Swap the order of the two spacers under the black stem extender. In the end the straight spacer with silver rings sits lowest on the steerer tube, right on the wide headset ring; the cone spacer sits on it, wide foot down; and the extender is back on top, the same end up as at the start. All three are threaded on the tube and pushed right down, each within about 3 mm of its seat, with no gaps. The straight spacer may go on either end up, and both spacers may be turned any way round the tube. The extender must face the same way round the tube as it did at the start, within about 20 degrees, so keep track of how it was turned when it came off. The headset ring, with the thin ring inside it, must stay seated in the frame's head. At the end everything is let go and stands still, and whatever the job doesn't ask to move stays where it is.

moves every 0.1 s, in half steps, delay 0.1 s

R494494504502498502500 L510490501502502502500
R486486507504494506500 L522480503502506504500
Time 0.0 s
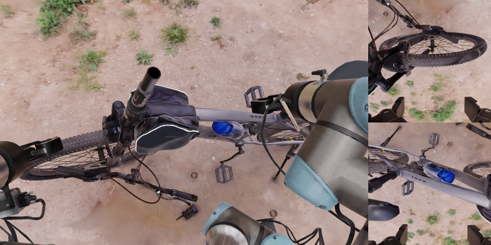C569 R554644323487587547403499475088 L416642292490587548403502477087

R465468516511486513500 L552452507505514510500
R449448523517478519500 L578426511509520517500
R426428532522468527500 L611396517513528523500
R412412539528462534500 L637372520516534529500
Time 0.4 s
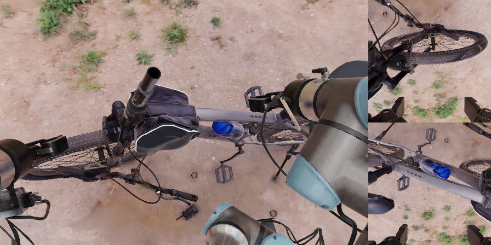C569 R550641324481585549405496470088 L421638293489586550402499481087

R399400544532456540500 L653356521518540533500
R393394546534454542500 L663346522520542535500
R391390548535454544500 L669340522522544535500
R389388548535452544500 L671338522522546535500
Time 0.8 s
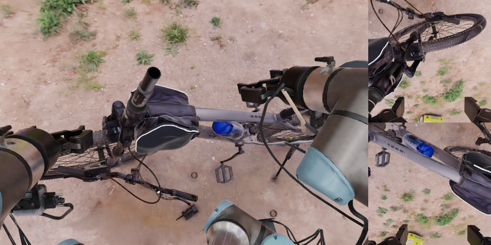C569 R538630329459574553413486452088 L439622296487581557401486496087

R389386548535452544500 L671354526520542533500
R389386548535452544500 L669368530518540531500
R395392544534456542500 L662410536515532525500
R403400540532460538500 L656448541511526521500
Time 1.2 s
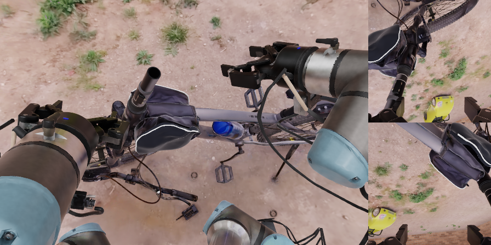C569 R525617335436556552428480434088 L459604299487574566405472512087

R424420532526468532500 L638488544507516512500
R440438525521474523500 L624518545506510508500
R461458516513484515500 L596528540504504504500
R477474511508490508500 L572530532
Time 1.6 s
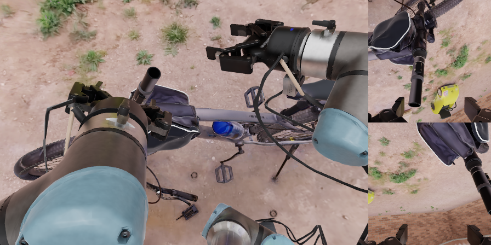C569 R515607339422541547441479422088 L476600304487571570408465519087

R488486505504494504500 L547524521
R494492504 L529514514
R496496502 L516508507
R498496502 L508504504
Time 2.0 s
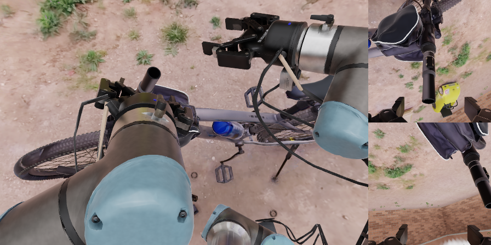C569 R513605340419538546445479419088 L483603307487570570409464519087

L504502502
hold
hold
hold
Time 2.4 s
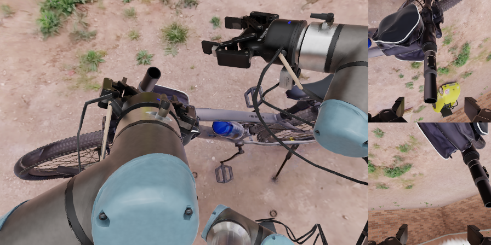C569 R513604340419537545445480419088 L484604307487570570409464519087

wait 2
L500508506500500500468
L497516514500500500468
L494540534500500500468
L491560552
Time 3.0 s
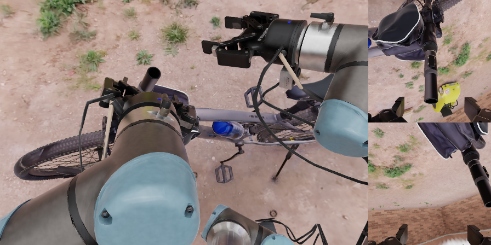C569 R513604340419537545445480419088 L484604308487570570409464519082

L488576565500500500479
L486584573500500500493
L486576567
L488566561
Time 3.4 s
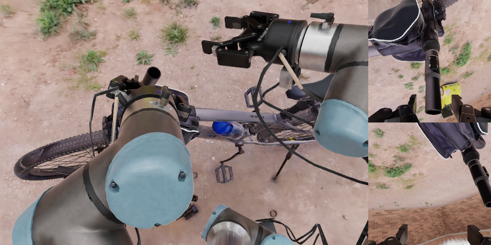C569 R513604340419537545445480419088 L483613315487570570409464519055

L491550546
L492536534
L495522522
L497512512
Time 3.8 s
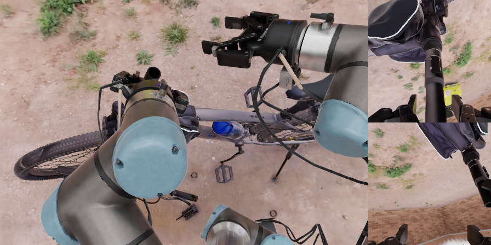C569 R513604340419537545445480419088 L482619321487570570409464519055

L498506506
L498504502
hold
hold
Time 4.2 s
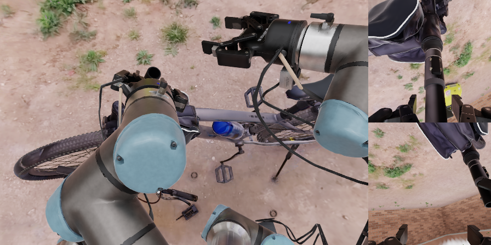C569 R513604340419537545445480419088 L481620322487570570409464519055

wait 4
L500496498
L500494496
L500494496500500500460
L500494498500500500460
L500494498502500498460
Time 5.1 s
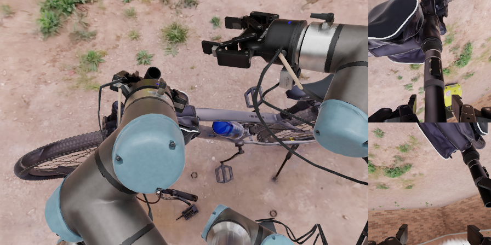C569 R513604340419537545445480419088 L481620322487570570409464519055

L500496500
L500496500502500500460
L502498500500500500469
L502500500500500500471
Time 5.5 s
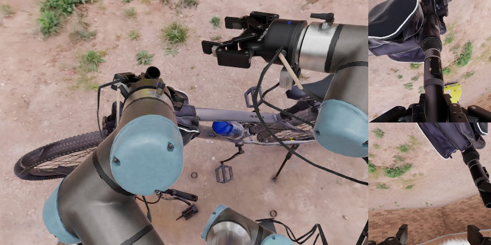C569 R513604340419537545445480419088 L481620322487570571408464519029

L500502500500500500471
L500502500500500500471
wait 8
L502494500
L502490500
L508476500
L512464499
L518450499
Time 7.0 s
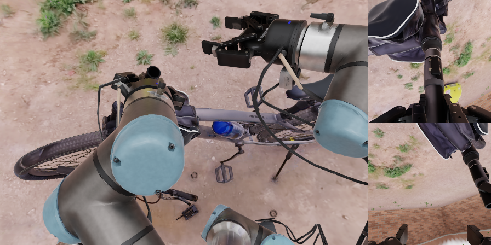C569 R513604340419537545445479419088 L481619322487570571408464519029

L522440499
L524434499
L524430499
L504436496
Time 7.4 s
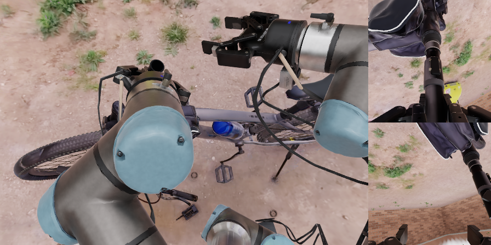C569 R513604340419537545445479419088 L484613322487570571408465519029

L482444495500496498490
L432466490502492494490
L389484485503486490490
L339504481505482484490
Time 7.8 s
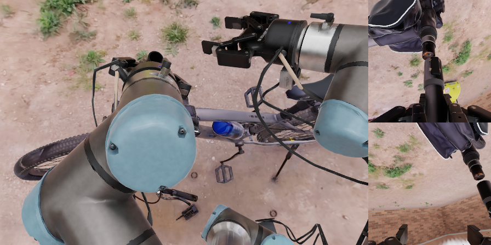C569 R513604340419537545445479419088 L482606321487570571408465518029

L305520477505478482490
L281528473507476480490
L269534472507474480490
L263538470507474480490
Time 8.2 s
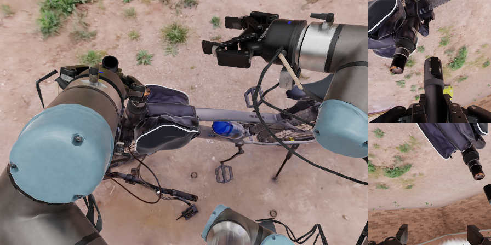C569 R513604340419537545445479419088 L460608319486569571404472509029

L261540468507474480490
L264548462507472480490
L264554458507472480490
L266562454505470482490
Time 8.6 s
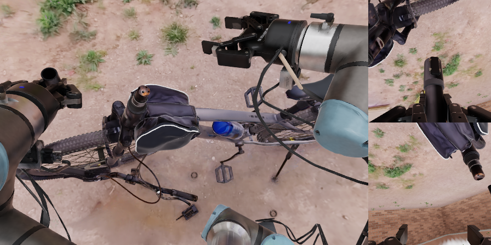C569 R513604340419537545445479419088 L432613316484569571402480498028

L269570450505468482490
L271576448503468482490
L271580446503466480490
R494506496500500500471 L273582445503466480490
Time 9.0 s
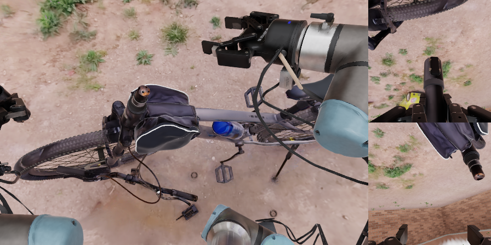C569 R513604340419537545445479419088 L404621310480569569402488484028

R489510489500502500471 L275584443503466480490
R473526478498502500471 L288594433503470484490
R460538466496502498490 L298606424503472486490
R443554453496504496478 L323626409503476490490
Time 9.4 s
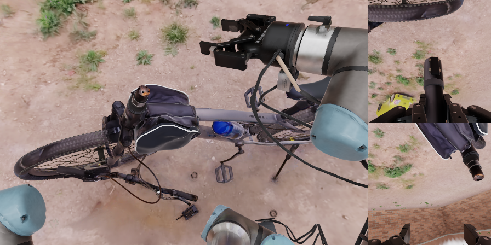C569 R512605339419538546445480419073 L377632304477570567404496471028

R429566442494504496494 L344642397502480492490
R420574433494506496500 L365658384500484496490
R414580429492506496500 L377666375500486498490
R410582425492506494500 L387674371500488498490
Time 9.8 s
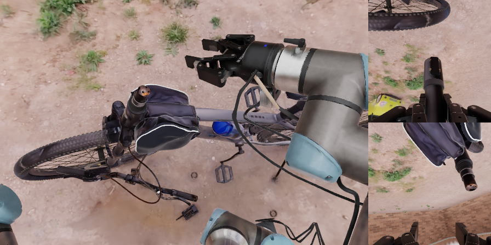C569 R504612333421540546443479421059 L357648292473571566407500463028

R410584425492506494500 L392676367500488500490
R410584427494506494500 L401682370500488500490
R412582429494506496500 L409686374500488500490
R415576441494504496500 L429696386500488500490
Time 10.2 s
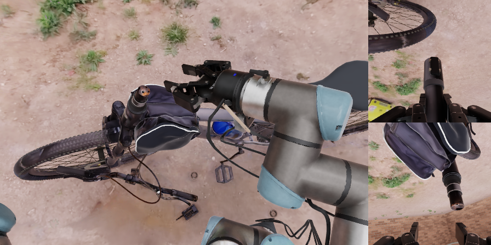C569 R493622324423544547440478423059 L344670277470571564409500458028

R421570453496504498500 L446704395500486500490
R427560476 L469714408500486500490
R434552494 L487724417500486500490
R439546510 L500728424500486500490
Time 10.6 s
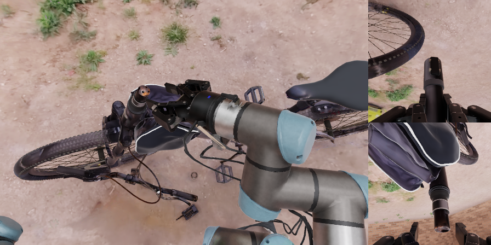C569 R483630318425545547439478424059 L336694264467571562412500453028

R443542521 L508732426500486500490
R446536525 L512732429500486500490
R452532525 L512734431500486500490
R463526522 L514736439500486500490
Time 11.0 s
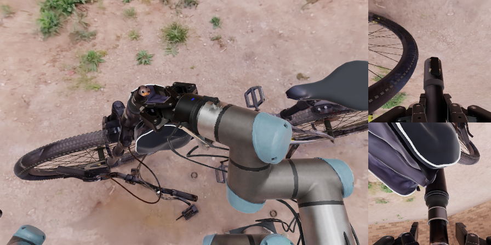C569 R476635320425545548439478424059 L336722256463571561414500448028

R471522516 L513736445500486500490
R481516511 L515738457500484500490
R488512505 L516740465500484500490
R494508504 L516742473500482500490
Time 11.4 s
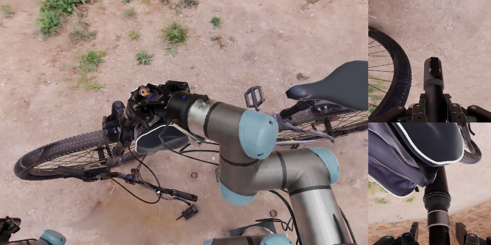C569 R472637322425545548439478424059 L337751250460571558417500444028

R496506502 L515744479500482500490
R498504500 L517746483500482500490
L517746483500482500490
L515748485500484500490
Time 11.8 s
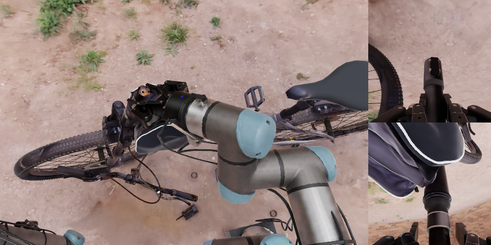C569 R472638322425545548439478424059 L339780247456571555422500438028

L513748487500486500490
L511742489500490500490
L508736492500492500490
L506706494
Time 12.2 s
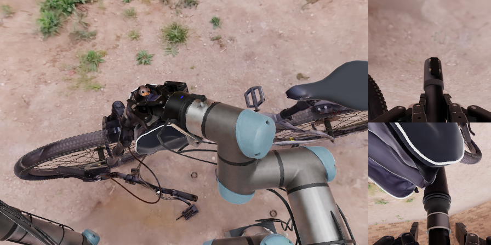C569 R472638322425545548439477424059 L340810246453571553426500433028

L504680496
L504634496
L502596498
L502560498
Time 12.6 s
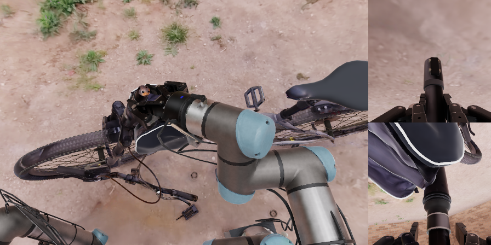C569 R472638322425545548439477424059 L341832245452571552427500432028

L500536498
L500520500
L500510500
L500506500
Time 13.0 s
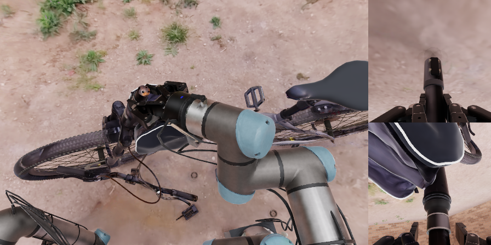C569 R472638322425546547439477424059 L341837245452570552427500432028

L500504500
hold
hold
hold
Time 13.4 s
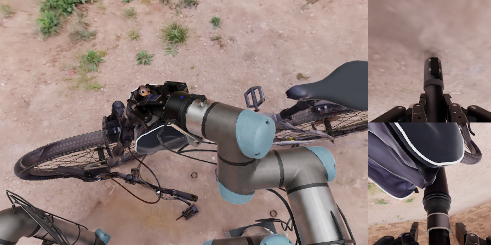C569 R472638322425546547439477424059 L341838245452571552427500432028

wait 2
L500502500
L500504500
L500506500
L500506500
L500508500
L500508500
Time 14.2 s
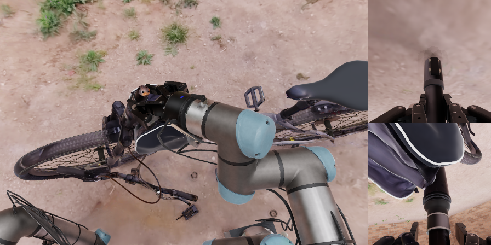C569 R472638322425546547439477424059 L341838245452571552427500432028

L500508500
L500506500
L500506500
L500506500
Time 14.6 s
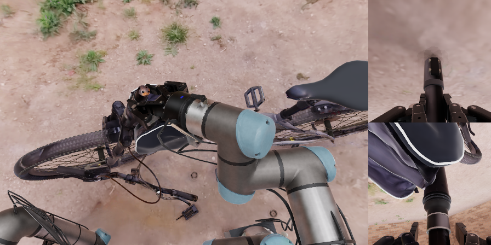C569 R472638322425545547439477424059 L341839245452571552427500432028

L500506500
L500508500
L500508500
L500506500
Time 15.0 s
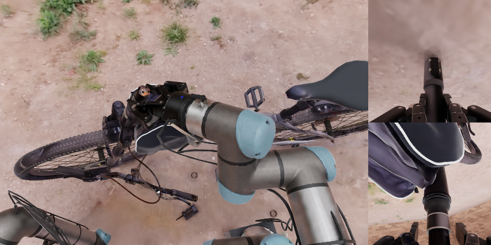C569 R472638322425545548439477424059 L341840245452571552427500432028

L500506500
L500506500
L500506500
L500508500
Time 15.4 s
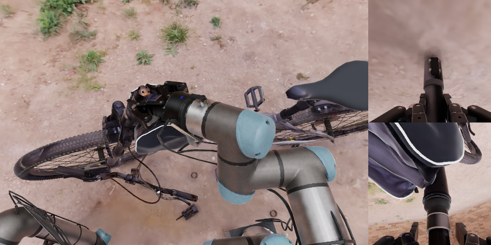C569 R472638322425545548439477424059 L341841245452571552427500432028

L500506500
L500506500
L500506500
L500506500
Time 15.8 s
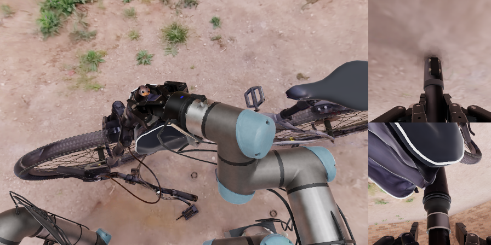C569 R472638322425545548439477424059 L341842245452571552427500432028

L500508500
L500506500
L500506500
L500506500
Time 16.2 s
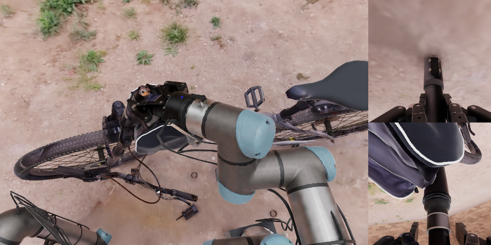C569 R472638322425545548439477424059 L341843245452571552427500432028

L500506500
L500508500
L500506500
L500500500
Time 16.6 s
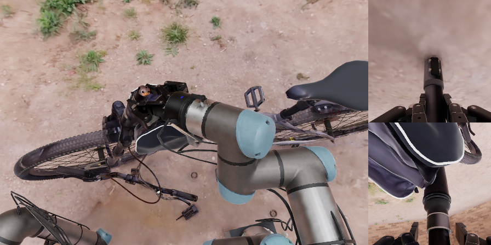C569 R472638322425545548439477424059 L341843245452571552427500432028

hold
L502498500
L502496498
L502494498
L500494498
L500494500
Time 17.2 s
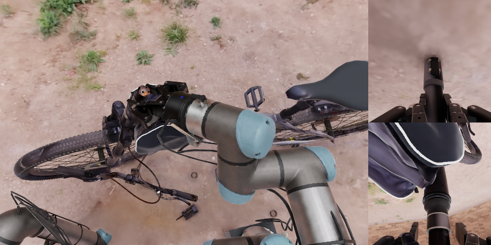C569 R472638322425545548439477424059 L341843245452571552427500432028

L498494500
L498496500
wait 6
R500498500
R498498498
R498498498500500498460 L500500500500500500530
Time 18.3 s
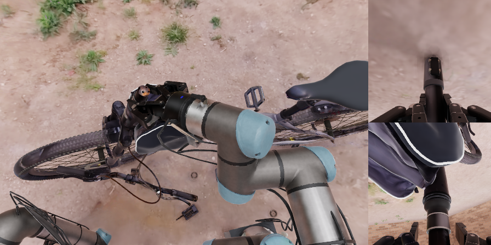C569 R472638322425545548439477424059 L341842245452571552427500432028

R498498498500500498460 L500500500500500500530
R498498498500500500460 L500500500500500500530
L500500500500500500530
R498498498500500500460 L500500500500500500526
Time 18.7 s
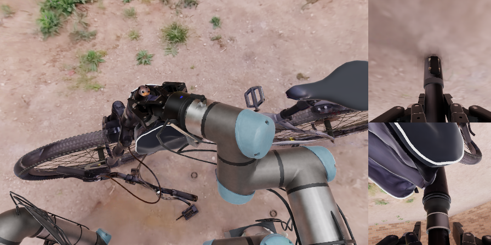C569 R471638322425546548438478424043 L341842245452571552427500432038

R500498500500500500465 L500500500500500500512
R500498500500500500465
R500498500500500500466
hold
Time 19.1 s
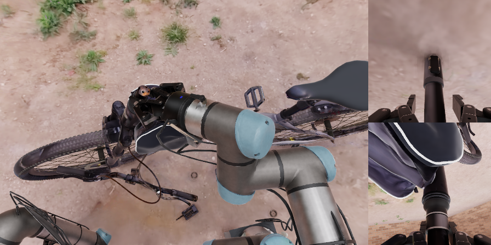C569 R471638322425546548438478424035 L341842245452571552427500432058

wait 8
R502498500 L504490498
R502494500 L506480494
R508482500 L511448489
R512470501 L515418485
R516458499 L513376487
R520448499 L509344490
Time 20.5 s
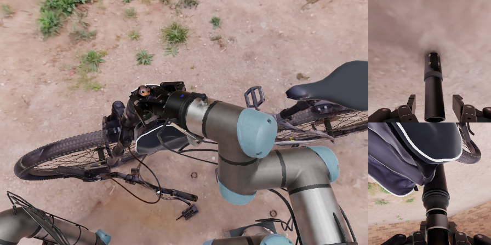C569 R472636322425546547438477424035 L342837244452571552427500432058

R522442499 L498312500
R524438499 L489292509
R524436499 L485278515500506500500
R526434500 L485272517500508500500
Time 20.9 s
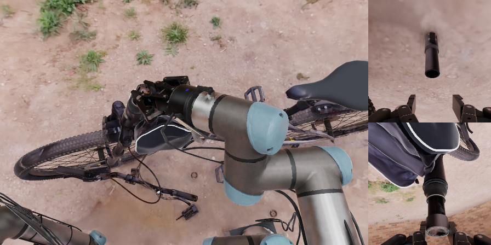C569 R475629322425546547438477424035 L341816244452571552427500432058

R526434500 L487268517500512500500
R526434500 L489264515500514500500
R530442506 L489264513500516500500
R533448514 L491262512500518500500
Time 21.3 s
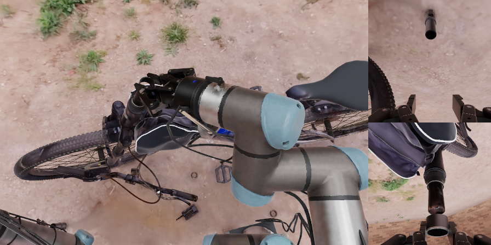C569 R478621322425546547438477424035 L339788246454571554424500435058

R544468533 L493264514500518500500
R553482551 L493264516500518500500
R564502572 L495264524500518500500
R571518586 L496266530500518500500
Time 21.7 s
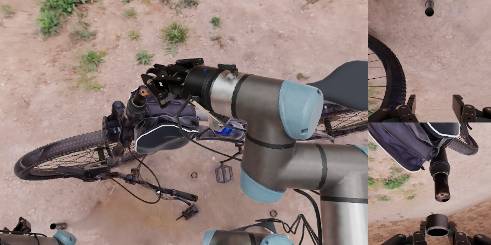C569 R483617325425546548438478424035 L337759248458571557419500441058

R576528597 L498268540500516500500
R580534603 L497268548500514500500
R576534599 L497268556500514500500
R571532592 L496266562500514500500
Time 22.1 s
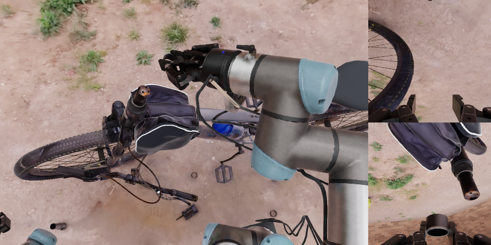C569 R491619336425546547438478424035 L336731253462571560416500446058

R558526574 L496266564500514500500
R545522559 L498268564500514500500
R530514538 L512272573500514500500
R517510523 L523278580500512500500
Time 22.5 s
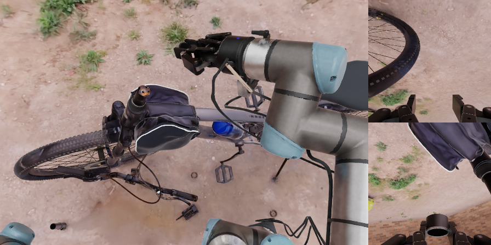C569 R499623346425546548438478424035 L335704261466571562413500451058

R509506513 L545290591500512500500
R506502506 L564300602500512500500
R502502504 L582308611500512500500
L593316618500512500500
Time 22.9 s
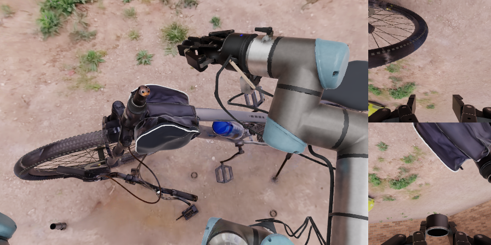C569 R500624347425546548438478424035 L339678271469571563410500456058

L599318622500512500500
L603322624500510502500
L611328621500512502500
L617336617500512502500
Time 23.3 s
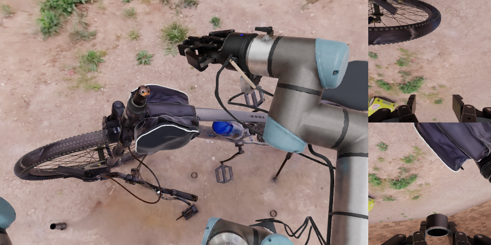C569 R500624348425546548438477424035 L351657286472571565408500460058

L638356604500516506500
L657376593500520508500
L682402581499524512500
L700422570499528516500
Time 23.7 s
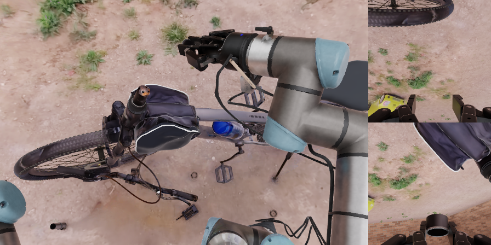C569 R500624348425546548438477425035 L367639299475571566406498466058

L715438561499532518500
L723446555499532520500
L727456549499534520500
L728460547499534520500
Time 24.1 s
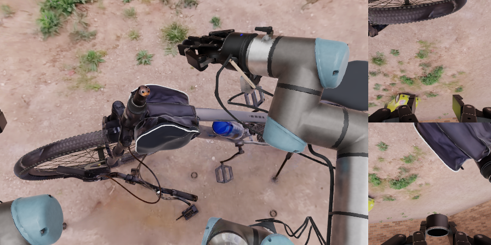C569 R500624348425546548438477424035 L392630308478569569403491479058

L730472540497540520500
L730480534497544522500
L733496522495552524500
L736506512493558524500
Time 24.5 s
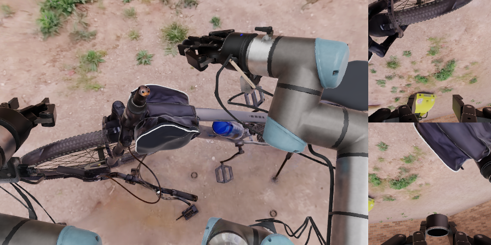C569 R500624348425546548438477424035 L420627313484569571402482495058

L734520502492562526500
L733530498490566525500
L710538500491560523500
L690544507493554522500
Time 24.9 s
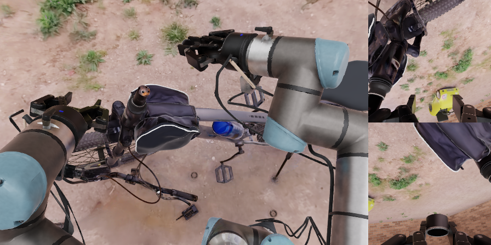C569 R500624348425546548438477424035 L448628314495570571406473520058

L647552521495540516500
L612560535495528512500
L576560543498518506500
L551560547498510504500
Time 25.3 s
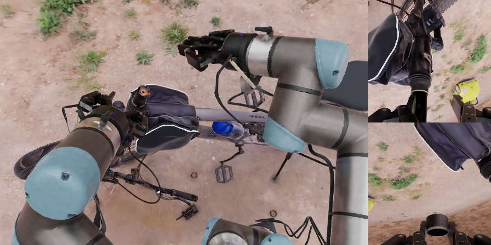C569 R500624348425546548438477424035 L467634316503572570413467537058

L534550540
L520540533
L513526523
L507516514
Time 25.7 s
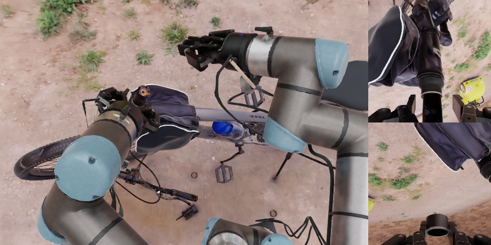C569 R500624348425546548438477424035 L472640321504572569415466541058

L504510508
L502506504
L502504502
hold
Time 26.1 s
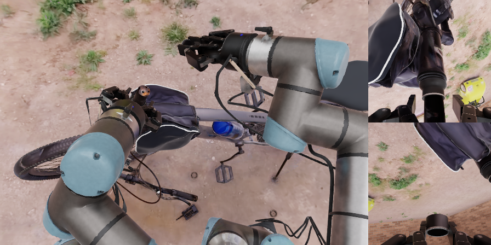C569 R500624348425546548438477424035 L473642322504572569415466541058

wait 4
L500498500
hold
L498498500500500500460
L498498500500500500460
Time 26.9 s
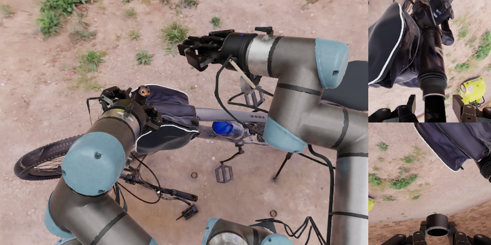C569 R500624348425546548438477424035 L473642322504572569415466541058

L498498500500500500460
hold
L500498500500500500460
L500498500500500500465
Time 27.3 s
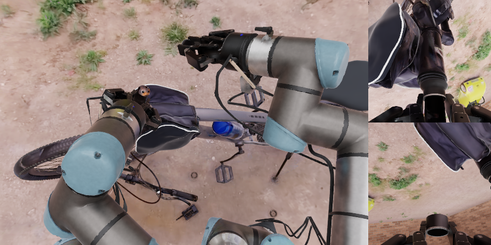C569 R500624348425546548438477424035 L473642322504572569415466541035

L500500500500500500465
L500500500500500500465
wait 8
L502496500
L504492500
L508482500
L512470501
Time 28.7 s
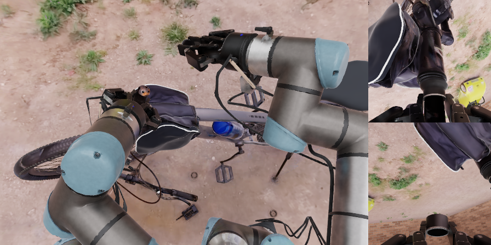C569 R500624348425546548438477424035 L473641322504572569415466541035

L516458499
L520448499
L522440499
L524436499
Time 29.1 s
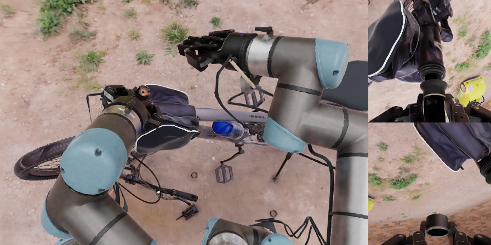C569 R500624348425546548438477424035 L474637322504573569415466541035

L524434499
L526434500
L526432500
L526432500
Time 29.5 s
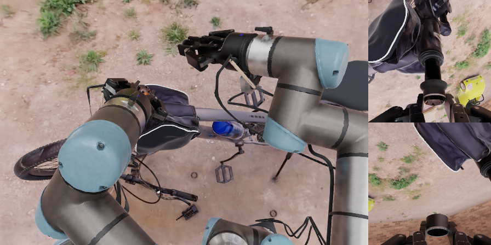C569 R500624348425546548438477424035 L477630322504573569415466541035

L526432500
L526432500
L514434497
L502438494
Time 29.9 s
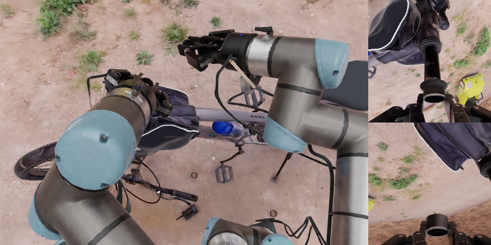C569 R500624348425546548438477424035 L480621322504572569415466541035

R494498492 L473440486
R487496483 L445442481
R470492462 L409446473
R451488441 L382448467
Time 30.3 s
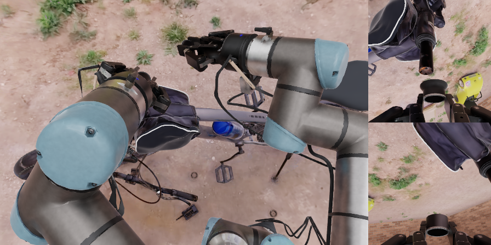C569 R500624347425546547438477424035 L478614321504572569415466541035

R433484418 L374452465
R418482399 L376458465
R408482390 L397466472
R405482386 L419474477
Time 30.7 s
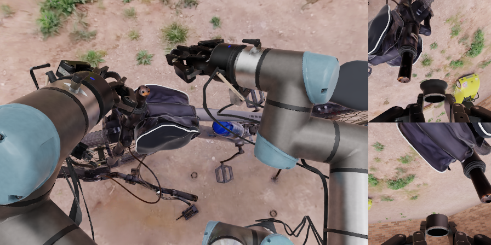C569 R492622338425546547438477424035 L464608317504572569415466541035

R414490399 L447482485
R423498411 L469490490
R442508436 L484494493
R458516457 L492496496
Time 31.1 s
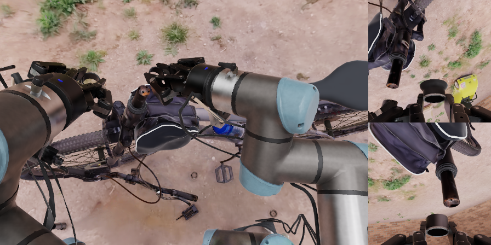C569 R482621326425546547439477424035 L456606315504572569415466541035

R473518474 L496498498
R483518487
R490512493
R494508496
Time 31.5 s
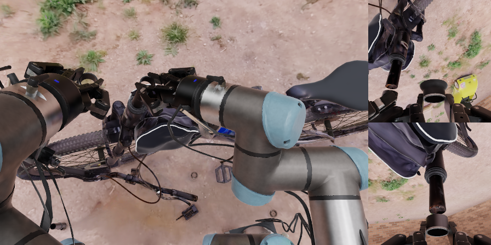C569 R477623322425546547438477424035 L455606315504572569415466541035

R496504498
hold
hold
hold
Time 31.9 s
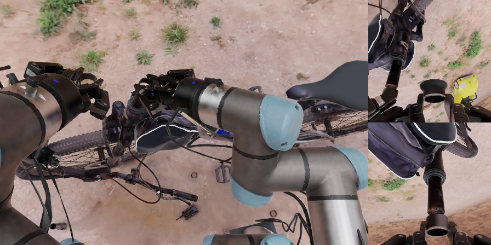C569 R477623322425546548438478424035 L455606315504572569415466541035

hold
R500506500
R500512502
R498514502
R498516502
R496514500
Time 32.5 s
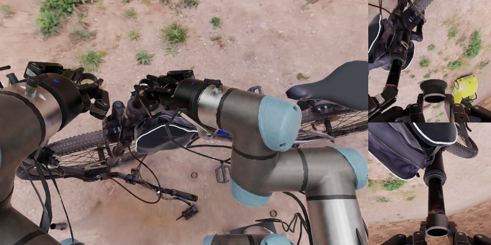C569 R477624322425546548438478424035 L455606315504572569415466541035

R496514500
R494516500
R494516500
R492520502
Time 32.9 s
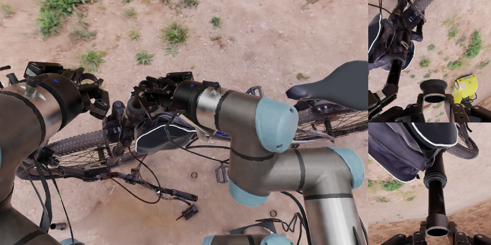C569 R476626322425546548438478424035 L455606315504572569415466541035

R492522502
R492524502
R490526501
R490526499
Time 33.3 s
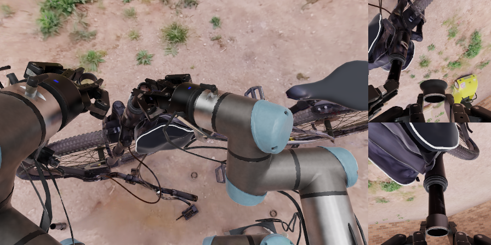C569 R475629322425546548438478424035 L455606315504572569415466541035

R490528499
R490528499
R490528501
R490528501
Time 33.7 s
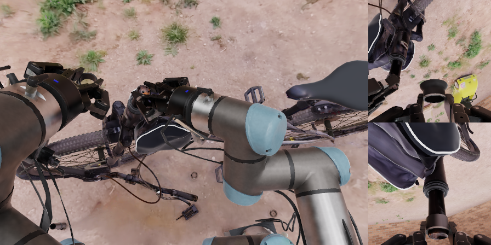C569 R474632322425546548438478424035 L455606315504572569415466541035

R490528501
R490528501
R490528501
R490528501
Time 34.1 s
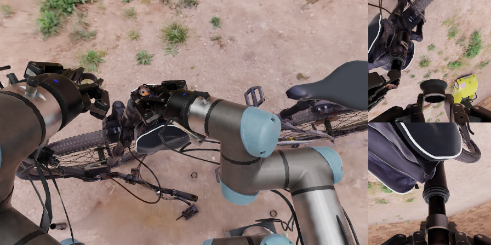C569 R473635322425546548438478424035 L455606315504572569415466541034

R490528501
R490528499
R490528499
R490528499
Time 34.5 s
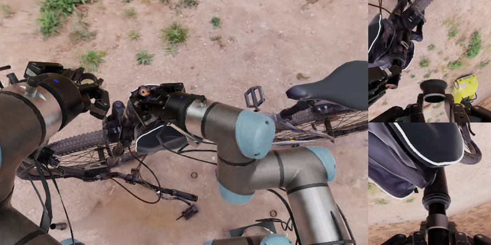C569 R471639322425546548438478424035 L455606315504572569415466541034

R490528501
R490524501
R492520502
R494516502
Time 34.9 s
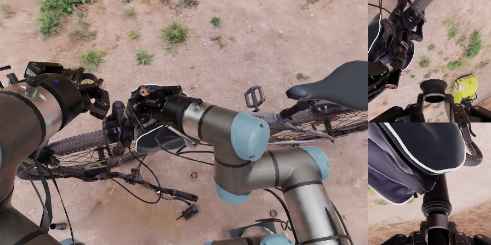C569 R470642322425546548438478424035 L455606315504572569415466541034

R496512500
R498508500
R498506500
R500504500
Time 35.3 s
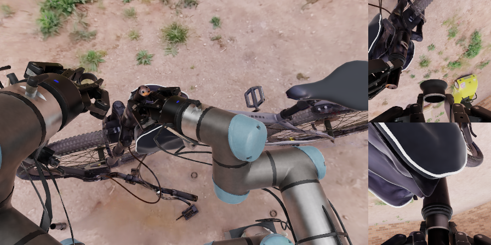C569 R470643322425546548438478424035 L455606315504572569415466541034

hold
hold
hold
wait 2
R500504500500500500524
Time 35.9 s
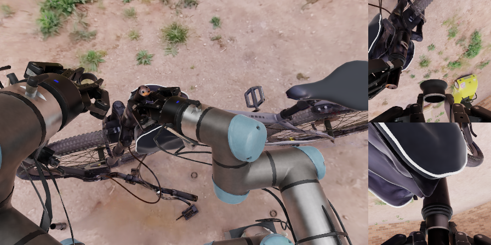C569 R469643322425546548438478424035 L455606315504572569415466541034

R500504500500500500524
R500504500500500500524
R500504500498500500524
R500504500498500500524
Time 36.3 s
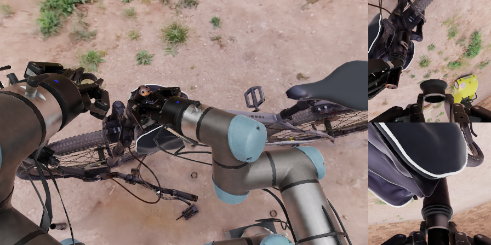C569 R469643322425545548438478424043 L455606315504572569415466541034

R500500500500500500509
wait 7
R506496496
R512492493
R531478484
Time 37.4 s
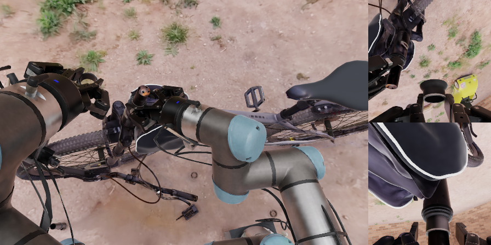C569 R470644322425546548438478424059 L455606315504572569415466541034

R548466475
R567450478
R581438483500498502500
R592424505502498504500 L510504503
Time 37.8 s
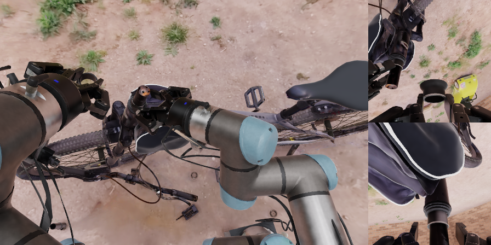C569 R475640320425546548438478424059 L455606315504572569415466541034

R597416524504496504500 L518508505
R600408544506496506500 L539518510
R601404558508496506500 L559528517
R602402566508496506500 L587538525
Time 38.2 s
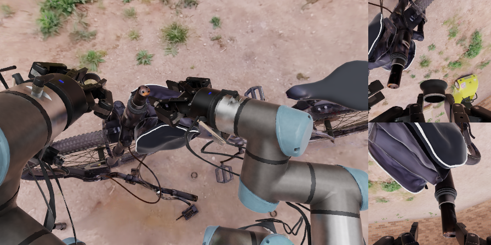C569 R486631322424544547440478423059 L457607315504573569415466541034

R604400570508494506500 L606548530
R604402574508494506500 L616554533
R604402574508494506500 L618558533
R598408570508496506500 L601556528
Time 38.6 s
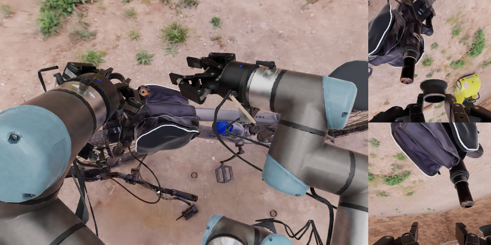C569 R498619331422541546442479421059 L469612319504573569415466541034

R590416565506496506500 L583556523
R573432552506498504500 L553548515
R556446541 L531542510
R537464526 L514532507
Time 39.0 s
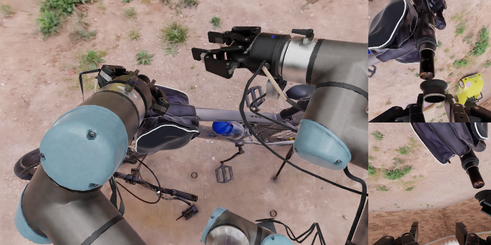C569 R509609338420538546444480419059 L479618321504573569415466541034

R521478515 L504524504
R512488509 L502516502
R506494504 L500510502
R504496502 L500504500
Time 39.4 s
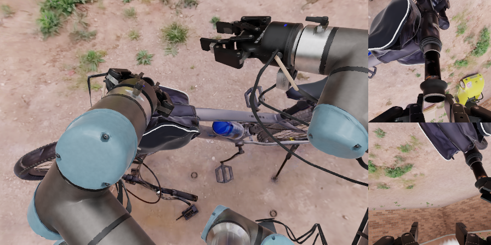C569 R512606341420538546444480419059 L480622322504573569415466541034

hold
hold
hold
hold
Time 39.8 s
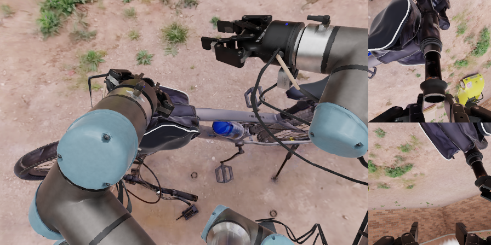C569 R513606341420537546444480419059 L480622322504573569415466541034

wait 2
L498506500
L496510500
L496514500
L494514500
L494516500
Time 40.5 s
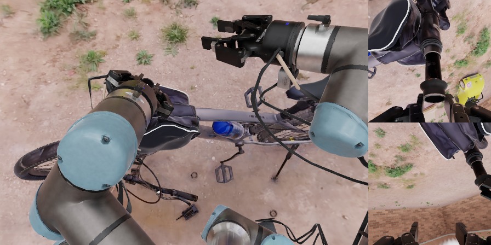C569 R513606341420537546444480419059 L480623322504572569415466541034

L494514500
L494516500
L494518500
L492520502
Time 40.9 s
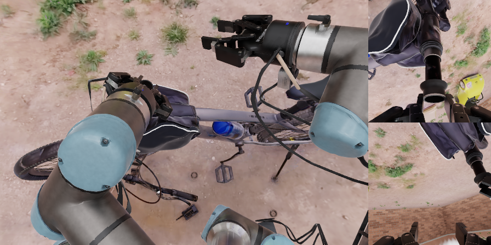C569 R513606341420537546444480419059 L479625322504572569415466541034

L492524502
L490526501
L490528501
L488528499
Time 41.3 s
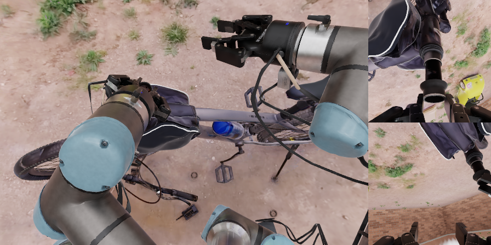C569 R513606341420537546444480419059 L478627322504572569415466541034

L488528499
L488528499
L488528501
L490528501
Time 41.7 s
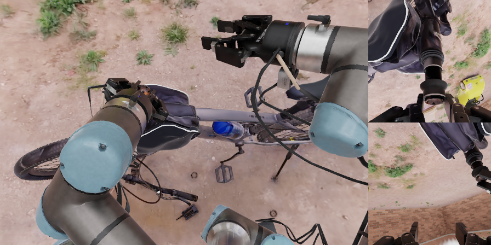C569 R513606341420537546444480419059 L477631322504572569415466541034

L490530501
L490530501
L488530499
L490526499
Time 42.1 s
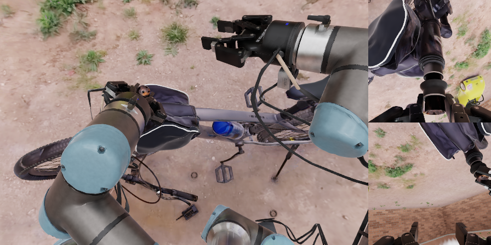C569 R513606341420537546444480419059 L476634322504572569415466541034

L492522500
L494516500
L494512500
L496508500
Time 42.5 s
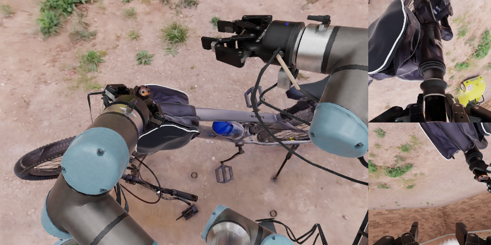C569 R513606341420537546444480419059 L475637322504572569415466541034

L498506500
L498504500
hold
hold
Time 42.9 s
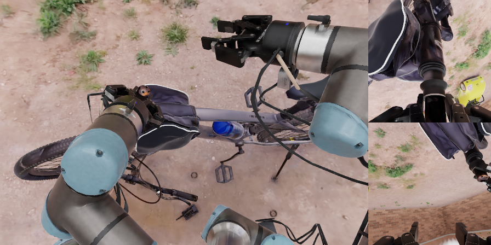C569 R513606341420537546444480419059 L475637322504572569415466541034

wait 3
L498504500500500500523
L498504500500500500523
L498504500500500500523
L498504500500500502523
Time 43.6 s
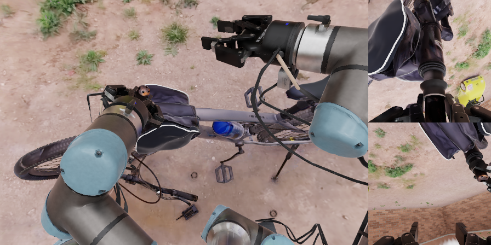C569 R513606341420537546444480419059 L475637322505572569415466541035

L500502500500500502522
L500500500500500500508
hold
hold
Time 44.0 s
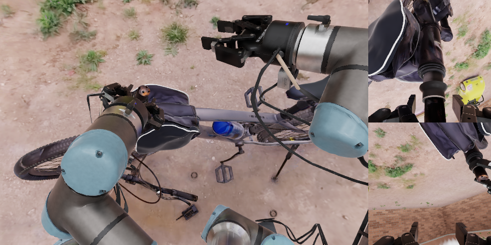C569 R513606341420537546444480419059 L474638322504572569415466541057

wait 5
L500492496
L499484490
L496466474
L492450461500498500500
L465440454502490498500
L437434452502482494500
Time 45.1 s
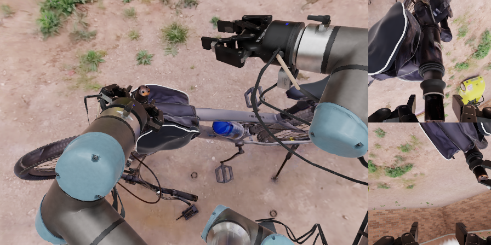C569 R513606341420537546444480419059 L474635320504572569415467540057

L388442461505470490530
L349450473507460484530
L313460485507450480530
L288468494509444479530
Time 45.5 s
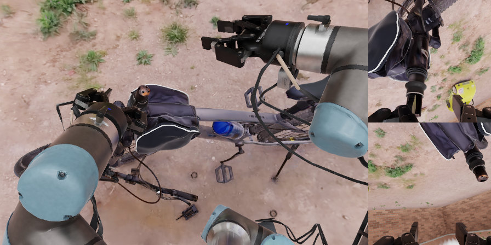C569 R513606341420537546444480419059 L462628315499571570410469530063

L276476493509442477519
L270482492509442477505
L269496482507446478500
L269510476507450478500
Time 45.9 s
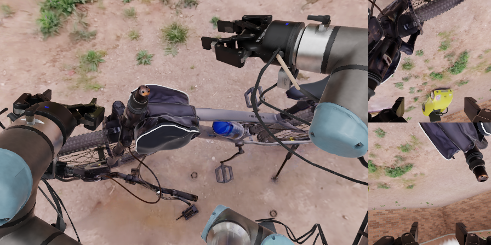C569 R513606341420537546444480419059 L436625314489569572403478507087

L270522464505456480500
L270532456503460480500
L273540451503462480500
L273544449503464480500
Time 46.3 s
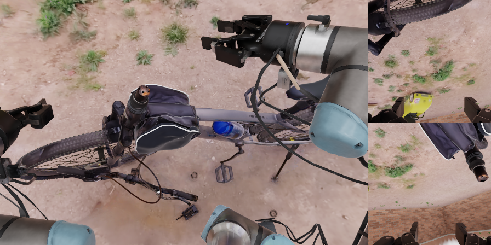C569 R513606341420537546444480419059 L408627311482569570402487487087

L275548445503466482500
L277552443503468482500
L292568432503470484500
L306580424503474486500
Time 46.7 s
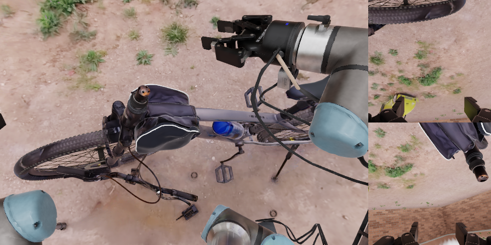C569 R513606341420537546444480419059 L381633305477570568404495473087

L333606408503478490500
L356632395500482494500
L374650386500484496500
L387662379500486498500
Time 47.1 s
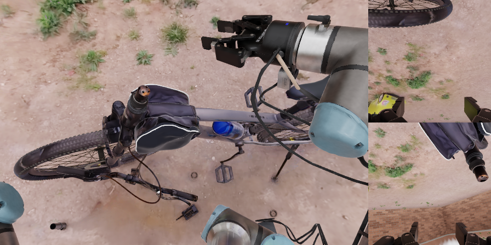C569 R513606341420537546444480419059 L360644295474570566407499464087

L393668376500488500500
L397672374500490500500
L405676376500490500500
L413680381500490500500
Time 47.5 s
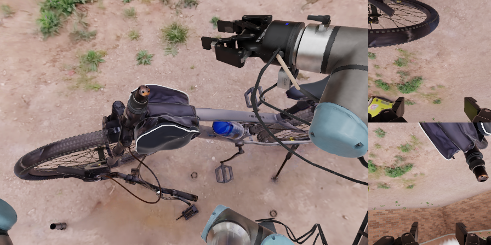C569 R513606341420537546444480419059 L346664280471571565409500459087

L432690390500488500500
L450698399500488500500
L471708410500488500500
L487716419500488500500
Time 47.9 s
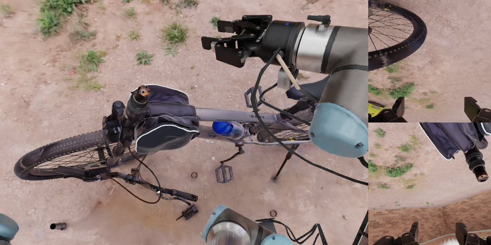C569 R513606341420537546444480419059 L337687267468570563411500455087

L500720426500488500500
L506724430500488500500
L512724433500486500500
L514724435500486500500
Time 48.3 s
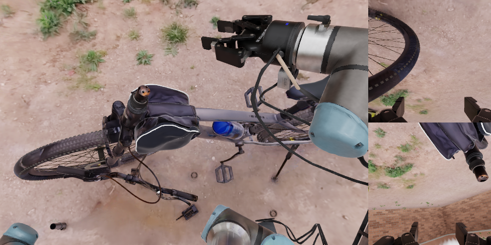C569 R513606341420537546444480419059 L336713258464570562413500450087

L514726439498486500500
L515728445498486500500
L515730455498486500500
L516732463500484500500
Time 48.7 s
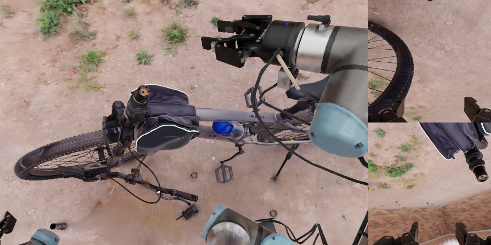C569 R513606341420537546444480419059 L337741251461570559416500445087

L516732471500484500500
L515734477500484500500
L517734483500484500500
L517736485500484500500
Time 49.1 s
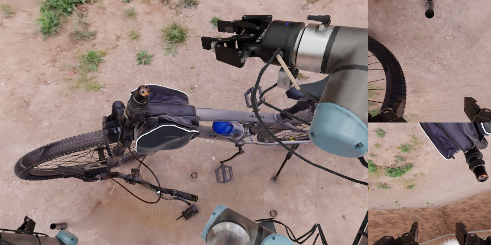C569 R513606341420537546444480419059 L338769248457571557420500440087

L519736483500484500500
L521736479500484500500
L525728475500488500500
L530720472500490500500
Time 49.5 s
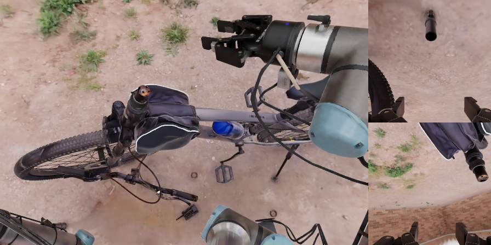C569 R513606341420537546444480419059 L340797246454571554424500435087

L530690474500494500500
L527664476
L521620481
L513586487
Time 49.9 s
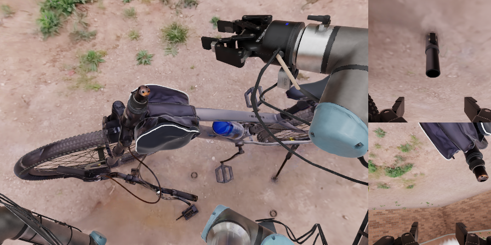C569 R513606341420537546444480419059 L343821243452571552426500432087

L508552492
L504530496
L502516498
L500508498
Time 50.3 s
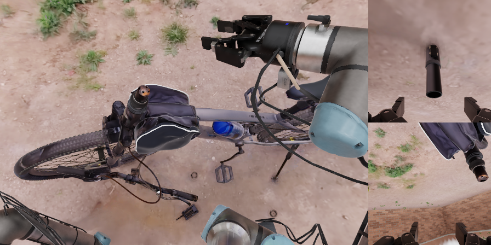C569 R513606341420537546444480419059 L344828242452571552426500432087

L500504500
hold
hold
hold
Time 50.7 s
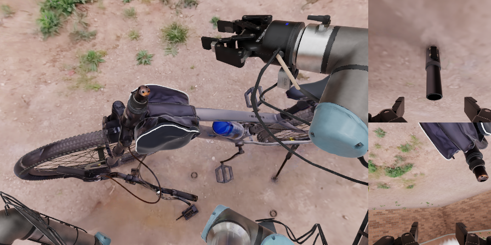C569 R513606341420537546444480419059 L344829242452571552426500432087

hold
L498506502500500500470
L496514504500500500470
L489534509502500500470
L485552515
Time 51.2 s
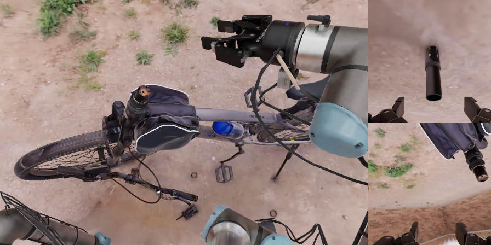C569 R513606341420537546444480419059 L344830242452570552427500432082

L481564521502500502481
L479572523502500502495
L481564521
L485554517
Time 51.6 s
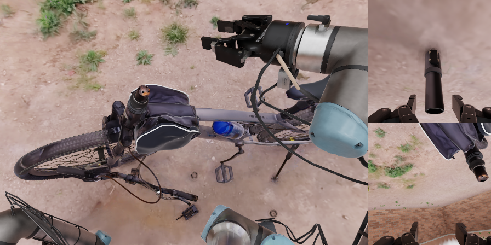C569 R513606341420537546444480419059 L342837244451570553427500432057

L489538511502500500460
L494524508502500500460
L498514504502500500460
L500506502
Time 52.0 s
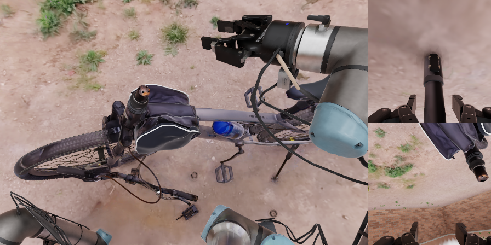C569 R513606341420537546444480419059 L340842245451569553427500432052

L500504502500500500460
L500502500500500500467
L500500500500500500471
L500500500500500500471
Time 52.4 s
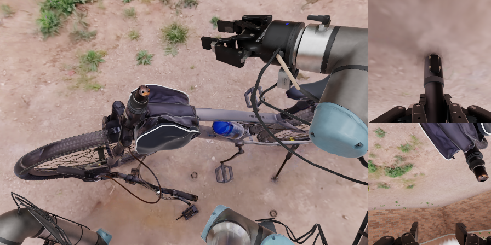C569 R513606341420537546444480419059 L340842246451569553427500432028

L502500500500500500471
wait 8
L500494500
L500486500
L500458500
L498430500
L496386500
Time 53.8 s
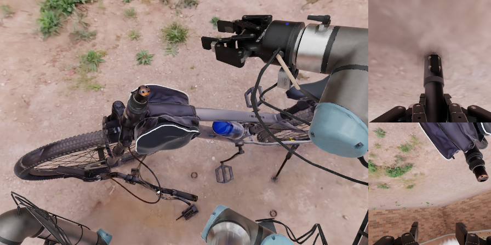C569 R513606341420537546444480419059 L341841245451569553427500432028

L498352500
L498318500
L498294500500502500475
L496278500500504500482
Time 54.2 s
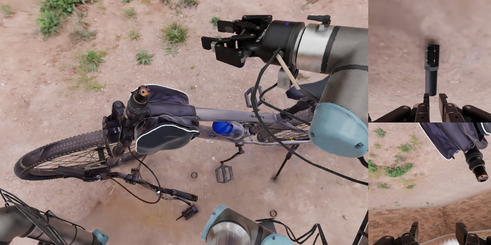C569 R513606341420537546444480419059 L341825246451569553427500432014

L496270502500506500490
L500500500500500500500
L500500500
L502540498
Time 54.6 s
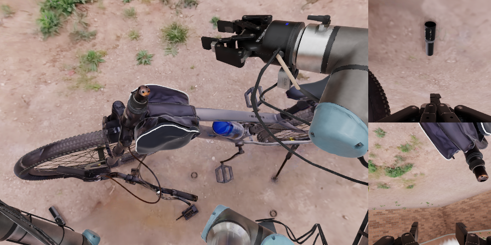C569 R513606341420537546444480419059 L340805246452569554426500433000

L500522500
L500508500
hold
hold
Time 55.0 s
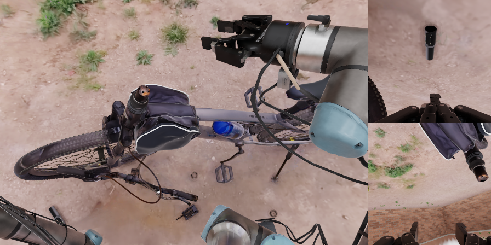C569 R513606341420537546444480419059 L341809246451569553426500432000

hold
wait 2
L496506502496502498540
L494514506494502494540
L489532511485502485540
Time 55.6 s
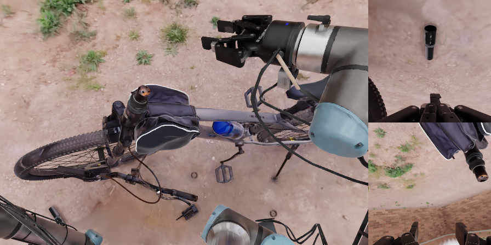C569 R513606341420537546444480419059 L340809246451569553426500432000

L483546519477502477540
L476566527468502468540
L474582531460502460532
L470592534455504455518
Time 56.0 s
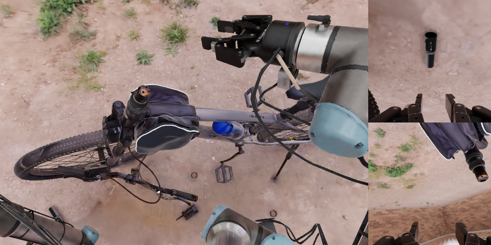C569 R513606341420537546444480419059 L339815248458578547426501433039

L470596536453504453516
L470598536451504451509
L470598536449504451500
L468598536449504451500
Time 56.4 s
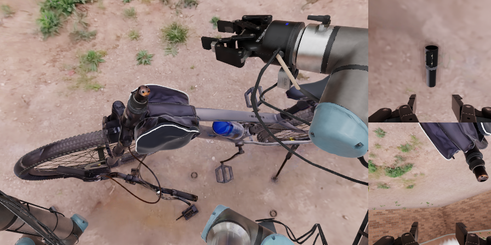C569 R513606341420537546444480419059 L335827252476592531425502434056

L468596536449502451500
L470588534453502453500
L472582532457502455500
L478564527466502464500
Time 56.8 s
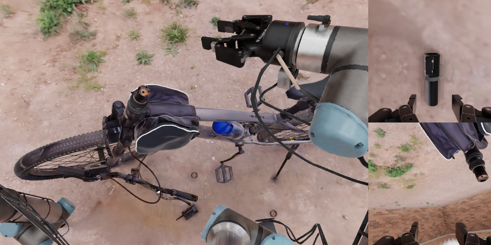C569 R513606341420537546444480419059 L331839256496599511425504434056

L485550519472502472500
L491534512481502483500
L496520506489500489500
L498510504494500494500
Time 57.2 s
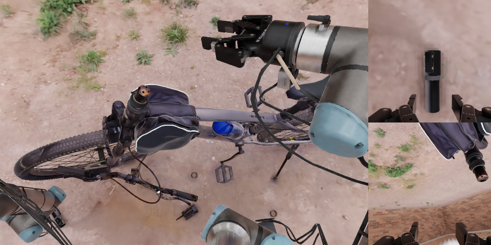C569 R513606341420537546444480419059 L329846259508600498425505434056

L500504500
hold
hold
hold
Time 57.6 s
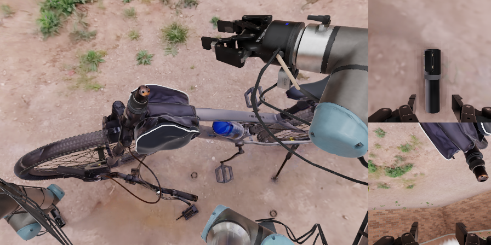C569 R513606341420537546444480419059 L328847260510599497425505434056

hold
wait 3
L502508500
L502514500
L504532498
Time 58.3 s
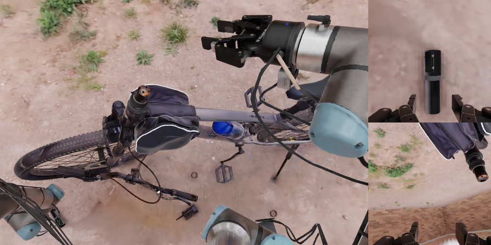C569 R513606341420537546444480419059 L329847259510599497425505434056

L504548498
L506558498
L506562498
L506558500
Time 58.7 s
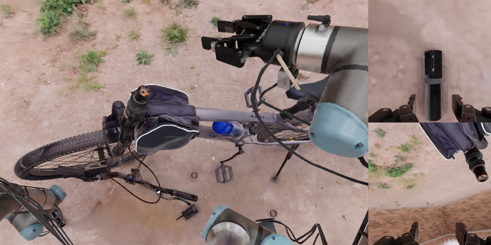C569 R513606341420537546444480419059 L329852259510599497425505434056

L506552500
L504542502
L502532502
L502520502500498502460
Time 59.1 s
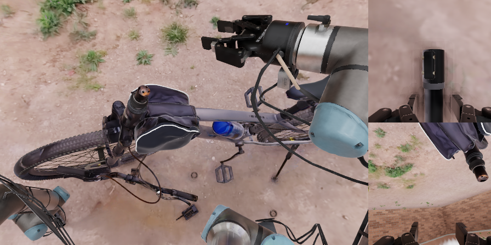C569 R513606341420537546444480419059 L330858258510599497425505434056

L500512502500498502460
L500506502500498502460
L500504502
L500502502500500500460
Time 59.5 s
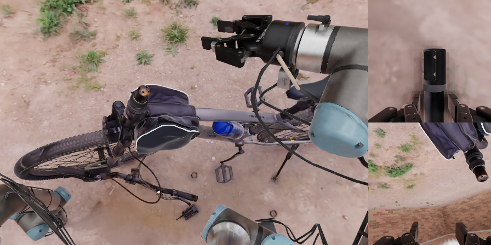C569 R513606341420537546444480419059 L330860258510599497426505433038

L500500502500500500468
L500500502500500500471
L500500502500500500471
L500500502500500500471
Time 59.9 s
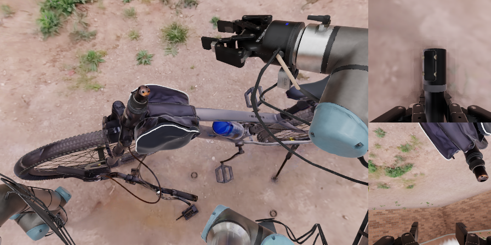C569 R513606341420537546444480419059 L330860258510599497426505433028

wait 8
L500492502
L500484502
L500454500504502502490
L500424498506502506490
L500380494513502515490
L503344490521502523490
L503310484528500532490
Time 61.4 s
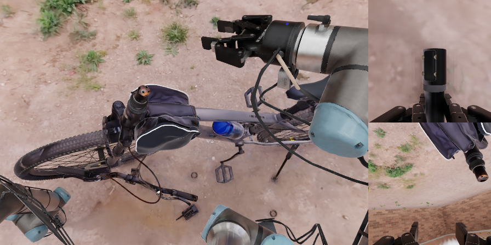C569 R513606341420537546444480419059 L330853258507600499425505434028

L505286478536502540490
L507270476540502542490
L509260477541504545490
L511256479540506540490
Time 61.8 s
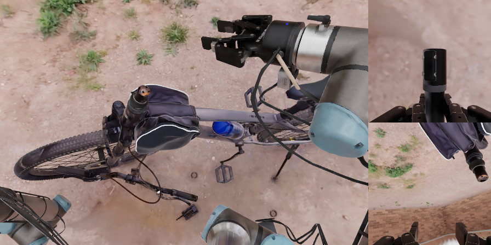C569 R513606341420537546444480419059 L331829256492599512425502434028

L513254483540508536490
L515252487538510532490
L515252491536512530490
L516252493534514528490
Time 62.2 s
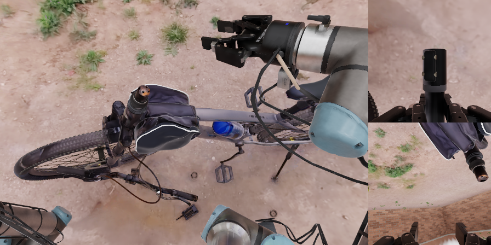C569 R513606341420537546444480419059 L332800254478593529422501437028

L516254495534514528490
L516254497535516526490
L516256499533516526490
L518256507531518522490
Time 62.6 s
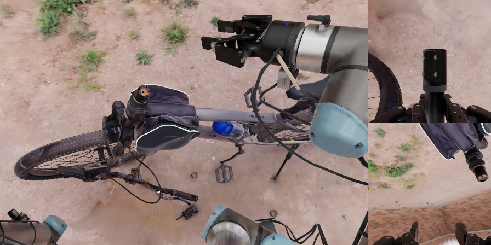C569 R513606341420537546444480419059 L334770254470585543419501442028

L519258515529518520490
L518260527525520516490
L520260537523522513490
L519262545521524511490
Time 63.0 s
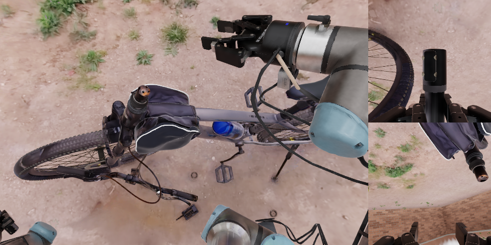C569 R513606341420537546444480419059 L335741256467576556415501448028

L519260551519524511490
L517260553519524511490
L519258555519524511490
L525262560519526509490
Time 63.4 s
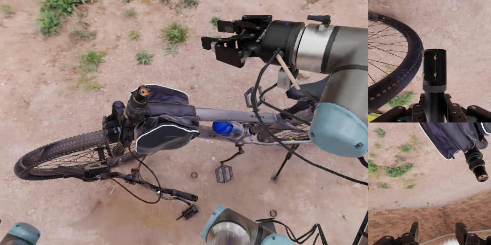C569 R513606341420537546444480419059 L337713262469569565410501457028

L532264564519528509490
L550274573518530507490
L563280580518534505490
L583290589516536505490
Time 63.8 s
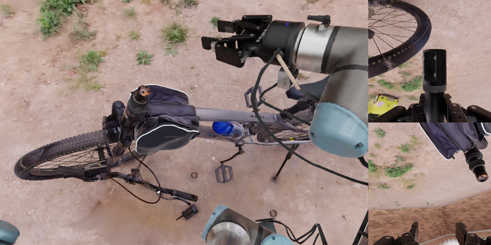C569 R513606341420537546444480419059 L340685270475563573406500467028

L597296596516540503490
L606300600516542503490
L612304603516542503490
L616306603516544503490
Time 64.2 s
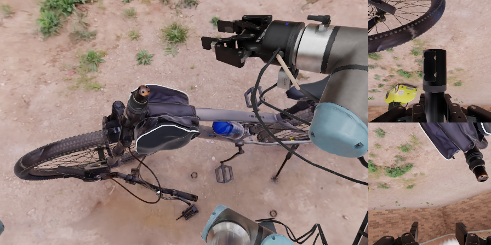C569 R513606341420537546444480419059 L351660281486558581402501483028

L618308603516544503490
L631318596516544505490
L641326588518544507490
L662344574521544513490
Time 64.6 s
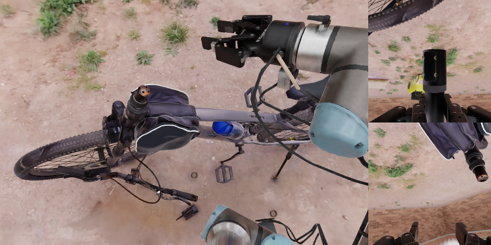C569 R513606341420537546444480419059 L364638294501552585400500501028

L681358561523546515490
L697372550527546520490
L710382542529548522490
L716386537531548524490
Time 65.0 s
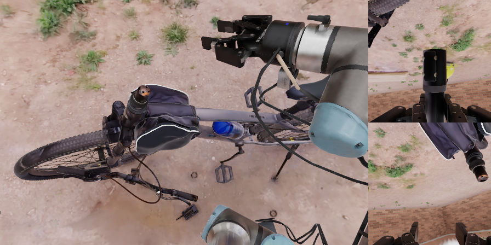C569 R513606341420537546444480419059 L385620303514545588402493519028

L718392533531548524490
L721398531531548524490
L721402531529546524490
L725420531525544519490
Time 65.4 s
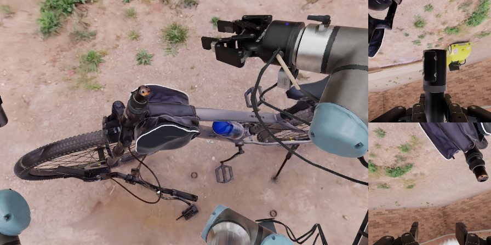C569 R513606341420537546444480419059 L411607308528535589409480537028

L726436533521542515490
L730462536514538509490
L732486538508534504490
L734506538502532500490
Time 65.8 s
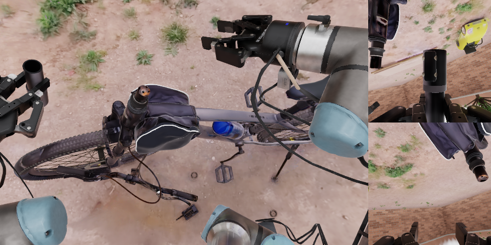C569 R513606341420537546444480419059 L438599312541530586418470550028

L736518540500530498490
L726526537498528496490
L716530537498528496490
L677534530498522496490
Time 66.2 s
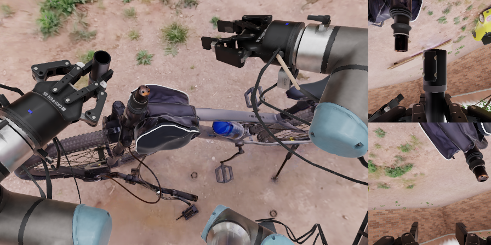C569 R513606341420537546444480419059 L466601318552530580425471560028

L641538524498518498490
L591538515498512498490
L552538509498508500490
L524532503
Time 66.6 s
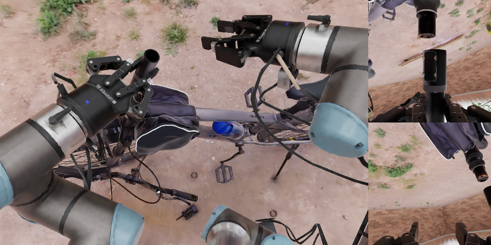C569 R513606341420537546444480419059 L484605321559530575430472566028

L508526500
L502516498
L500510498
L498506498
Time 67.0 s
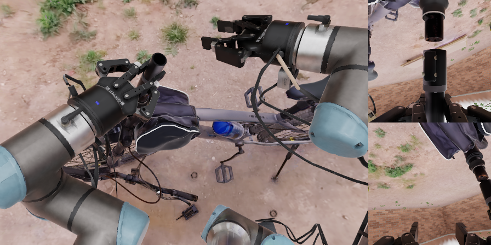C569 R513606341420537546444480419059 L487608322560530574431472567028

hold
hold
hold
hold
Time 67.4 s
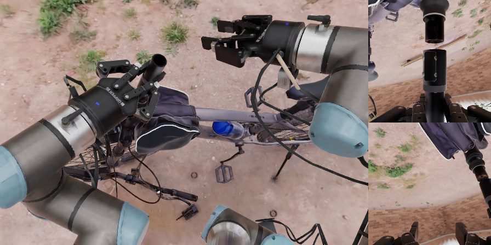C569 R513606341420537546444480419059 L486609322560530574431472567028

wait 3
L500504502
L500510504502500498490
L500514506
L500518508
L498520506
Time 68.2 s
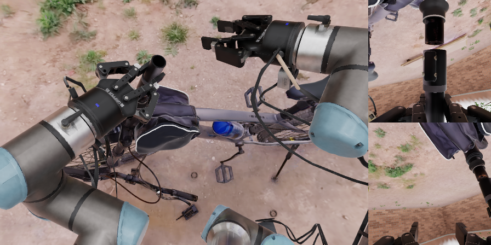C569 R513606341420537546444480419059 L486609322560529574431472567028

L498518504
L496518504
L496516502
L494518502
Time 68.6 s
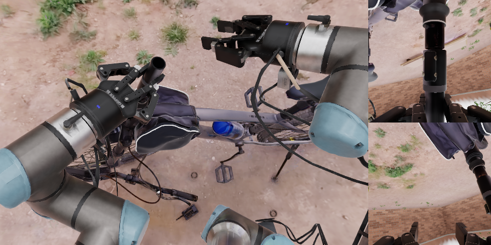C569 R513606341420537546444480419059 L486611322560529574431472567028

L494518502
L494522502
L492524502
L492526502
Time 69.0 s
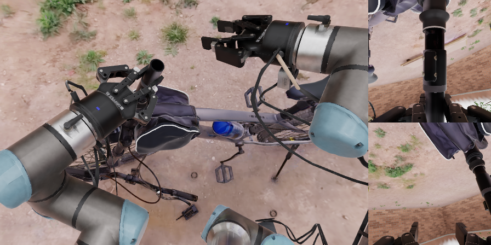C569 R513606341420537546444480419059 L485613322560529574431472567028

L490528501
L490530501
L490530501
L492526502
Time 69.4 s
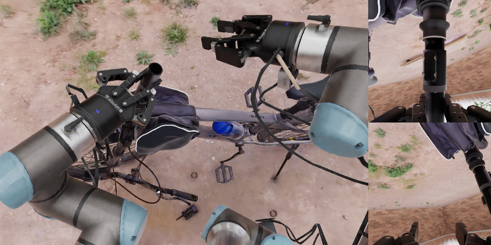C569 R513606341420537546444480419059 L484617322560529574431472567028

L494522502
L494516502
L496514502
L498510502
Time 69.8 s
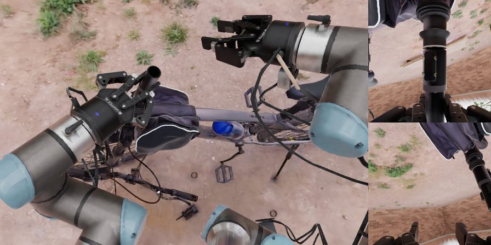C569 R513606341420537546444480419059 L483619322560529574431472567028

L498506502
L500506502
L500504502
L500504502
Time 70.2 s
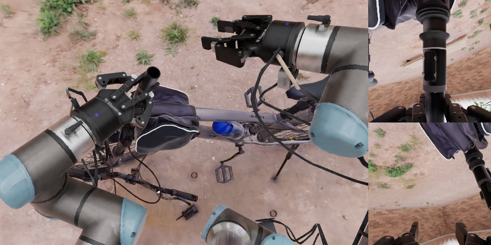C569 R513606341420537546444480419059 L483620322560529574431472567028

L500504502
L500504502
L500504502
L500504502498500500537
L500504502498500500537
L500504502498500500537
L500504502500500500537
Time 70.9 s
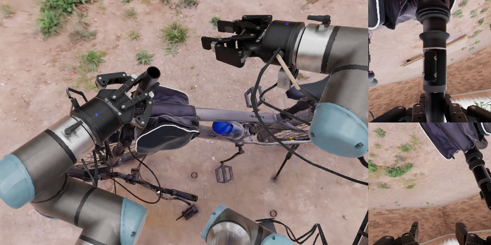C569 R513606341420537546444480419059 L483620322561529574431472567030

L500502502500500500533
L500500500500500498518
hold
hold
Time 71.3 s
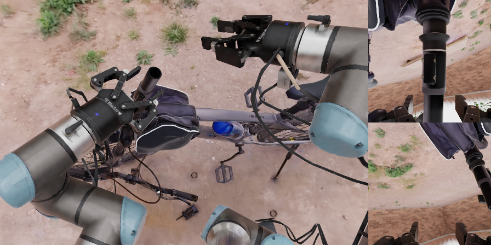C569 R513606341420537546444480419059 L483620323561529574431472567065

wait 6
L496498494
L493494490
L479488475
L470482460
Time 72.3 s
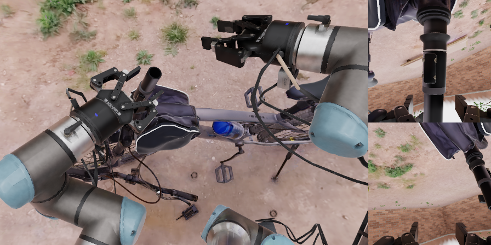C569 R513606341420537546444480419059 L482620322561528574431473567065

L455474443
L444468429
L442466426
L444466427
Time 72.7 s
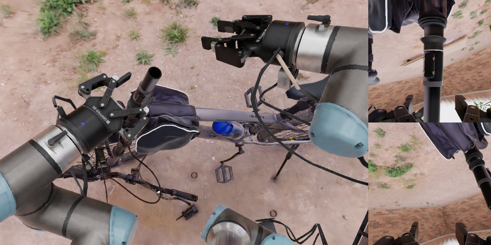C569 R513606341420537546444480419059 L477617316561528574431473567065

L455472439
L465478452
L476486469
L485490481
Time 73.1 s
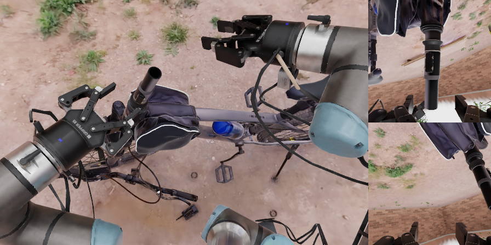C569 R513606341420537546444480419059 L472614309561529574431473567065

L493492490
L496494496
L498496498
L500496498
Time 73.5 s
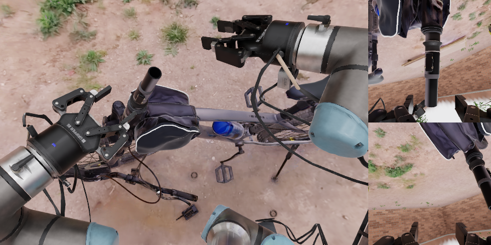C569 R513606341420537546444480419059 L470613307561529574431473567065

hold
hold
hold
hold
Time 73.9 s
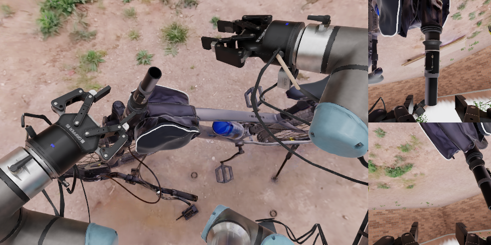C569 R513606341420537546444480419059 L470613307561528574431473567065

hold
hold
hold
hold
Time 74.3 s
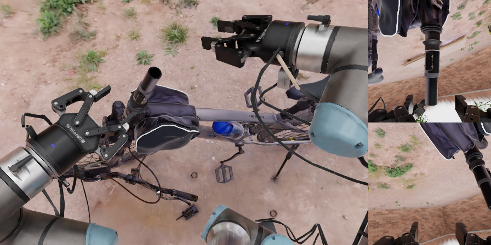C569 R513606341420537546444480419059 L470613307561528574431473567065

hold
hold
hold
hold
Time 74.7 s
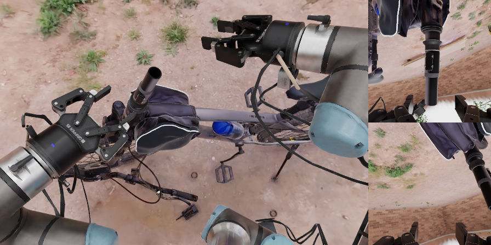C569 R513606341420537546444480419059 L470613307561528574431473567065

hold
hold
hold
hold
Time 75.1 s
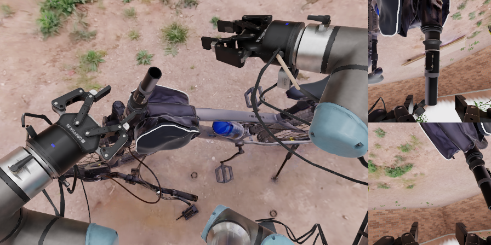C569 R513606341420537546444480419059 L470613307561528574431473567065

done
